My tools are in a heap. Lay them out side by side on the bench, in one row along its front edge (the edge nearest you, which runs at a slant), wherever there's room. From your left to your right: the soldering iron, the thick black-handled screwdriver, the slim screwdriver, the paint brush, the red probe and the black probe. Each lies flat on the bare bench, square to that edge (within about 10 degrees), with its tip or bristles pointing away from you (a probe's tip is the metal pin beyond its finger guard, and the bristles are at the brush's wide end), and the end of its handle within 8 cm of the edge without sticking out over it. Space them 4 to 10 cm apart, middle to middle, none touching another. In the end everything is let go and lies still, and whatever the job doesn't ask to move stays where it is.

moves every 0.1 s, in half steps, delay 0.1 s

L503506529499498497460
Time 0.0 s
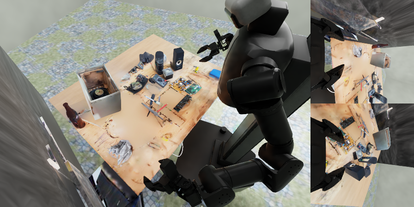C552 R579708519419558500499499600093e673651445 L491709312441560554569503572092e611656305

L504512558495496496460
L507510561497498497460e519484491
L509512560500498496468e517478479
L517520563495498491483
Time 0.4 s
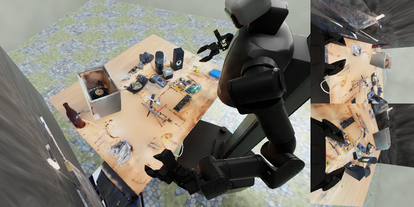C552 R579708519419558500499499600093e673651445 L491710321440562551567504574051e613655306

L515518578497498492491
L509508551e505486483
L507508551499498497500e501484472
L514518556494498493500
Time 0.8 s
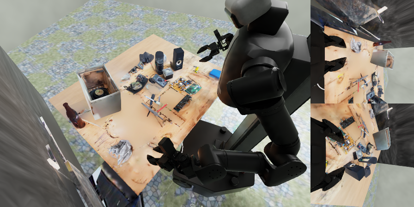C552 R579708519419558500499499600093e673651445 L492713333440565548565503576039e614654305

L516518581499498493500
L505508550e489496485
L501502555501500498500e481498477
L508514558493498495500
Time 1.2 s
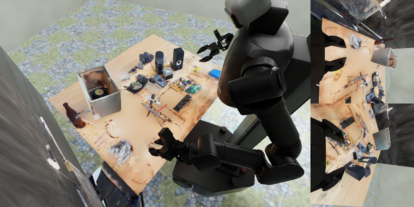C552 R579708519419558500499499600093e673651445 L494716344441568545562503578039e613653304

L510514580498498495500
L500500556e477512497
L499502554501498498500e472512495
L502512557496498494500
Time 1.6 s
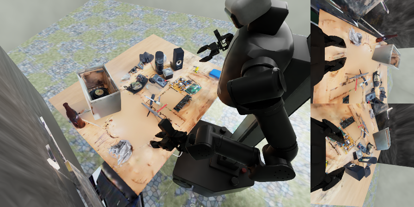C552 R579708519419558500499499600093e673651445 L495719354443571541560503580039e610656304

L504508584500498496500
L497500553
L502502557502500496500e472518514
L500508561498496495500e462526523
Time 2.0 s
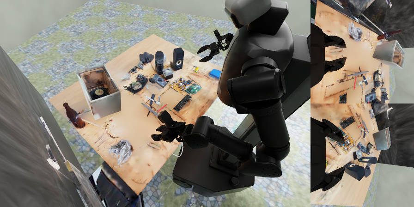C552 R579708519419558500499499600093e673651445 L497721365445574538559502581039e605660308

L499506580499498497500
L501504555
L501506555500498496500
L500512561496494494500e465524542
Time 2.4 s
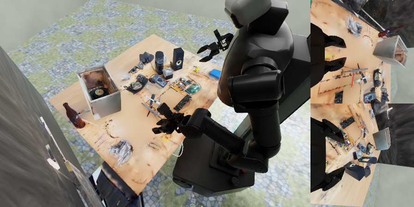C552 R579708519419558500499499600093e673651445 L498724376446576535557502582039e600664314

L499506584500496496500e462524549
L499504549
L502504553502500496500
L502512562498496495500
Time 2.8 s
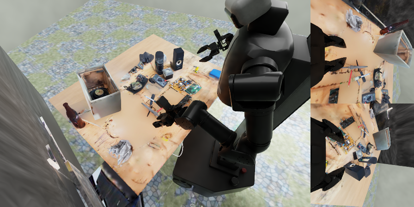C552 R579708519419558500499499600093e673651445 L498726387448579532555502584039e595668322

L501508581500496496500
L501504555e472508525
L500504552499498497500e469508522
L495510554495496496500
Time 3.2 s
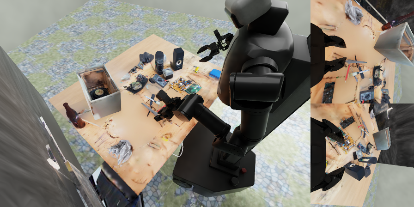C552 R579708519419558500499499600093e673651445 L500728399449581530552501585039e591670332

L503508581500496494500
L502504553
L498506547499498497500
L500510561497496497500e447504519
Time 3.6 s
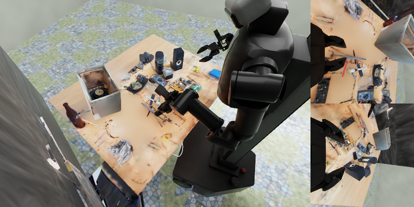C552 R579708519419558500499499600093e673651445 L501731410452583527549501587039e585671339

L499510575497498497500
L496508542
L497504549500498496500
L500510561500494496500e442496524
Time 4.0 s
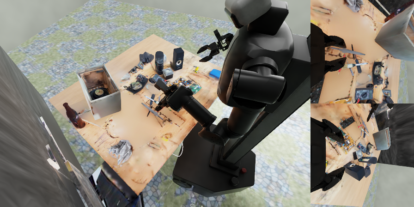C552 R579708519419558500499499600093e673651445 L502733421454585524547501588039e577671343

L498508566499498497500
L499508543496500498500
L496502540499498497500
L497504538
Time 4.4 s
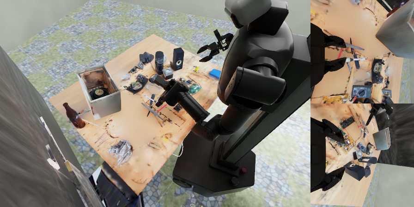C552 R579708519419558500499499600093e673651445 L502735431456587522545500589039e569670348

L497502533498500499500
L499500528e467492512
L496498524500498500500
L494500515
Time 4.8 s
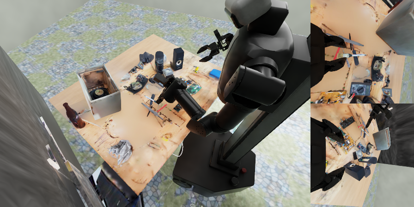C552 R579708519419558500499499600093e673651445 L503736437457588521544500590038e563669351

L497500516e471494501
L497498516e466492499
L490500509497500501500
L494500510
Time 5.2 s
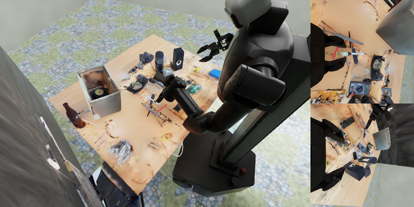C552 R579708519419558500499499600093e673651445 L503737440457588520543500590038e559668351

L496496514
L496496509e476494496
L496496505e476494494
L488496497
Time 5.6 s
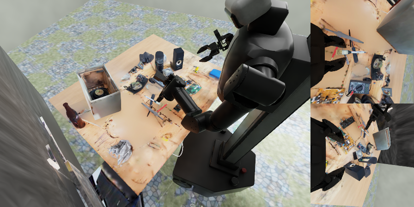C552 R579708519419558500499499600093e673651445 L504737441458589520543499591038e557667352

L494498500
L493496501
L497496503
hold
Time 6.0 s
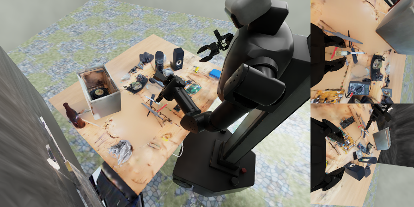C552 R579708519419558500499499600093e673651445 L503737441457588520543500590038e556667352

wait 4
L493516506
L485532509503498503500
L483536510
L487538510e470488509
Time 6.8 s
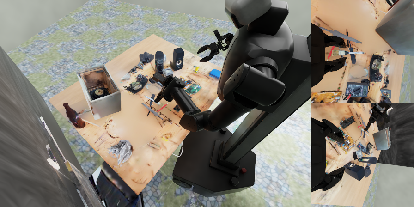C552 R579708519419558500499499600093e673651445 L500741443456587521542500591038e554666353

L485530509e466486509
L480526500
L489522500
L492514503
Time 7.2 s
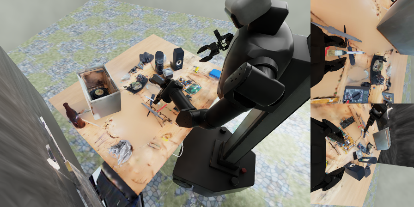C552 R579708519419558500499499600093e673651445 L498747444456587521542500591038e550664355

L496508505e480490502
L498504504e477490499
L493502495498500504461
L497502497499500502461
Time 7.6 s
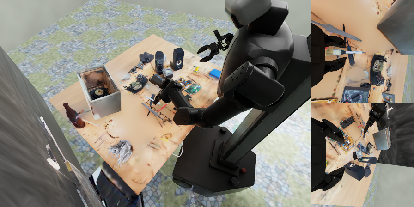C552 R579708519419558500499499600093e673651445 L497748445456587521542499591033e547663356

L501502498498500499472
L501502498498500499479e490496498
L501502498500500500479e491496496
L497502497499500502479
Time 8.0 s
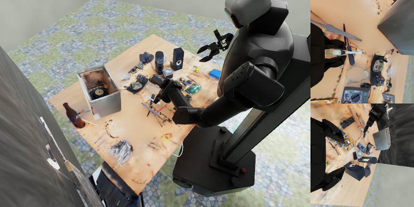C552 R579708519419558500499499600093e673651445 L497749445456587521541499591021e546662356

L499494497
L501486498
L502472501
L502464501
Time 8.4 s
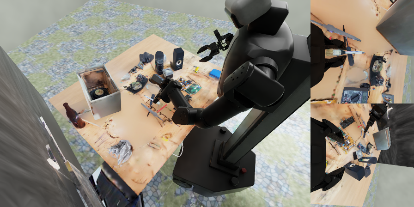C552 R579708519419558500499499600093e673651445 L496746444455587520541501591021e545662355

L504452502e477492482
L506446502e474490480
L500458496499518502490
L508480486500534500490
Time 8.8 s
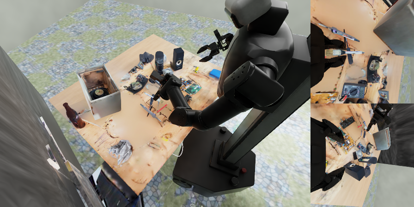C552 R579708519419558500499499600093e673651445 L497737444456587521543500590021e542661351

L505492472498538499490
L506492474496538498490
L506488476498538499490
L507490477498538499490
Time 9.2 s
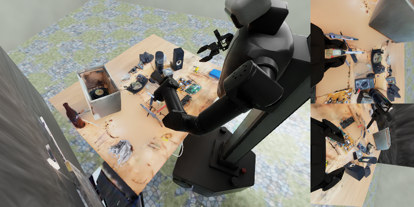C552 R579708519419558500499499600093e673651445 L499735440465588531566501575021e534658342

L507492473496536500490
L508490475496536500490
L508490475498538499490
L506490474497538501490
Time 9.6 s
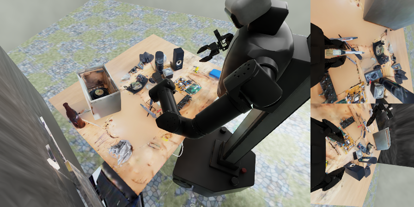C552 R579708519419558500499499600093e673651445 L501734435475589538584501554021e527652336

L507492473496538500490
L510492476496538500490
L506492474497534501490
L509494478497528501490
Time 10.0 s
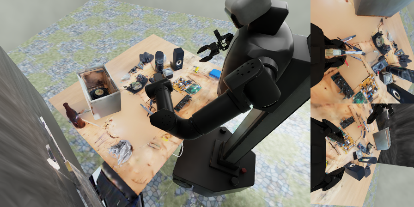C552 R579708519419558500499499600093e673651445 L503732430486590541596502528021e521645331

L508498482497524501490
L508498490498514499490
L504498491498510499490
L508498490498514499490e495492491
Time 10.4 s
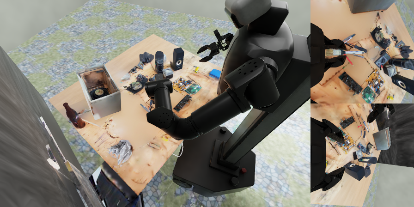C552 R579708519419558500499499600093e673651445 L504731427492590542599503514021e517640329

L505498487500514500490e496490490
L511498489501514498490
L509500489498516499490
L507498494500510500490
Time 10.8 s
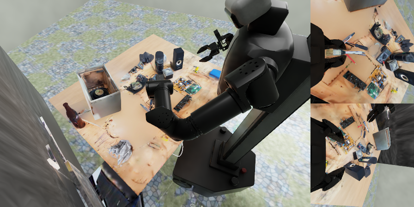C552 R579708519419558500499499600093e673651445 L504731425496591542600503504021e516639327

L503498497
L505502498
L504502500
L504500500
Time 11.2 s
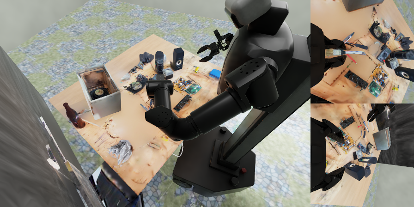C552 R579708519419558500499499600093e673651445 L504731425496591542600503501021e516637326

L504500500
hold
hold
hold
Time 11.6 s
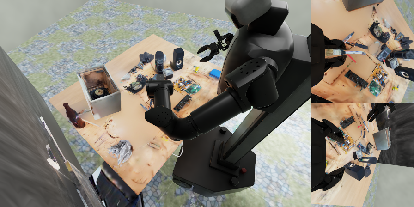C552 R579708519419558500499499600093e673651445 L505731425497591542600503501021e515637326

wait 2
L504504491498516499490
L508506482497532501490
L505508474495536502490
L510510472496538500490
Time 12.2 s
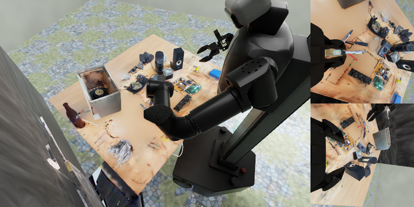C552 R579708519419558500499499600093e673651445 L506731423504591541599503486021e513634326

L507508473497538501490
L504510469495536502490
L503510471495536502490
L505510474497536503490
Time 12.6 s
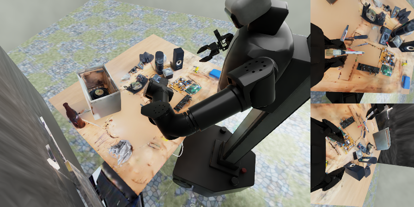C552 R579708519419558500499499600093e673651445 L509732418515592537591502458021e511628324

L503512471497536503490e498494495
L505510472495536502490e500496496
L507510473497536501490
L507510473497538501490
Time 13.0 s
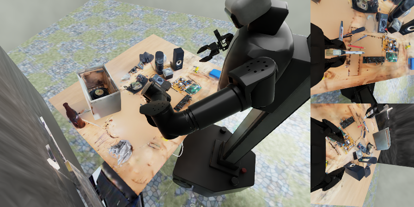C552 R579708519419558500499499600093e673651445 L511734413523593530576503435021e510626324

L503510471497536503490
L504510476497536503490
L507510477497536503490
L505510478498536504490
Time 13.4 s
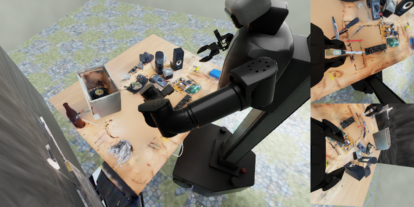C552 R579708519419558500499499600093e673651445 L512735408529593521555502416021e509624325

L506508476498538504490
L504508476497538503490
L505508478498536504490e502506512
L505510478498536504490e502508510
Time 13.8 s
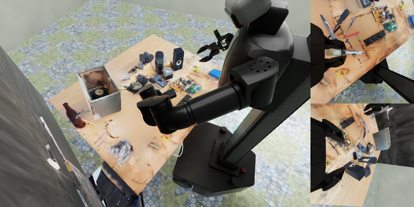C552 R579708519419558500499499600093e673651445 L514737403531594512529502404021e508623328

L512512477499536502490
L516516477497538501490
L513514475497538501490
L505510478498536504490
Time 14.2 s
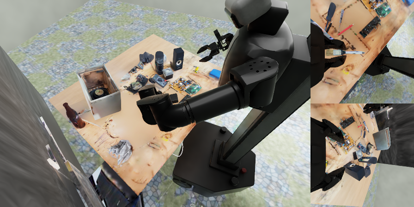C552 R579708519419558500499499600093e673651445 L516738398532595503501502400021e508624331

L503510477500536504490
L507510479501538503490
L504510480498538504490
L503512482500538504490e504510517
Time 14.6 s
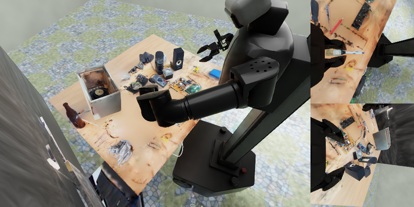C552 R579708519419558500499499600093e673651445 L517740393529595494474502404021e507623335

L507512483501538503490e505512515
L514516482500534500490
L518522484500536500490
L514524482499538502490
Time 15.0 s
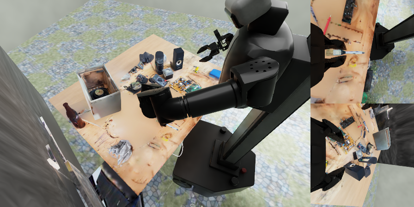C552 R579708519419558500499499600093e673651445 L517742389524596488448502415021e508624339

L512536486500524500490
L512548488500510500490
L512548486
L516540494
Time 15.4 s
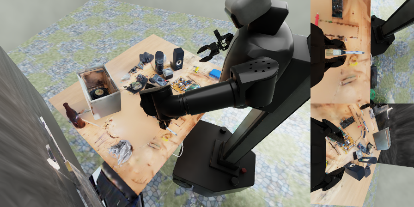C552 R579708519419558500499499600093e673651445 L518749387521597485436502423021e509626343

L510524498499500497514
L510514496499500497514
L509510495498500499512
L512508496498502499505
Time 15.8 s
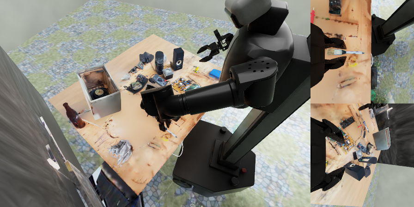C552 R579708519419558500499499600093e673651445 L518752387521597485436502423031e510629345

L512508498
L510508498
L510492496e501504483
L508472497e494494474
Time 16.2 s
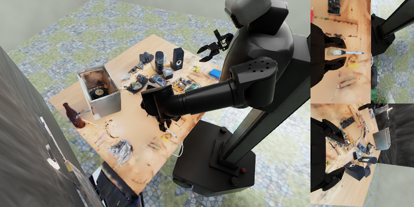C552 R579708519419558500499499600093e673651445 L519752386521596484436501424033e510628345

L503448503
L498432506
L487452510
L490482509
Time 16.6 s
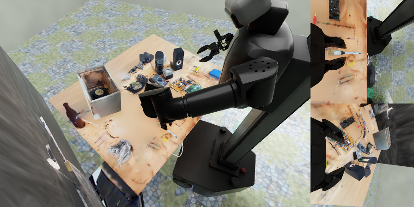C552 R579708519419558500499499600093e673651445 L520743386522596483435501424033e508626340

L494496504
L494496504
L495498502
L497498501
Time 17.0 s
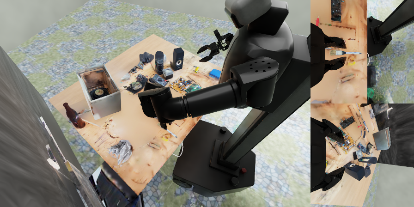C552 R579708519419558500499499600093e673651445 L520742386522596484435501424033e508625339

hold
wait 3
L494500515505516504490
L490500528508532508490
L496496540508538506493
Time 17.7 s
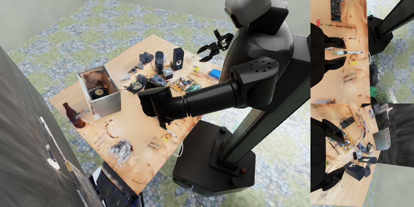C552 R579708519419558500499499600093e673651445 L518742388518597484430501429029e508624340

L497496538508538506500
L492498534510538508500
L495498533510538506500
L499498534509538504500
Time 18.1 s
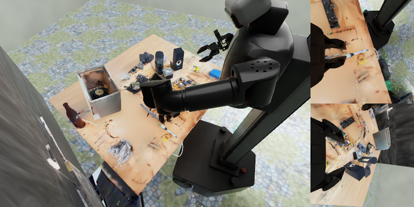C552 R579708519419558500499499600093e673651445 L516742395508599488413501451025e507622347

L497498533509538504500
L497498533511538505500e503502514
L498500532511538505500e502502510
L507502535511536500500
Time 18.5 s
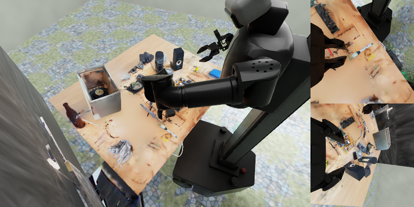C552 R579708519419558500499499600093e673651445 L513741403501600495403500477025e507621351

L507502529509538499500
L496498531511538500500
L495498533511538500500
L496500531509538499500
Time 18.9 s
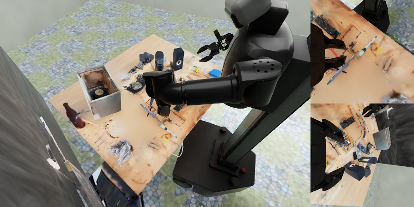C552 R579708519419558500499499600093e673651445 L513741410501600503400501504025e507619354

L498500532510538498500e500494504
L494500530512538498500e498496499
L500500530512536496500
L496502524508538497500
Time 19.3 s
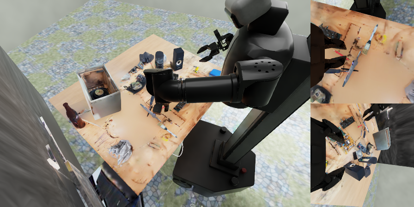C552 R579708519419558500499499600093e673651445 L512741418505599511405501532025e507616355

L493500527508538497500
L494502515505520498500
L492502510503516499500
L495502517505524498500
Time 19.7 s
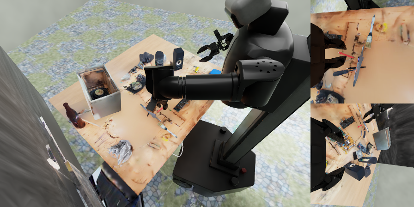C552 R579708519419558500499499600093e673651445 L511740423510598516414501552025e507614356

L492502518505524498500e502512496
L495502507501512498500e501516492
L507508505502506496500
L509510504502512494500
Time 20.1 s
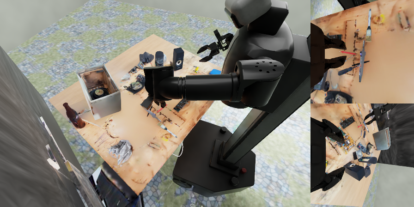C552 R579708519419558500499499600093e673651445 L509739427513598517422499563025e507615356

L506510502502512496500
L506510502502510496500
L509510504502512496500
L507510503500512496500
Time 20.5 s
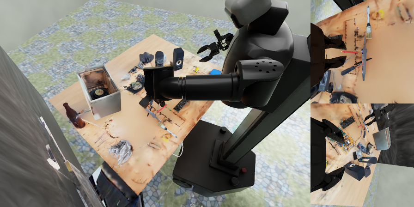C552 R579708519419558500499499600093e673651445 L508739429516597519427499569025e507616357

L511512500499508497500e506522496
L508512497e503520493
L515510495
L511508494
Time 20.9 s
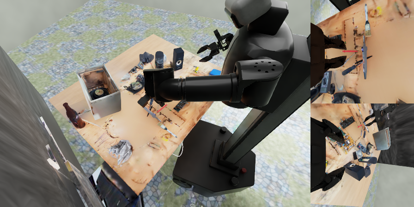C552 R579708519419558500499499600093e673651445 L508739430517597519431499572025e507617357

L511508494
L511508494
L509506495
L505504498
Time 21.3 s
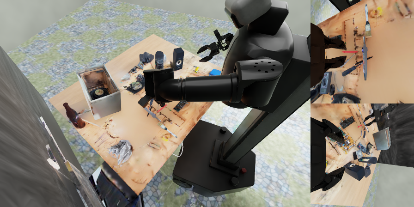C552 R579708519419558500499499600093e673651445 L509740429518597518431499572025e508618356

L503502499
hold
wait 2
L505524504
L510546508
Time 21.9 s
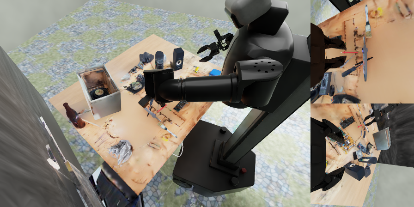C552 R579708519419558500499499600093e673651445 L509741429518597518431500572025e508619357

L515552511
L513548510
L508536508
L507528505e517534501
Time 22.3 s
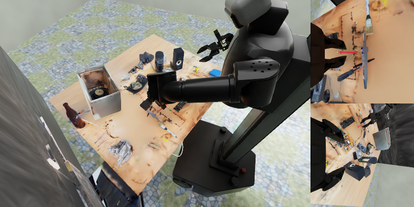C552 R579708519419558500499499600093e673651445 L511750431518597518430500572025e512626360

L503514503e511526494
L506506502
L497500501501500498475
L496500498500500500475
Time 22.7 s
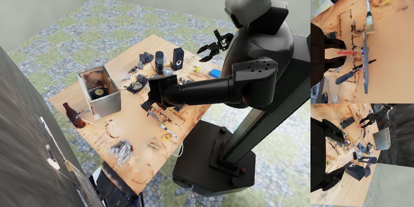C552 R579708519419558500499499600093e673651445 L513753432519597518431500572021e514630360

L496502498500500500484
L500502500500500500493
L500502500500500500493
L500502500500500500493
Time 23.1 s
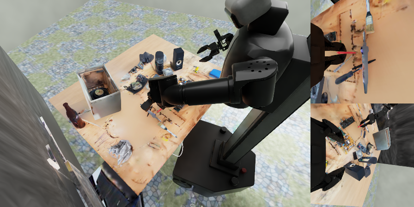C552 R579708519419558500499499600093e673651445 L512753432519596518431500572007e514630360

L500492500
L500484500
L497468501e489490480
L488452504e484482476
L490438509
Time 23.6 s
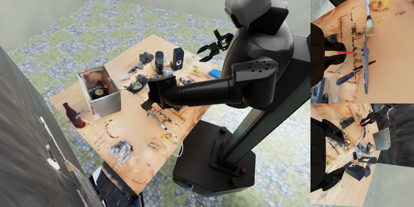C552 R579708519419558500499499600093e673651445 L513750430519597517431501572007e513629358

L492430510
L486450512
L488476508
L492490503
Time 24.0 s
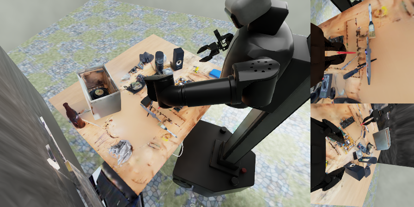C552 R579708519419558500499499600093e673651445 L513742431520596518431501572007e509624355

L490490504
L490490504
L491490505
L494494504
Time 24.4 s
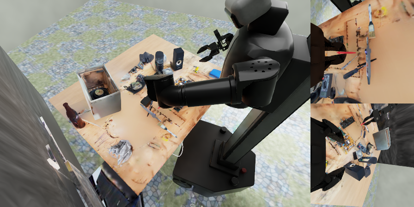C552 R579708519419558500499499600093e673651445 L513741431519596518431501572007e509624355

L497496503
L497498501
hold
hold
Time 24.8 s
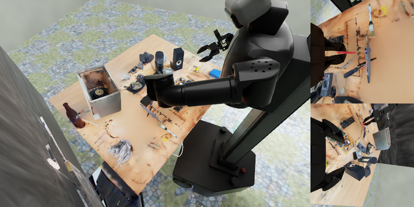C552 R579708519419558500499499600093e673651445 L512741432519597518431500572007e509623354

hold
L507500488500484500493
L515500476500470500493
L527502468501466498493
L538508466499464497493
L539510464499464497493
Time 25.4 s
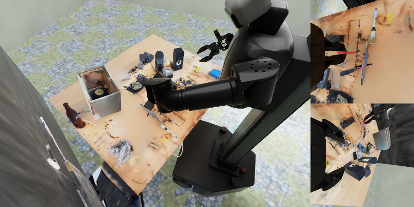C552 R579708519419558500499499600093e673651445 L513740427513597522417499555007e508624348

L537506468500466496493
L535508467500464496493
L533508468502464496493
L535508467500464496493
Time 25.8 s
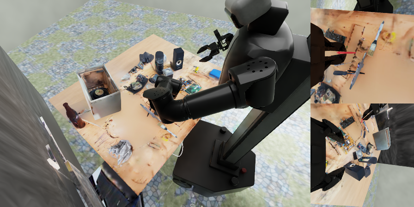C552 R579708519419558500499499600093e673651445 L517740421507597525405498531007e510629340

L534508466499464497493
L537506470502464496493
L536508465500464496493
L533508464500464496493
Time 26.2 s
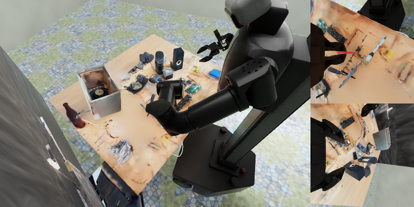C552 R579708519419558500499499600093e673651445 L521740415500596526400499504007e514637331

L534508466500464496493
L533508464499462497493
L534508466499462497493
L536510465500464496493
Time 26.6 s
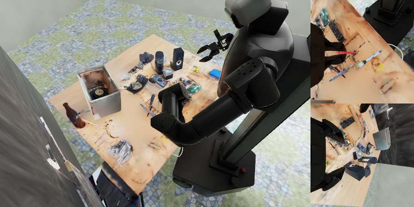C552 R579708519419558500499499600093e673651445 L525740409492596525403498476007e521643322

L534510465500464496493
L535510463500464496493e548528453
L535510463499464497493e552528454
L537514463500464496493
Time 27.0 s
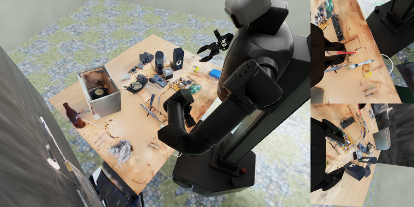C552 R579708519419558500499499600093e673651445 L529741402486596523413499451007e528647314

L538516466502464496493
L534520465499464497493
L536524465498464495493
L531536474500478496493
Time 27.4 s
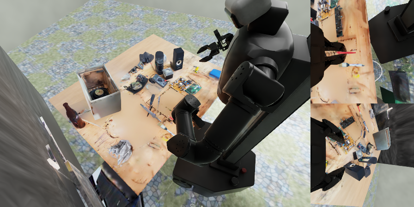C552 R579708519419558500499499600093e673651445 L533743396480596519430499429007e536651307

L528550479499492497493
L520548484
L520538493
L514522497499502497514
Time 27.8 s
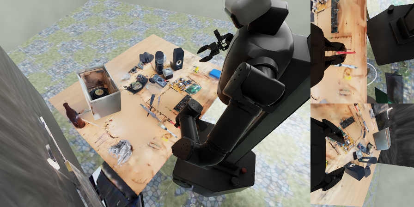C552 R579708519419558500499499600093e673651445 L535750394479596517435500424007e540653306

L515514495499502497514
L515508495499500497511
L514506497499500497505
L514490497
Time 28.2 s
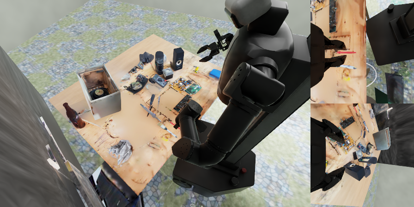C552 R579708519419558500499499600093e673651445 L535752393480596517435500424019e541653306

L514474497
L508450497
L503436497
L497458501
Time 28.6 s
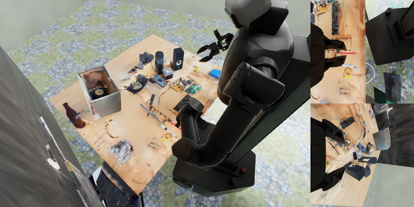C552 R579708519419558500499499600093e673651445 L537745393481597516435500424020e540652304

L491486505
L496498500e507504499
L496498500e507504499
L504502500
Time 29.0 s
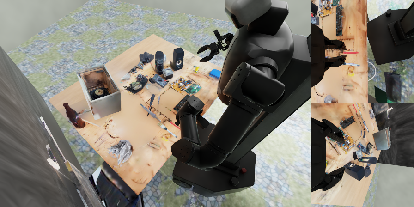C552 R579708519419558500499499600093e673651445 L536741393480597517435500424020e540651303

L509504499
L507502499
L503502497
hold
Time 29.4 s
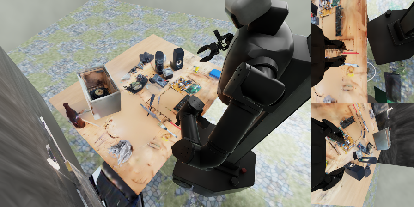C552 R579708519419558500499499600093e673651445 L536742393481597517435500424020e540652303

hold
hold
L474498515497500501519
L448496530494502500519
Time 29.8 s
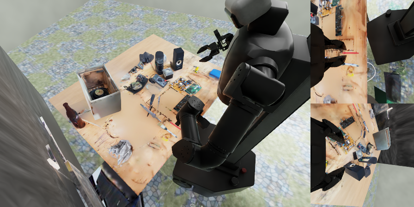C552 R579708519419558500499499600093e673651445 L537742393481597516435500424022e540652304

L442490534497500501514
L435490536497498503505
L435494536493500501500
L425488544495500502500
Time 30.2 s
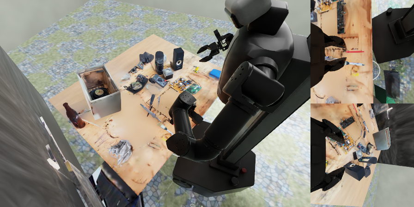C552 R579708519419558500499499600093e673651445 L528742398483598512434497425038e535653312

L424488542495500502500
L424488542493500501500
L427488541493500501500
L426488543495500502500
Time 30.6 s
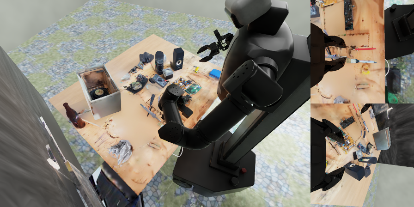C552 R579708519419558500499499600093e673651445 L515742405484599506434494425038e529652324

L429488540495500502500
L437488536495500502500
L454490526496500500500
L463492521
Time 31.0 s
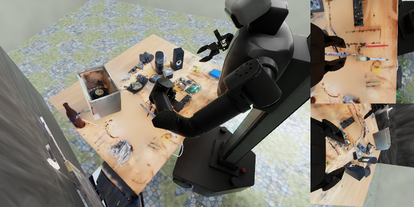C552 R579708519419558500499499600093e673651445 L504741412484599502433491426038e524649336

L464492519497500501500e493490538
L464490519
L470488520499500502500
L472490514
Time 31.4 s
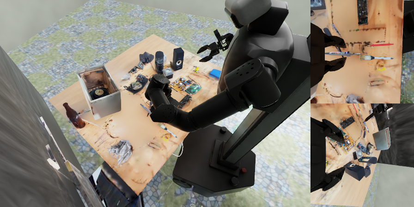C552 R579708519419558500499499600093e673651445 L499741415485599500433490426038e523648343

L475492513
L478492510497500501500
L480490511
L482490512
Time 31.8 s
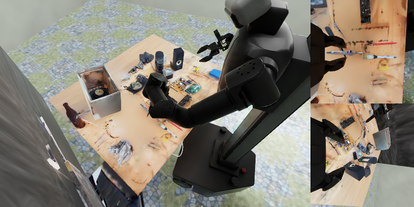C552 R579708519419558500499499600093e673651445 L496741416485599498433489426038e522646347

L481492509
L482492507
L486490507
L490492504
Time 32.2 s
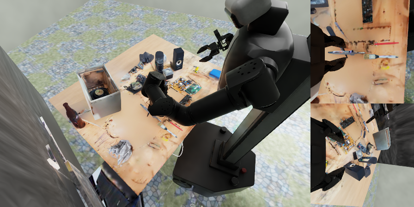C552 R579708519419558500499499600093e673651445 L495740417485599498433489426038e521645349

L491492505
L490492504
L490492504
L494494504
L497498501
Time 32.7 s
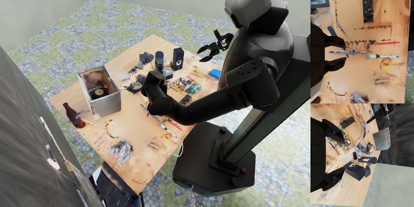C552 R579708519419558500499499600093e673651445 L494740418485599498433489426038e521645350

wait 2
L496522500498502499500
L491544501
L492550499
L493546497
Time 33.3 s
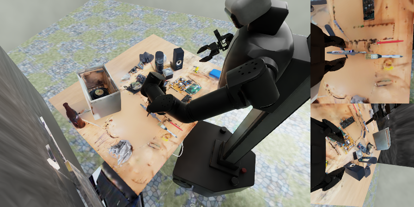C552 R579708519419558500499499600093e673651445 L492745418485599498432489427038e521644353

L494534498
L496524498
L497512501
L498506499
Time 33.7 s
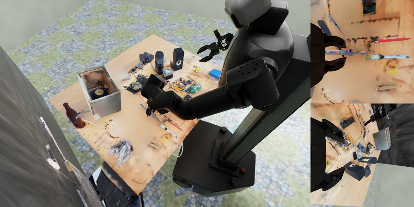C552 R579708519419558500499499600093e673651445 L492752418485599498432488427038e523644356

L498502499500500500461
L497500501500500500461
L499500502500500500472
L500500500500500500476
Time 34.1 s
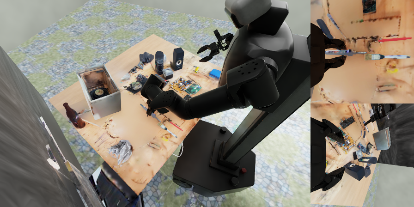C552 R579708519419558500499499600093e673651445 L491752418485599498432488427024e523644357

L500500500500500500476
L500500500500500500476
L500492500
L500484500
L500474500
L498466499
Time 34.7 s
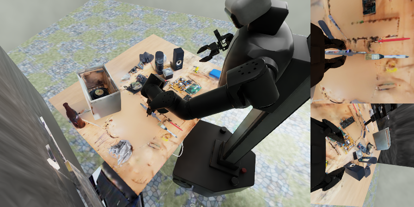C552 R579708519419558500499499600093e673651445 L492750418485599497432488428024e522644356

L499454502
L499446502
L495462491502482501490
L493482480503466499490e498508462
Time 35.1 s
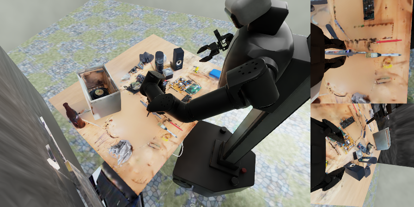C552 R579708519419558500499499600093e673651445 L491740418484599497434487426024e521644351

L507502468502462494490e507516457
L505506461499462497490
L508504464500460496490
L509502467502462494490
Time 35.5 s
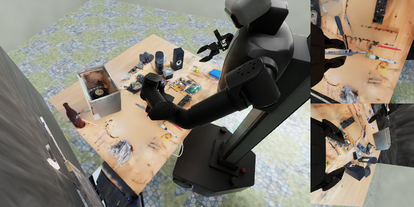C552 R579708519419558500499499600093e673651445 L489738412486599494457488410024e522646344

L507502468502462494490
L507502468502460496490
L508502471502464496490
L511504474502472496490
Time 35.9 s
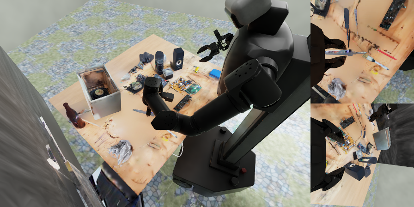C552 R579708519419558500499499600093e673651445 L488736407489599491484490402024e525650338

L507504477502476496490
L510506487502486496490
L507506488501488498490
L508506486499486497490
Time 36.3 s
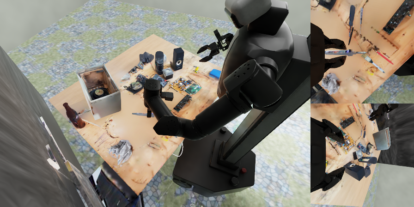C552 R579708519419558500499499600093e673651445 L488736404491599491498491400024e527652334

L509506484499486497490
L508504486501486498490
L509504484502486496490
L508506486502488496490
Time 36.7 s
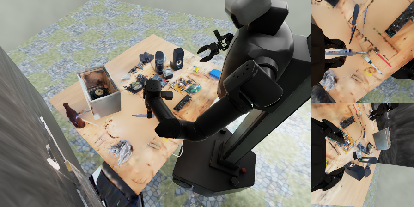C552 R579708519419558500499499600093e673651445 L488735402492599491508491401024e528653333

L506508490499494497490
L509508495e496496494
L508508497e495496496
hold
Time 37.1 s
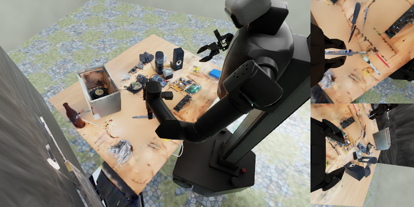C552 R579708519419558500499499600093e673651445 L490736401494599490511491401024e529653332

L496498498
hold
hold
hold
hold
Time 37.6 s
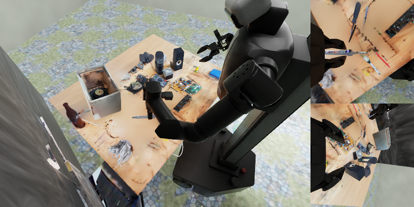C552 R579708519419558500499499600093e673651445 L489736400494599490511491401024e529653331

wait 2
L498502488502484501490
L497504477502468501490
L506510466501462498490
L511512468502462496490
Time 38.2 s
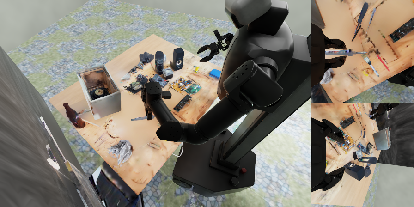C552 R579708519419558500499499600093e673651445 L487736398494599490527492404024e530654329

L509510469502462496490
L507510468502462496490
L507512468503462499490
L508512466501462498490
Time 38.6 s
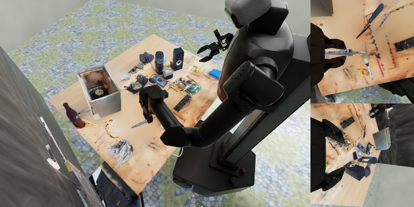C552 R579708519419558500499499600093e673651445 L487736392498600491553494415024e534657326

L509512467502462496490e514506482
L508510471503462499490e511504483
L507510468500464500490
L511512470501462498490
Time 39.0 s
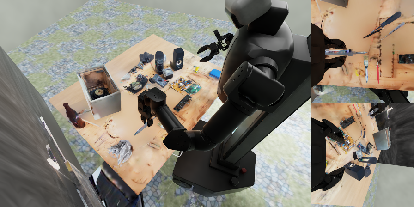C552 R579708519419558500499499600093e673651445 L486737386500600492575495434024e537658323

L508510471503462497490
L509510473503462497490
L508510471501462498490
L511510474503462499490
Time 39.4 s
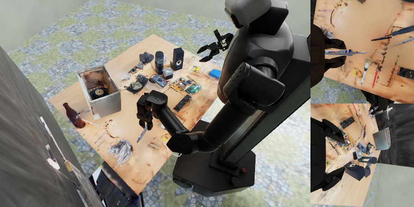C552 R579708519419558500499499600093e673651445 L485738379502600494590496458024e541660323

L509510473503462499490e509504493
L509510473501462498490e505502493
L503508471500464500490
L501506472502462501490
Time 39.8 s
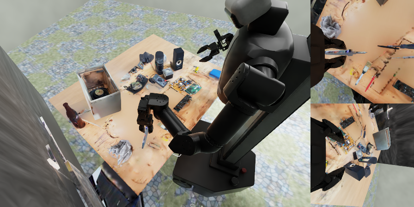C552 R579708519419558500499499600093e673651445 L485739374503600496599497485024e542661322

L506510470502462501490
L508512471500462500490
L508512471501462498490e504502502
L510512472501462498490e504502502
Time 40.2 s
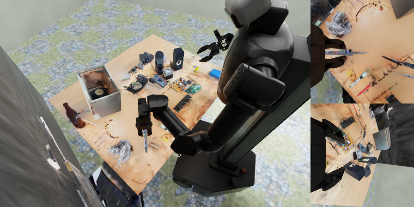C552 R579708519419558500499499600093e673651445 L484739368502600498599498513024e544662324

L501508468499462502490
L498508473501462503490
L505512474500462500490
L510516472501460498490
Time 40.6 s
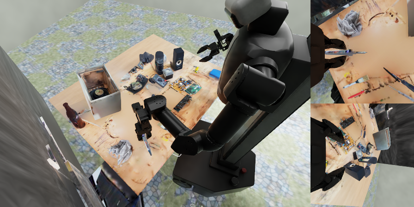C552 R579708519419558500499499600093e673651445 L483740362501600499591500541024e545663325

L507516473501460498490
L507518473500462500490
L506520474500462500490e522514535
L508524475501460498490e525514543
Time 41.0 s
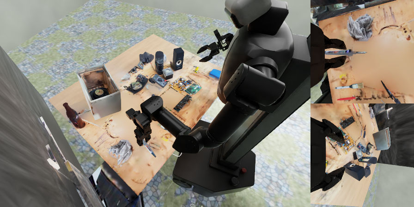C552 R579708519419558500499499600093e673651445 L482742357499600499576501564024e546664330

L515542480502472496490
L513554484501488498490
L516550492502496496490
L519540497
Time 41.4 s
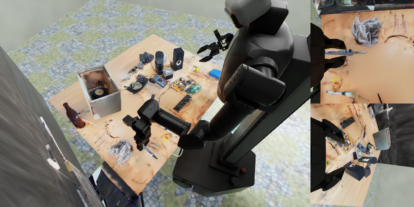C552 R579708519419558500499499600093e673651445 L481749353498600499566502575024e549666337

L513526499501498498514
L513516499501498498514
L514510497499500497512
L514510497499500497505
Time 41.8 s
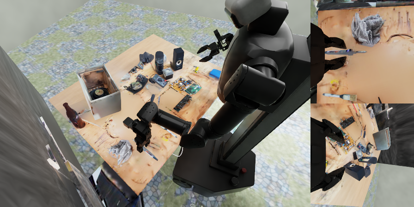C552 R579708519419558500499499600093e673651445 L481752353498600500565501576034e551666339

L513508499
L513508499
L510490498
L505472498
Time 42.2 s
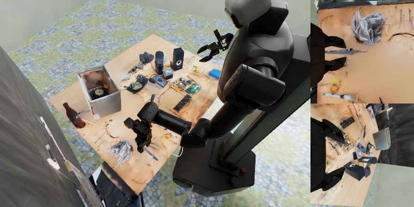C552 R579708519419558500499499600093e673651445 L483752353500600500565500576036e551667339

L497450497
L497436497
L492458499e491496485
L488484502
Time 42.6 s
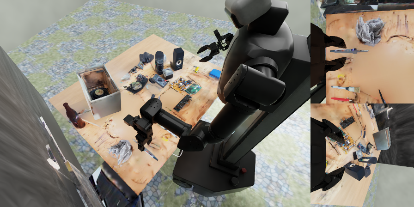C552 R579708519419558500499499600093e673651445 L484743353501600500564500577036e549666334

L492494503
L490494502
L490494502
L490494502
L492494503
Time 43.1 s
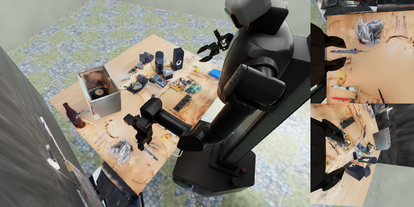C552 R579708519419558500499499600093e673651445 L484742353500600499565500576036e549666334

L495496502
hold
hold
hold
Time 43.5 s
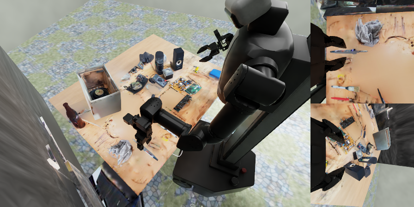C552 R579708519419558500499499600093e673651445 L483742353500600499565501576036e549666334

L507500529504510502492
L515500558507520505492
L523506559507518505494
L532510559507518503500
L531508565507522503500
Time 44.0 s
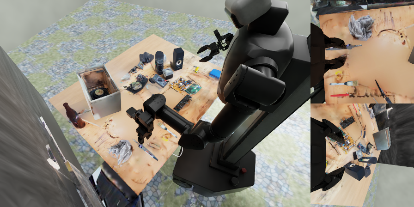C552 R579708519419558500499499600093e673651445 L483741363495600503573502569030e552667336

L534510573507524503500e540512523
L528510547506514500500e531510519
L528510547506512500500
L524506556507518503500
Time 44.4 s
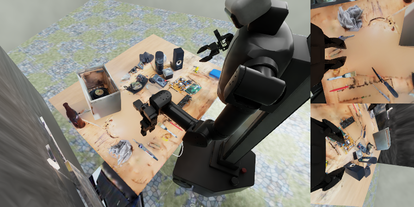C552 R579708519419558500499499600093e673651445 L487741375492599509581501558030e558669340

L534508575510524502500
L526508546506514500500
L528508547507514499500
L527508559508520501500e505502498
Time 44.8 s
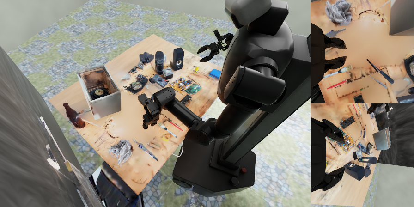C552 R579708519419558500499499600093e673651445 L489740386490598515588501548030e561670342

L533508570508524501500e503500499
L522506542504516502500
L516502544506514502500
L519502562508518501500
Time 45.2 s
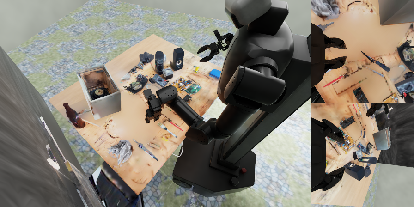C552 R579708519419558500499499600093e673651445 L493741397491597521593501536030e561670342

L529502575511522500500e489498500
L518502549506514500500e482496490
L506498542505516504500
L514498560510520502500
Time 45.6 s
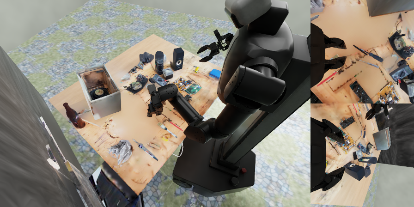C552 R579708519419558500499499600093e673651445 L497742409493596528597500524030e560669343

L522500572511522500500
L515500547506514500500e477494499
L515500547506514500500e470492498
L510498554507520503500
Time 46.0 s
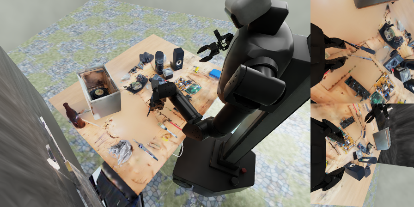C552 R579708519419558500499499600093e673651445 L500742421497594535599500511030e558669345

L516498565509522499500
L515500547507514499500
L510500539504510500500e474492504
L513502536504510500500e471490501
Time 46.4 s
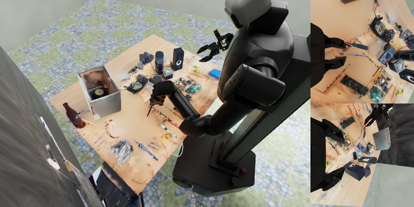C552 R579708519419558500499499600093e673651445 L503741432501592540600500499030e554667347

L504498528504512502500
L506502522503510499500
L506502518503506499500
L507498520
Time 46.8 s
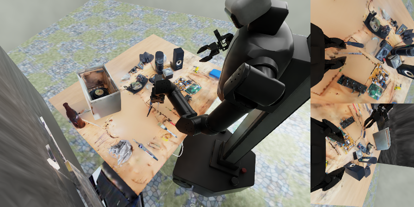C552 R579708519419558500499499600093e673651445 L504741437503591542600500492030e550666347

L506500518503504499500e477492497
L506500516e472490495
L497500503499504502500
L503500508
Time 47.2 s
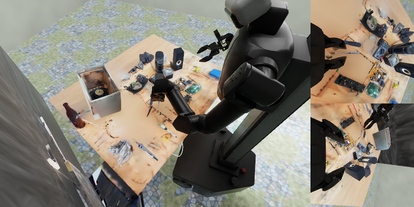C552 R579708519419558500499499600093e673651445 L505741440505590544599500490030e547664347

L504502510502504501500
L504500510
L504500506e486494498
L503500503e486494496
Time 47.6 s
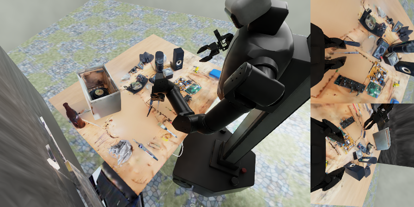C552 R579708519419558500499499600093e673651445 L505741442505589544599500488030e546664348

L497500497
hold
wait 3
L504514512
L503528523
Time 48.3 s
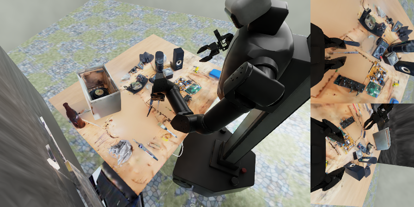C552 R579708519419558500499499600093e673651445 L505742442505590544599501487030e545663348

L504534526
L501534522
L502532516e484486523
L501526513e480486517
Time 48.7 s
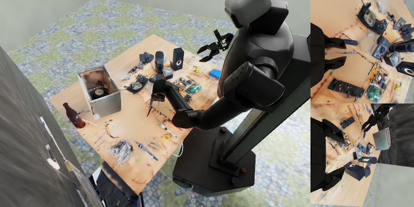C552 R579708519419558500499499600093e673651445 L506749447506589545599500488030e546663353

L493520506
L498516506
L501508507
L500502504
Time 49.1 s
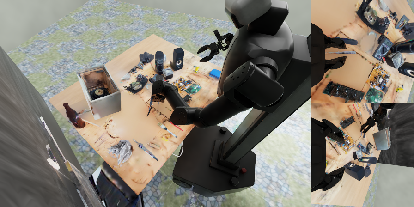C552 R579708519419558500499499600093e673651445 L506753448505590544599500488030e543661355

L499500502498500499470e482490501
L498500504498500499470e478488500
L491500496498502504480
L500502496500500500487
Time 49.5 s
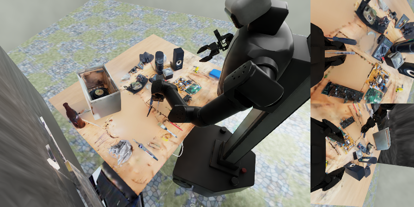C552 R579708519419558500499499600093e673651445 L506752449505590544599500487014e542660356

L504502500501500498487
L507504499499500497487
L503496497
L498484499
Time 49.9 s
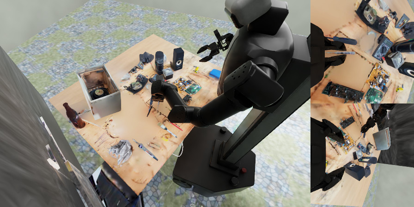C552 R579708519419558500499499600093e673651445 L506753449506590544599500487014e541660355

L497470503
L496462505
L494450504
L494442504e471486481
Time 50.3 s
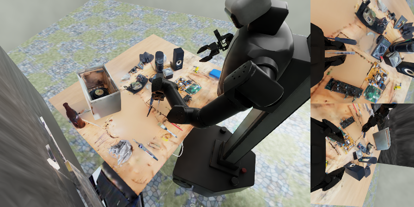C552 R579708519419558500499499600093e673651445 L507747448506590543599499488014e540660354

L493460506e475488487
L490482504
hold
hold
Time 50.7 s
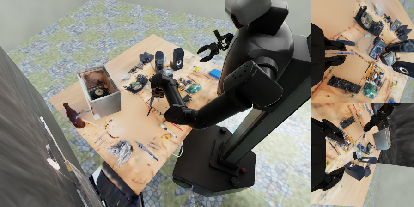C552 R579708519419558500499499600093e673651445 L506741449506590543599500487014e537658351

hold
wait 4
L504500480500514500490
L506500459500530500490
L502504444499536502490
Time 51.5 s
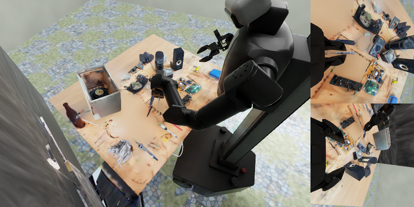C552 R579708519419558500499499600093e673651445 L507741446510590543598499480014e535657349

L504502445499538502490
L505502446499538502490
L501502446499538502490
L502502444499538502490
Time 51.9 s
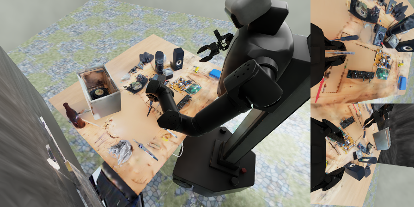C552 R579708519419558500499499600093e673651445 L509741436521589539588499453014e529654339

L502504444499538502490
L502504444499536502490
L502504444497536501490
L502504444497538501490
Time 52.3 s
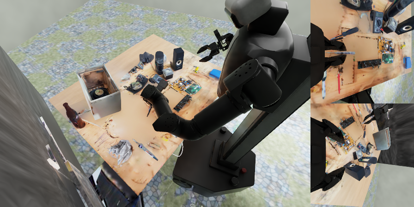C552 R579708519419558500499499600093e673651445 L510741425531589532572500430014e525650332

L502502444499538502490
L500504444499536502490
L500504444499536502490
L502504444497536501490
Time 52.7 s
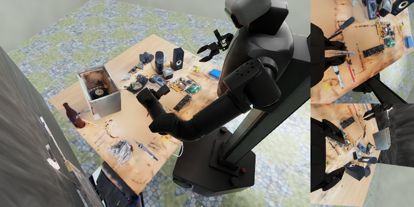C552 R579708519419558500499499600093e673651445 L512741414538590522549501413014e522646330

L502504444497536501490
L504502445500538500490
L502502444500538500490
L500504444497536501490
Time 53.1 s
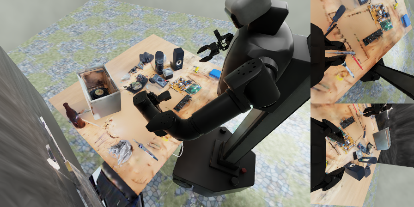C552 R579708519419558500499499600093e673651445 L514741403543589511523501403014e520644330

L503502447497536501490e499498508
L506502450499538502490e500500511
L509502454500536500490
L508504449498538499490
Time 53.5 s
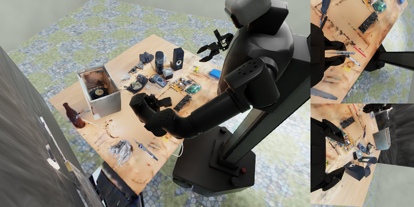C552 R579708519419558500499499600093e673651445 L514741392544590498495500400014e518642331

L503500451500538500490
L503500451500538500490
L504502450500538500490
L506504450500538500490
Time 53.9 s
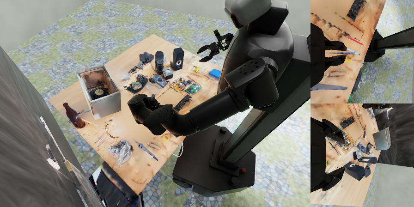C552 R579708519419558500499499600093e673651445 L516741381542590486467500406014e517641333

L506506450500538500490
L506512455500538500490
L505516457500538500490
L506532470500524500490
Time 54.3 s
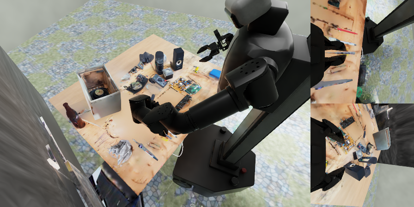C552 R579708519419558500499499600093e673651445 L516744370536590475442501419014e516640335

L505544483500508500490
L510542491
L516536494
L514522497497502497514
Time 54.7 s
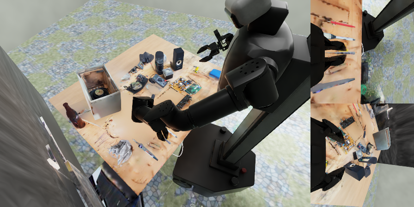C552 R579708519419558500499499600093e673651445 L515751367533591473437500423014e517641339

L514512497497502497514
L510506498498500499512
L509504495498500499505
L510488496
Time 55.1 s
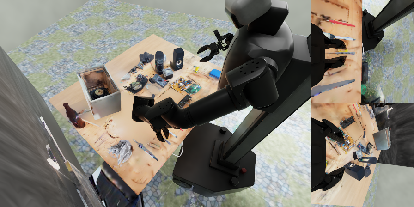C552 R579708519419558500499499600093e673651445 L516752367533590472436500423025e518642341

L510474496
L506454496e484478454
L505440498e481470447
L492460492
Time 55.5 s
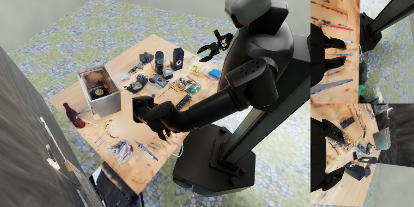C552 R579708519419558500499499600093e673651445 L518745368535589472437501422026e517640336

L493488497
hold
hold
L497498501
hold
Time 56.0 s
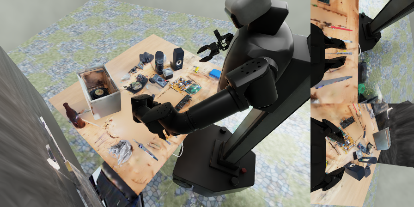C552 R579708519419558500499499600093e673651445 L518742367534590472436500423026e515638333

hold
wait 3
L487500521507514505500
L474498541511528511500
L472494562513534510500
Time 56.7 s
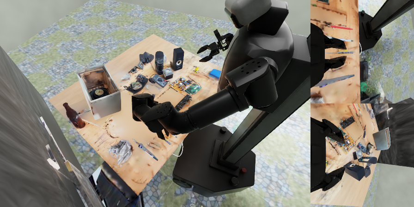C552 R579708519419558500499499600093e673651445 L515742368529591471431499428026e515638335

L472494562513534510500
L473496560514532508500
L473496558514534508500
L473494558514534508500e484468532
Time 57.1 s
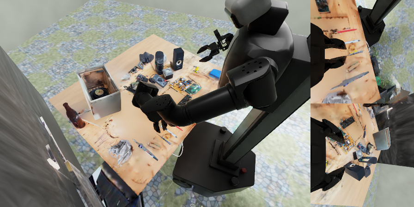C552 R579708519419558500499499600093e673651445 L509742379516595474415500447026e514636343

L475494559517534507500e482462527
L466494549514536508500
L473496549513534505500
L474496556516534504500
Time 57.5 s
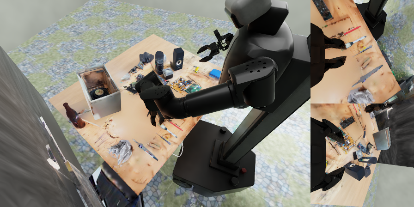C552 R579708519419558500499499600093e673651445 L502741390506598483405500468026e511630348

L475496555516536504500
L475496550516536504500
L475498550514534502500e489466515
L474498547514534502500e491468516
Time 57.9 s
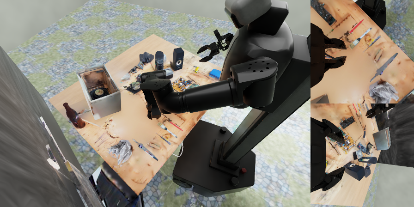C552 R579708519419558500499499600093e673651445 L497741402501600494400501493026e509625350

L469496548514534502500
L484498523506520500500
L484500522506516500500
L483500530509522499500
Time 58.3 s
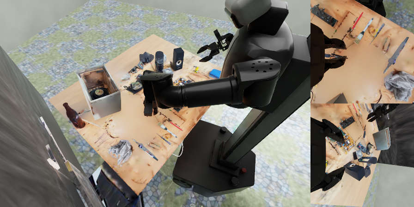C552 R579708519419558500499499600093e673651445 L492740410501600503401500512026e508621353

L481498529509520499500
L489500515504510500500
L491500511502508501500
L490500518504512500500
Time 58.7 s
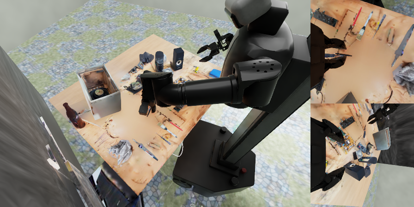C552 R579708519419558500499499600093e673651445 L490740415502600508403500523026e507619353

L490498518504512500500
L491500511503508499500
L493500512503506499500
L492500510502506501500
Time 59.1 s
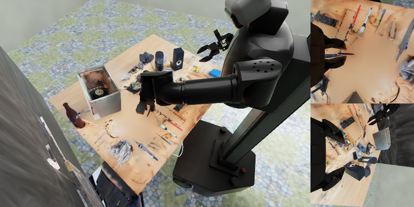C552 R579708519419558500499499600093e673651445 L488740418504599511405501530026e507619354

L494500510502506501500e503510497
L495500511503506499500e503512497
L506506507503504497500
L508510497
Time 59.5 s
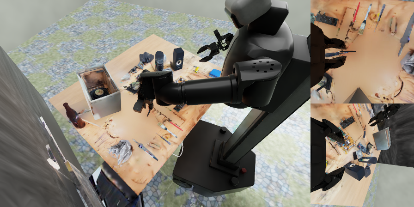C552 R579708519419558500499499600093e673651445 L486739421504599513406499534026e508619354

L509510495
L510510496
L510510496
L510510496
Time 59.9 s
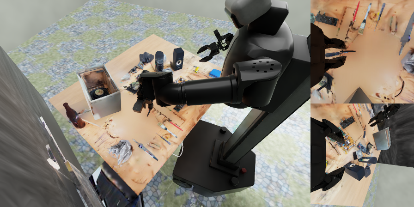C552 R579708519419558500499499600093e673651445 L486739421504599514406499535026e508620354

L506506496
L503504499
hold
hold
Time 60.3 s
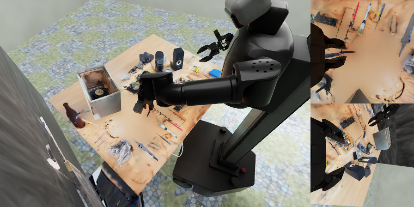C552 R579708519419558500499499600093e673651445 L486740420504599513406499535026e508621354

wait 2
L503522503
L506546507
L509554504
L507550503
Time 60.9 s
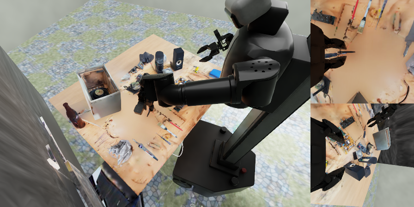C552 R579708519419558500499499600093e673651445 L487746421504599514406499535026e510624356

L503536503
L504528502
L500514500
L501508498
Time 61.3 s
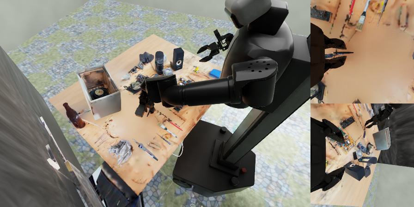C552 R579708519419558500499499600093e673651445 L488752422504599513406500535026e513629360

L500502500501500498473
L500500500501500498473e504512495
L498500499500500500482e504512495
L503502499501498498493
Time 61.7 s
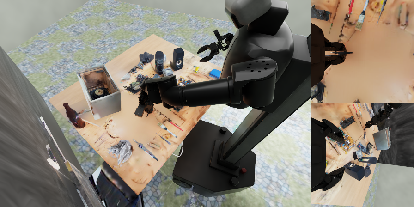C552 R579708519419558500499499600093e673651445 L488753422505599513407500536007e514630360

L502500501498500499493
L500500500498500499493
L500492500
L498484499
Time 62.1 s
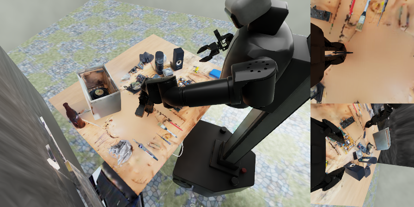C552 R579708519419558500499499600093e673651445 L488753422506599513406501535007e514630360

L496470500
L485456505
L481440509
L484434508
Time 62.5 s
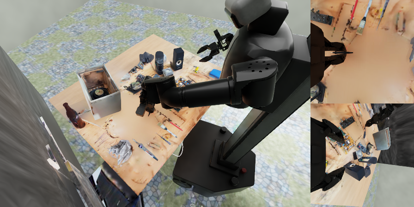C552 R579708519419558500499499600093e673651445 L490749421507599512406502535007e512628357

L484454508
L482476507
L485488505
L485490505
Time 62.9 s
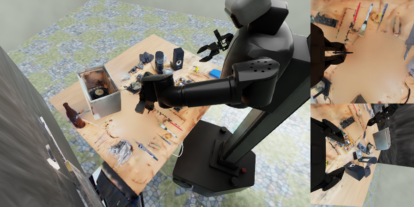C552 R579708519419558500499499600093e673651445 L490743421506599512406502535007e509624355

L485490505e500502494
L485488505
hold
L505504498
L503504497
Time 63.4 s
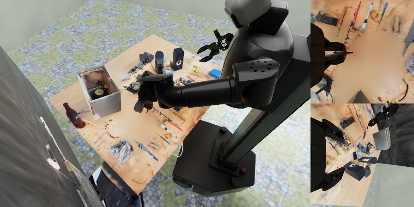C552 R579708519419558500499499600093e673651445 L487741422505599513406500535007e509624355

hold
hold
hold
hold
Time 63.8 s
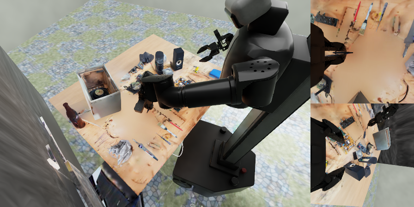C552 R579708519419558500499499600093e673651445 L488741422505599513406500535007e509624354

hold
L522500494500488500493
L545500486500474500493
L566500487503468499493
L571498486503466499493
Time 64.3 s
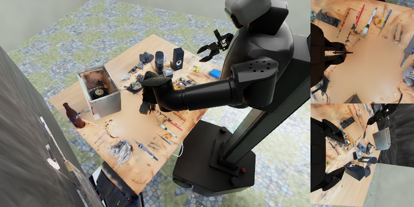C552 R579708519419558500499499600093e673651445 L493742419502599513403499522007e510626351

L573498485502466496493
L573498487502464496493
L572498484503462499493
L573500485503464497493
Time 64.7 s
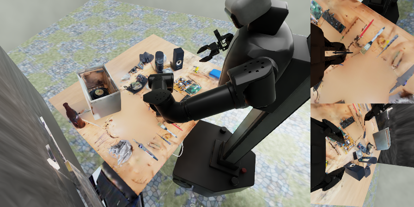C552 R579708519419558500499499600093e673651445 L507741415498599513400499496007e513635343

L574502483502464496493
L571500482502462496493
L572502483502462496493
L571502482501462498493
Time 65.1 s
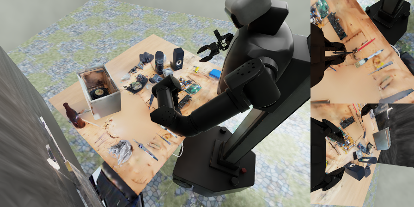C552 R579708519419558500499499600093e673651445 L521741411495599513405499469007e522647334

L575502482502464496493
L574502479502464496493
L573504476501464498493
L577506478501464498493
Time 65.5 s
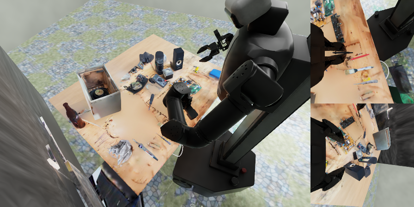C552 R579708519419558500499499600093e673651445 L534741407491599512417499444007e533655325

L576514480501464498493
L573522481501464498493
L552536485499478497493
L532548490499494497493
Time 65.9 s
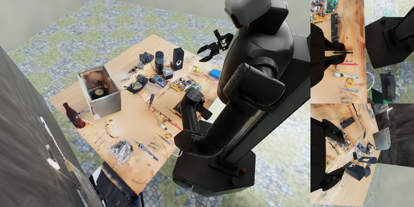C552 R579708519419558500499499600093e673651445 L548745404489599510434500425007e545661318

L510540498
L508532497
L504518502500498500514
L504508502501500498514
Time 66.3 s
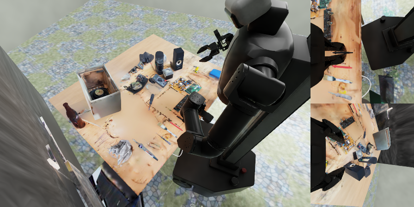C552 R579708519419558500499499600093e673651445 L550752403489599509435500424008e547662318

L504502502501500498511
L500502500498500499505e507504503
L500486500
L502470501
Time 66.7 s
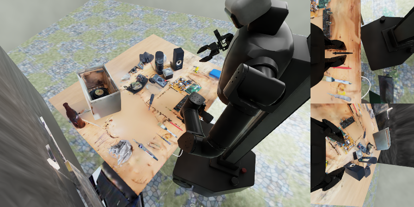C552 R579708519419558500499499600093e673651445 L550752403490599509435500424019e548662318

L501446503
L498434499
L497458503
L496486505
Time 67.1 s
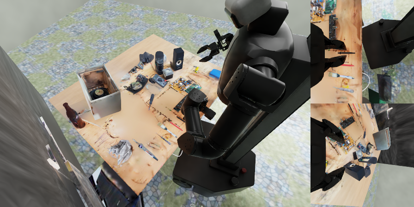C552 R579708519419558500499499600093e673651445 L551743403490599509435500424020e547662316

L496498500
L496498500
L496498500
L497498503
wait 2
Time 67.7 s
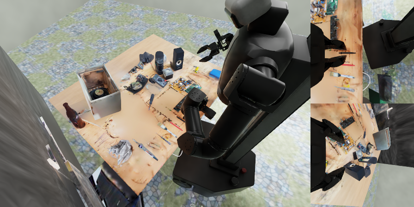C552 R579708519419558500499499600093e673651445 L551742403490599509435500424020e547662317

hold
L482498512499484497521
L467500523497468492521
L462500529496462490516
L462500529496464490506
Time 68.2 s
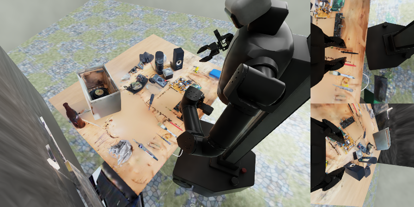C552 R579708519419558500499499600093e673651445 L547742405493600506447501415037e548663319

L461500531498464490500
L456498532499462491500
L456498532500462489500
L457498530500462489500
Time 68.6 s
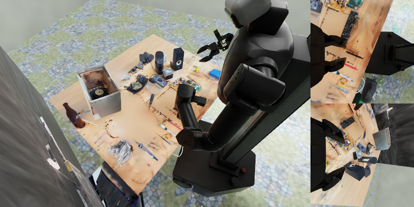C552 R579708519419558500499499600093e673651445 L540742411500600503471503404040e549665326

L456498532499462491500
L458498532502464490500
L458496532502464490500
L455496529502462490500e485496524
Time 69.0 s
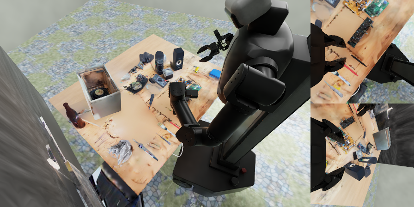C552 R579708519419558500499499600093e673651445 L532742417507600504498504400040e549666333

L458496532505462489500e482494523
L455498529504464491500
L459498531506464492500
L458496532506464492500
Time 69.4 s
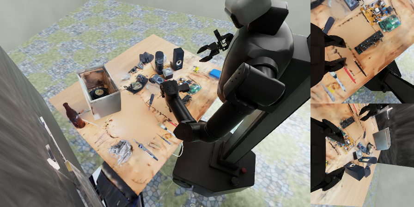C552 R579708519419558500499499600093e673651445 L524742423514599510526506404040e548665338

L459498531506464492500
L458496532508462492500e484492517
L459496531508462492500e481492514
L457498525507466494500
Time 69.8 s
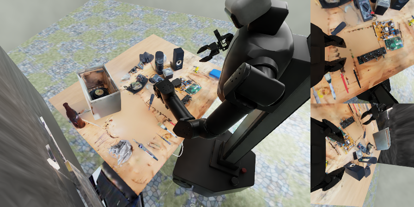C552 R579708519419558500499499600093e673651445 L517741430517597519552508415040e547665342

L460498529509464493500
L459498531509462493500
L463500530509464493500
L466500529509464493500e492494514
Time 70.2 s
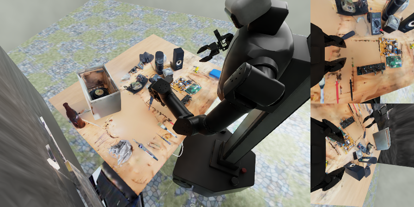C552 R579708519419558500499499600093e673651445 L508741435515594529572510432040e547664346

L465500527509462493500e489494511
L457498525507466499500
L475498518504480500500
L481496518507482499500
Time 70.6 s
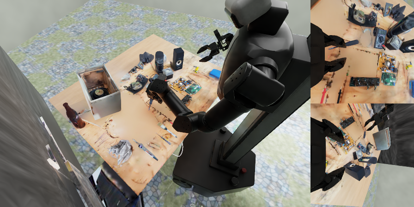C552 R579708519419558500499499600093e673651445 L501741441510592538587511452040e546664350

L473498517507476499500e488494504
L480502516506478496500e485492500
L483500504502490501500
L483500504502490501500
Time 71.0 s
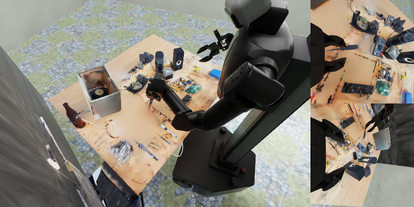C552 R579708519419558500499499600093e673651445 L498741444505590544593511466040e546663351

L484500506502488501500
L490500509503488499500e487494499
L492500510504490500500e483492495
L483498504500494504500
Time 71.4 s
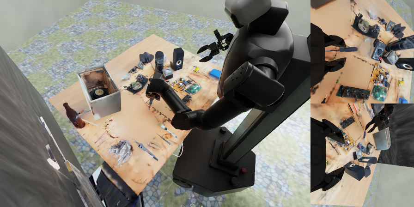C552 R579708519419558500499499600093e673651445 L496741446502588547596511474040e545663352

L485498505501494503500
L488498508502492501500
L490498504503492499500e486492498
L497498503e483492493
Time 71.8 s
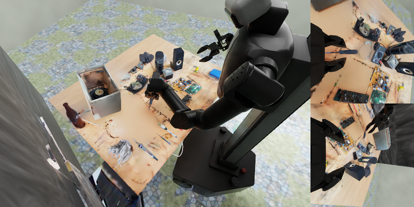C552 R579708519419558500499499600093e673651445 L494741447500588548597512479040e544662352

L489498495
L494496500
L496498500
L496498498
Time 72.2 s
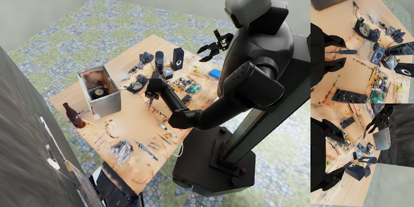C552 R579708519419558500499499600093e673651445 L493741447499588548597512480040e542661352

L496498498
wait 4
L498520510499498502500
L497540523
L505546528
L504542526
L504532517e481480529
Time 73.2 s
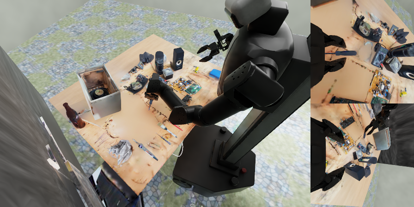C552 R579708519419558500499499600093e673651445 L492748451497588548597514481040e542660357

L504522512e478480521
L495512502
L499506502
L506502507498500499460
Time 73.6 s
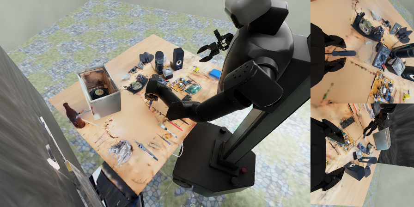C552 R579708519419558500499499600093e673651445 L492752453497588547597513481040e539657361

L504500506498500499460
L503500503500500500469e488494497
L504500502501500498476e489494495
L497500497499502502476
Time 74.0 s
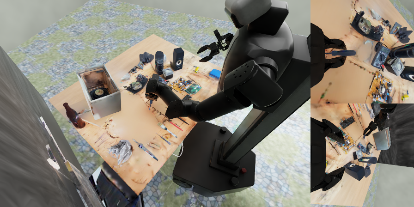C552 R579708519419558500499499600093e673651445 L492752453498588547597512481025e538656361

L501500503500500500476
L506494502
L506484502
L500472500
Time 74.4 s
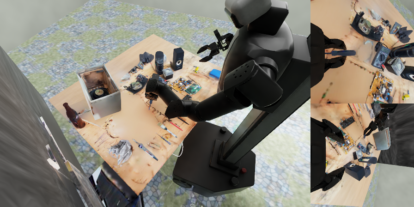C552 R579708519419558500499499600093e673651445 L492751454498588547597513481025e538656361

L501468498
L505460498e479494472
L508454497e476492470
L496466498
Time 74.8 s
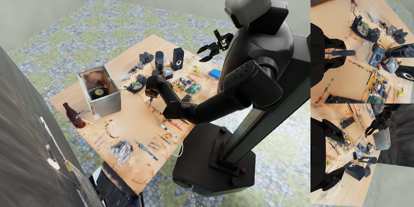C552 R579708519419558500499499600093e673651445 L493744453498588547598512482025e536656357

L497486503
L502502496
L502502496
L502502496
hold
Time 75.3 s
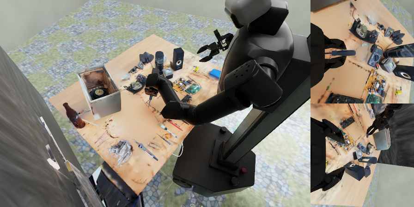C552 R579708519419558500499499600093e673651445 L492740454498588547597513481025e534655356

hold
hold
hold
L503500477500514500490
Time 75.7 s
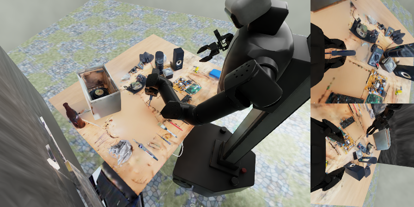C552 R579708519419558500499499600093e673651445 L492740453498588547597512481025e534655354

L508500456501528498490
L504504434498534499490
L504504432498536499490
L506502435498536499490
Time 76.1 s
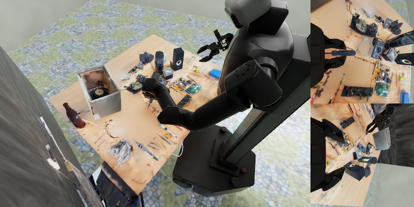C552 R579708519419558500499499600093e673651445 L494740445509588546592511461025e530654346

L506502435496536498490
L506502435498536499490
L504504432497536501490
L504506428496536500490
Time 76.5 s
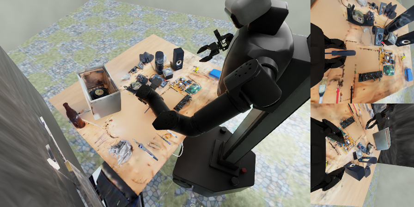C552 R579708519419558500499499600093e673651445 L497740432522588542578510438025e525650337

L504504432496536498490
L503504432496536500490
L503504432496536500490
L504502434497536501490
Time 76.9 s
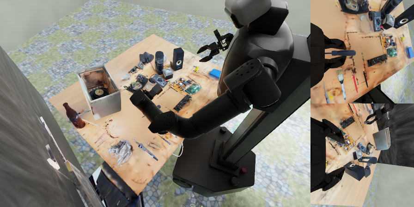C552 R579708519419558500499499600093e673651445 L499740418533589532557508418025e522647333

L502504434497536501490
L504504432496536500490
L504504432496536500490
L504502432496536500490
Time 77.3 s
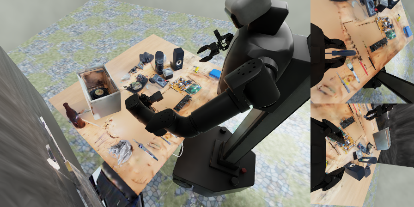C552 R579708519419558500499499600093e673651445 L501741405540589521533507406025e519643333

L506504435496536500490
L507502438497536501490
L507502438496536500490
L507502438496536500490e495496526
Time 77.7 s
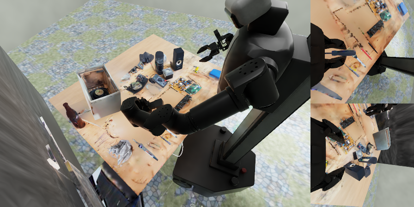C552 R579708519419558500499499600093e673651445 L502741391544590507506505400025e517641336

L506502440497538501490
L507500442498536499490
L506500440497536501490
L508500438497536501490
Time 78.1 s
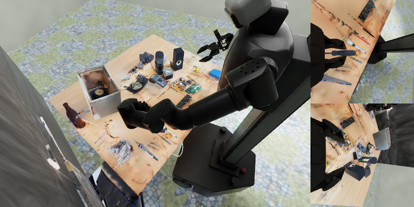C552 R579708519419558500499499600093e673651445 L504741378544590493478503403025e516639340

L509500437497536501490
L507502438497538501490
L508504438497538501490
L507510442497536501490
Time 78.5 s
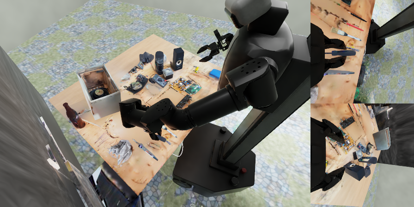C552 R579708519419558500499499600093e673651445 L506742365539590480452501412025e515638338

L508518440499538502490
L510532461500524500490
L514546478499508497490e501502518
L518546488e501502529
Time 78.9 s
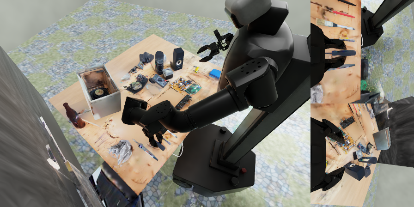C552 R579708519419558500499499600093e673651445 L506747356533591473436501423025e514637336

L498532488
L496516494497502501514
L500506500500502500514
L500504500500500500512
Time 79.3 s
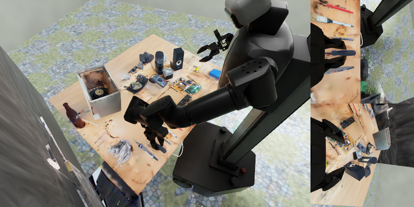C552 R579708519419558500499499600093e673651445 L507752354533590472435500424029e515638340

L500502500500500500505
hold
hold
L500476500
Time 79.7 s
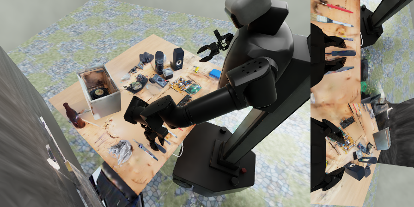C552 R579708519419558500499499600093e673651445 L507752354533590472435501424037e515637340

L500450500
L487420490500500500540
L473402482502500501540e471440440
L458398476502498501540e469428450
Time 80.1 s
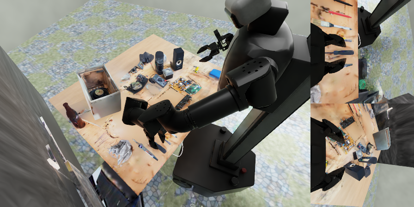C552 R579708519419558500499499600093e673651445 L506740354534590472435501424055e512634332

L451400462497500503527
L471444477499500502515
L489484491500502500507
L505500498
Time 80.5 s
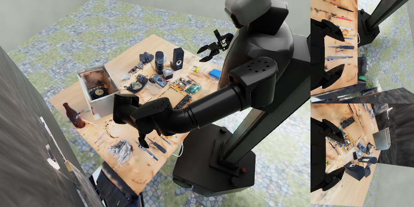C552 R579708519419558500499499600093e673651445 L499725349533590472435500424091e508623325

hold
hold
hold
hold
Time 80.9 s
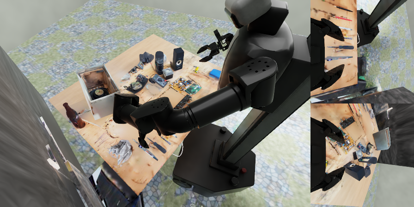C552 R579708519419558500499499600093e673651445 L499725349533590471434500425092e508623326

hold
hold
hold
hold
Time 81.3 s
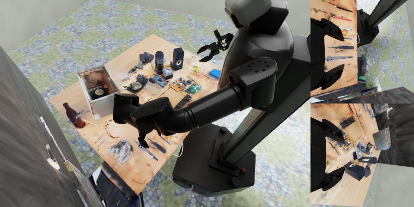C552 R579708519419558500499499600093e673651445 L499725349533590471434500425092e508623326

hold
hold
hold
hold
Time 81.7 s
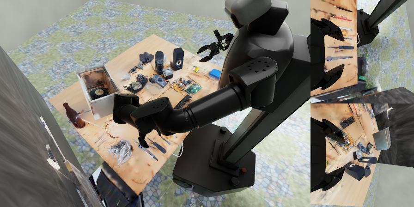C552 R579708519419558500499499600093e673651445 L499725349533590471434500425092e508623326

hold
hold
hold
hold
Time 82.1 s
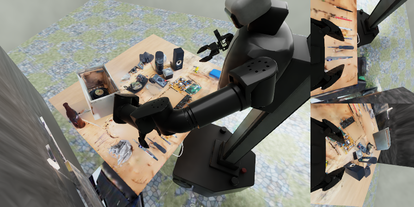C552 R579708519419558500499499600093e673651445 L499725349533590471434500425092e508623326

done
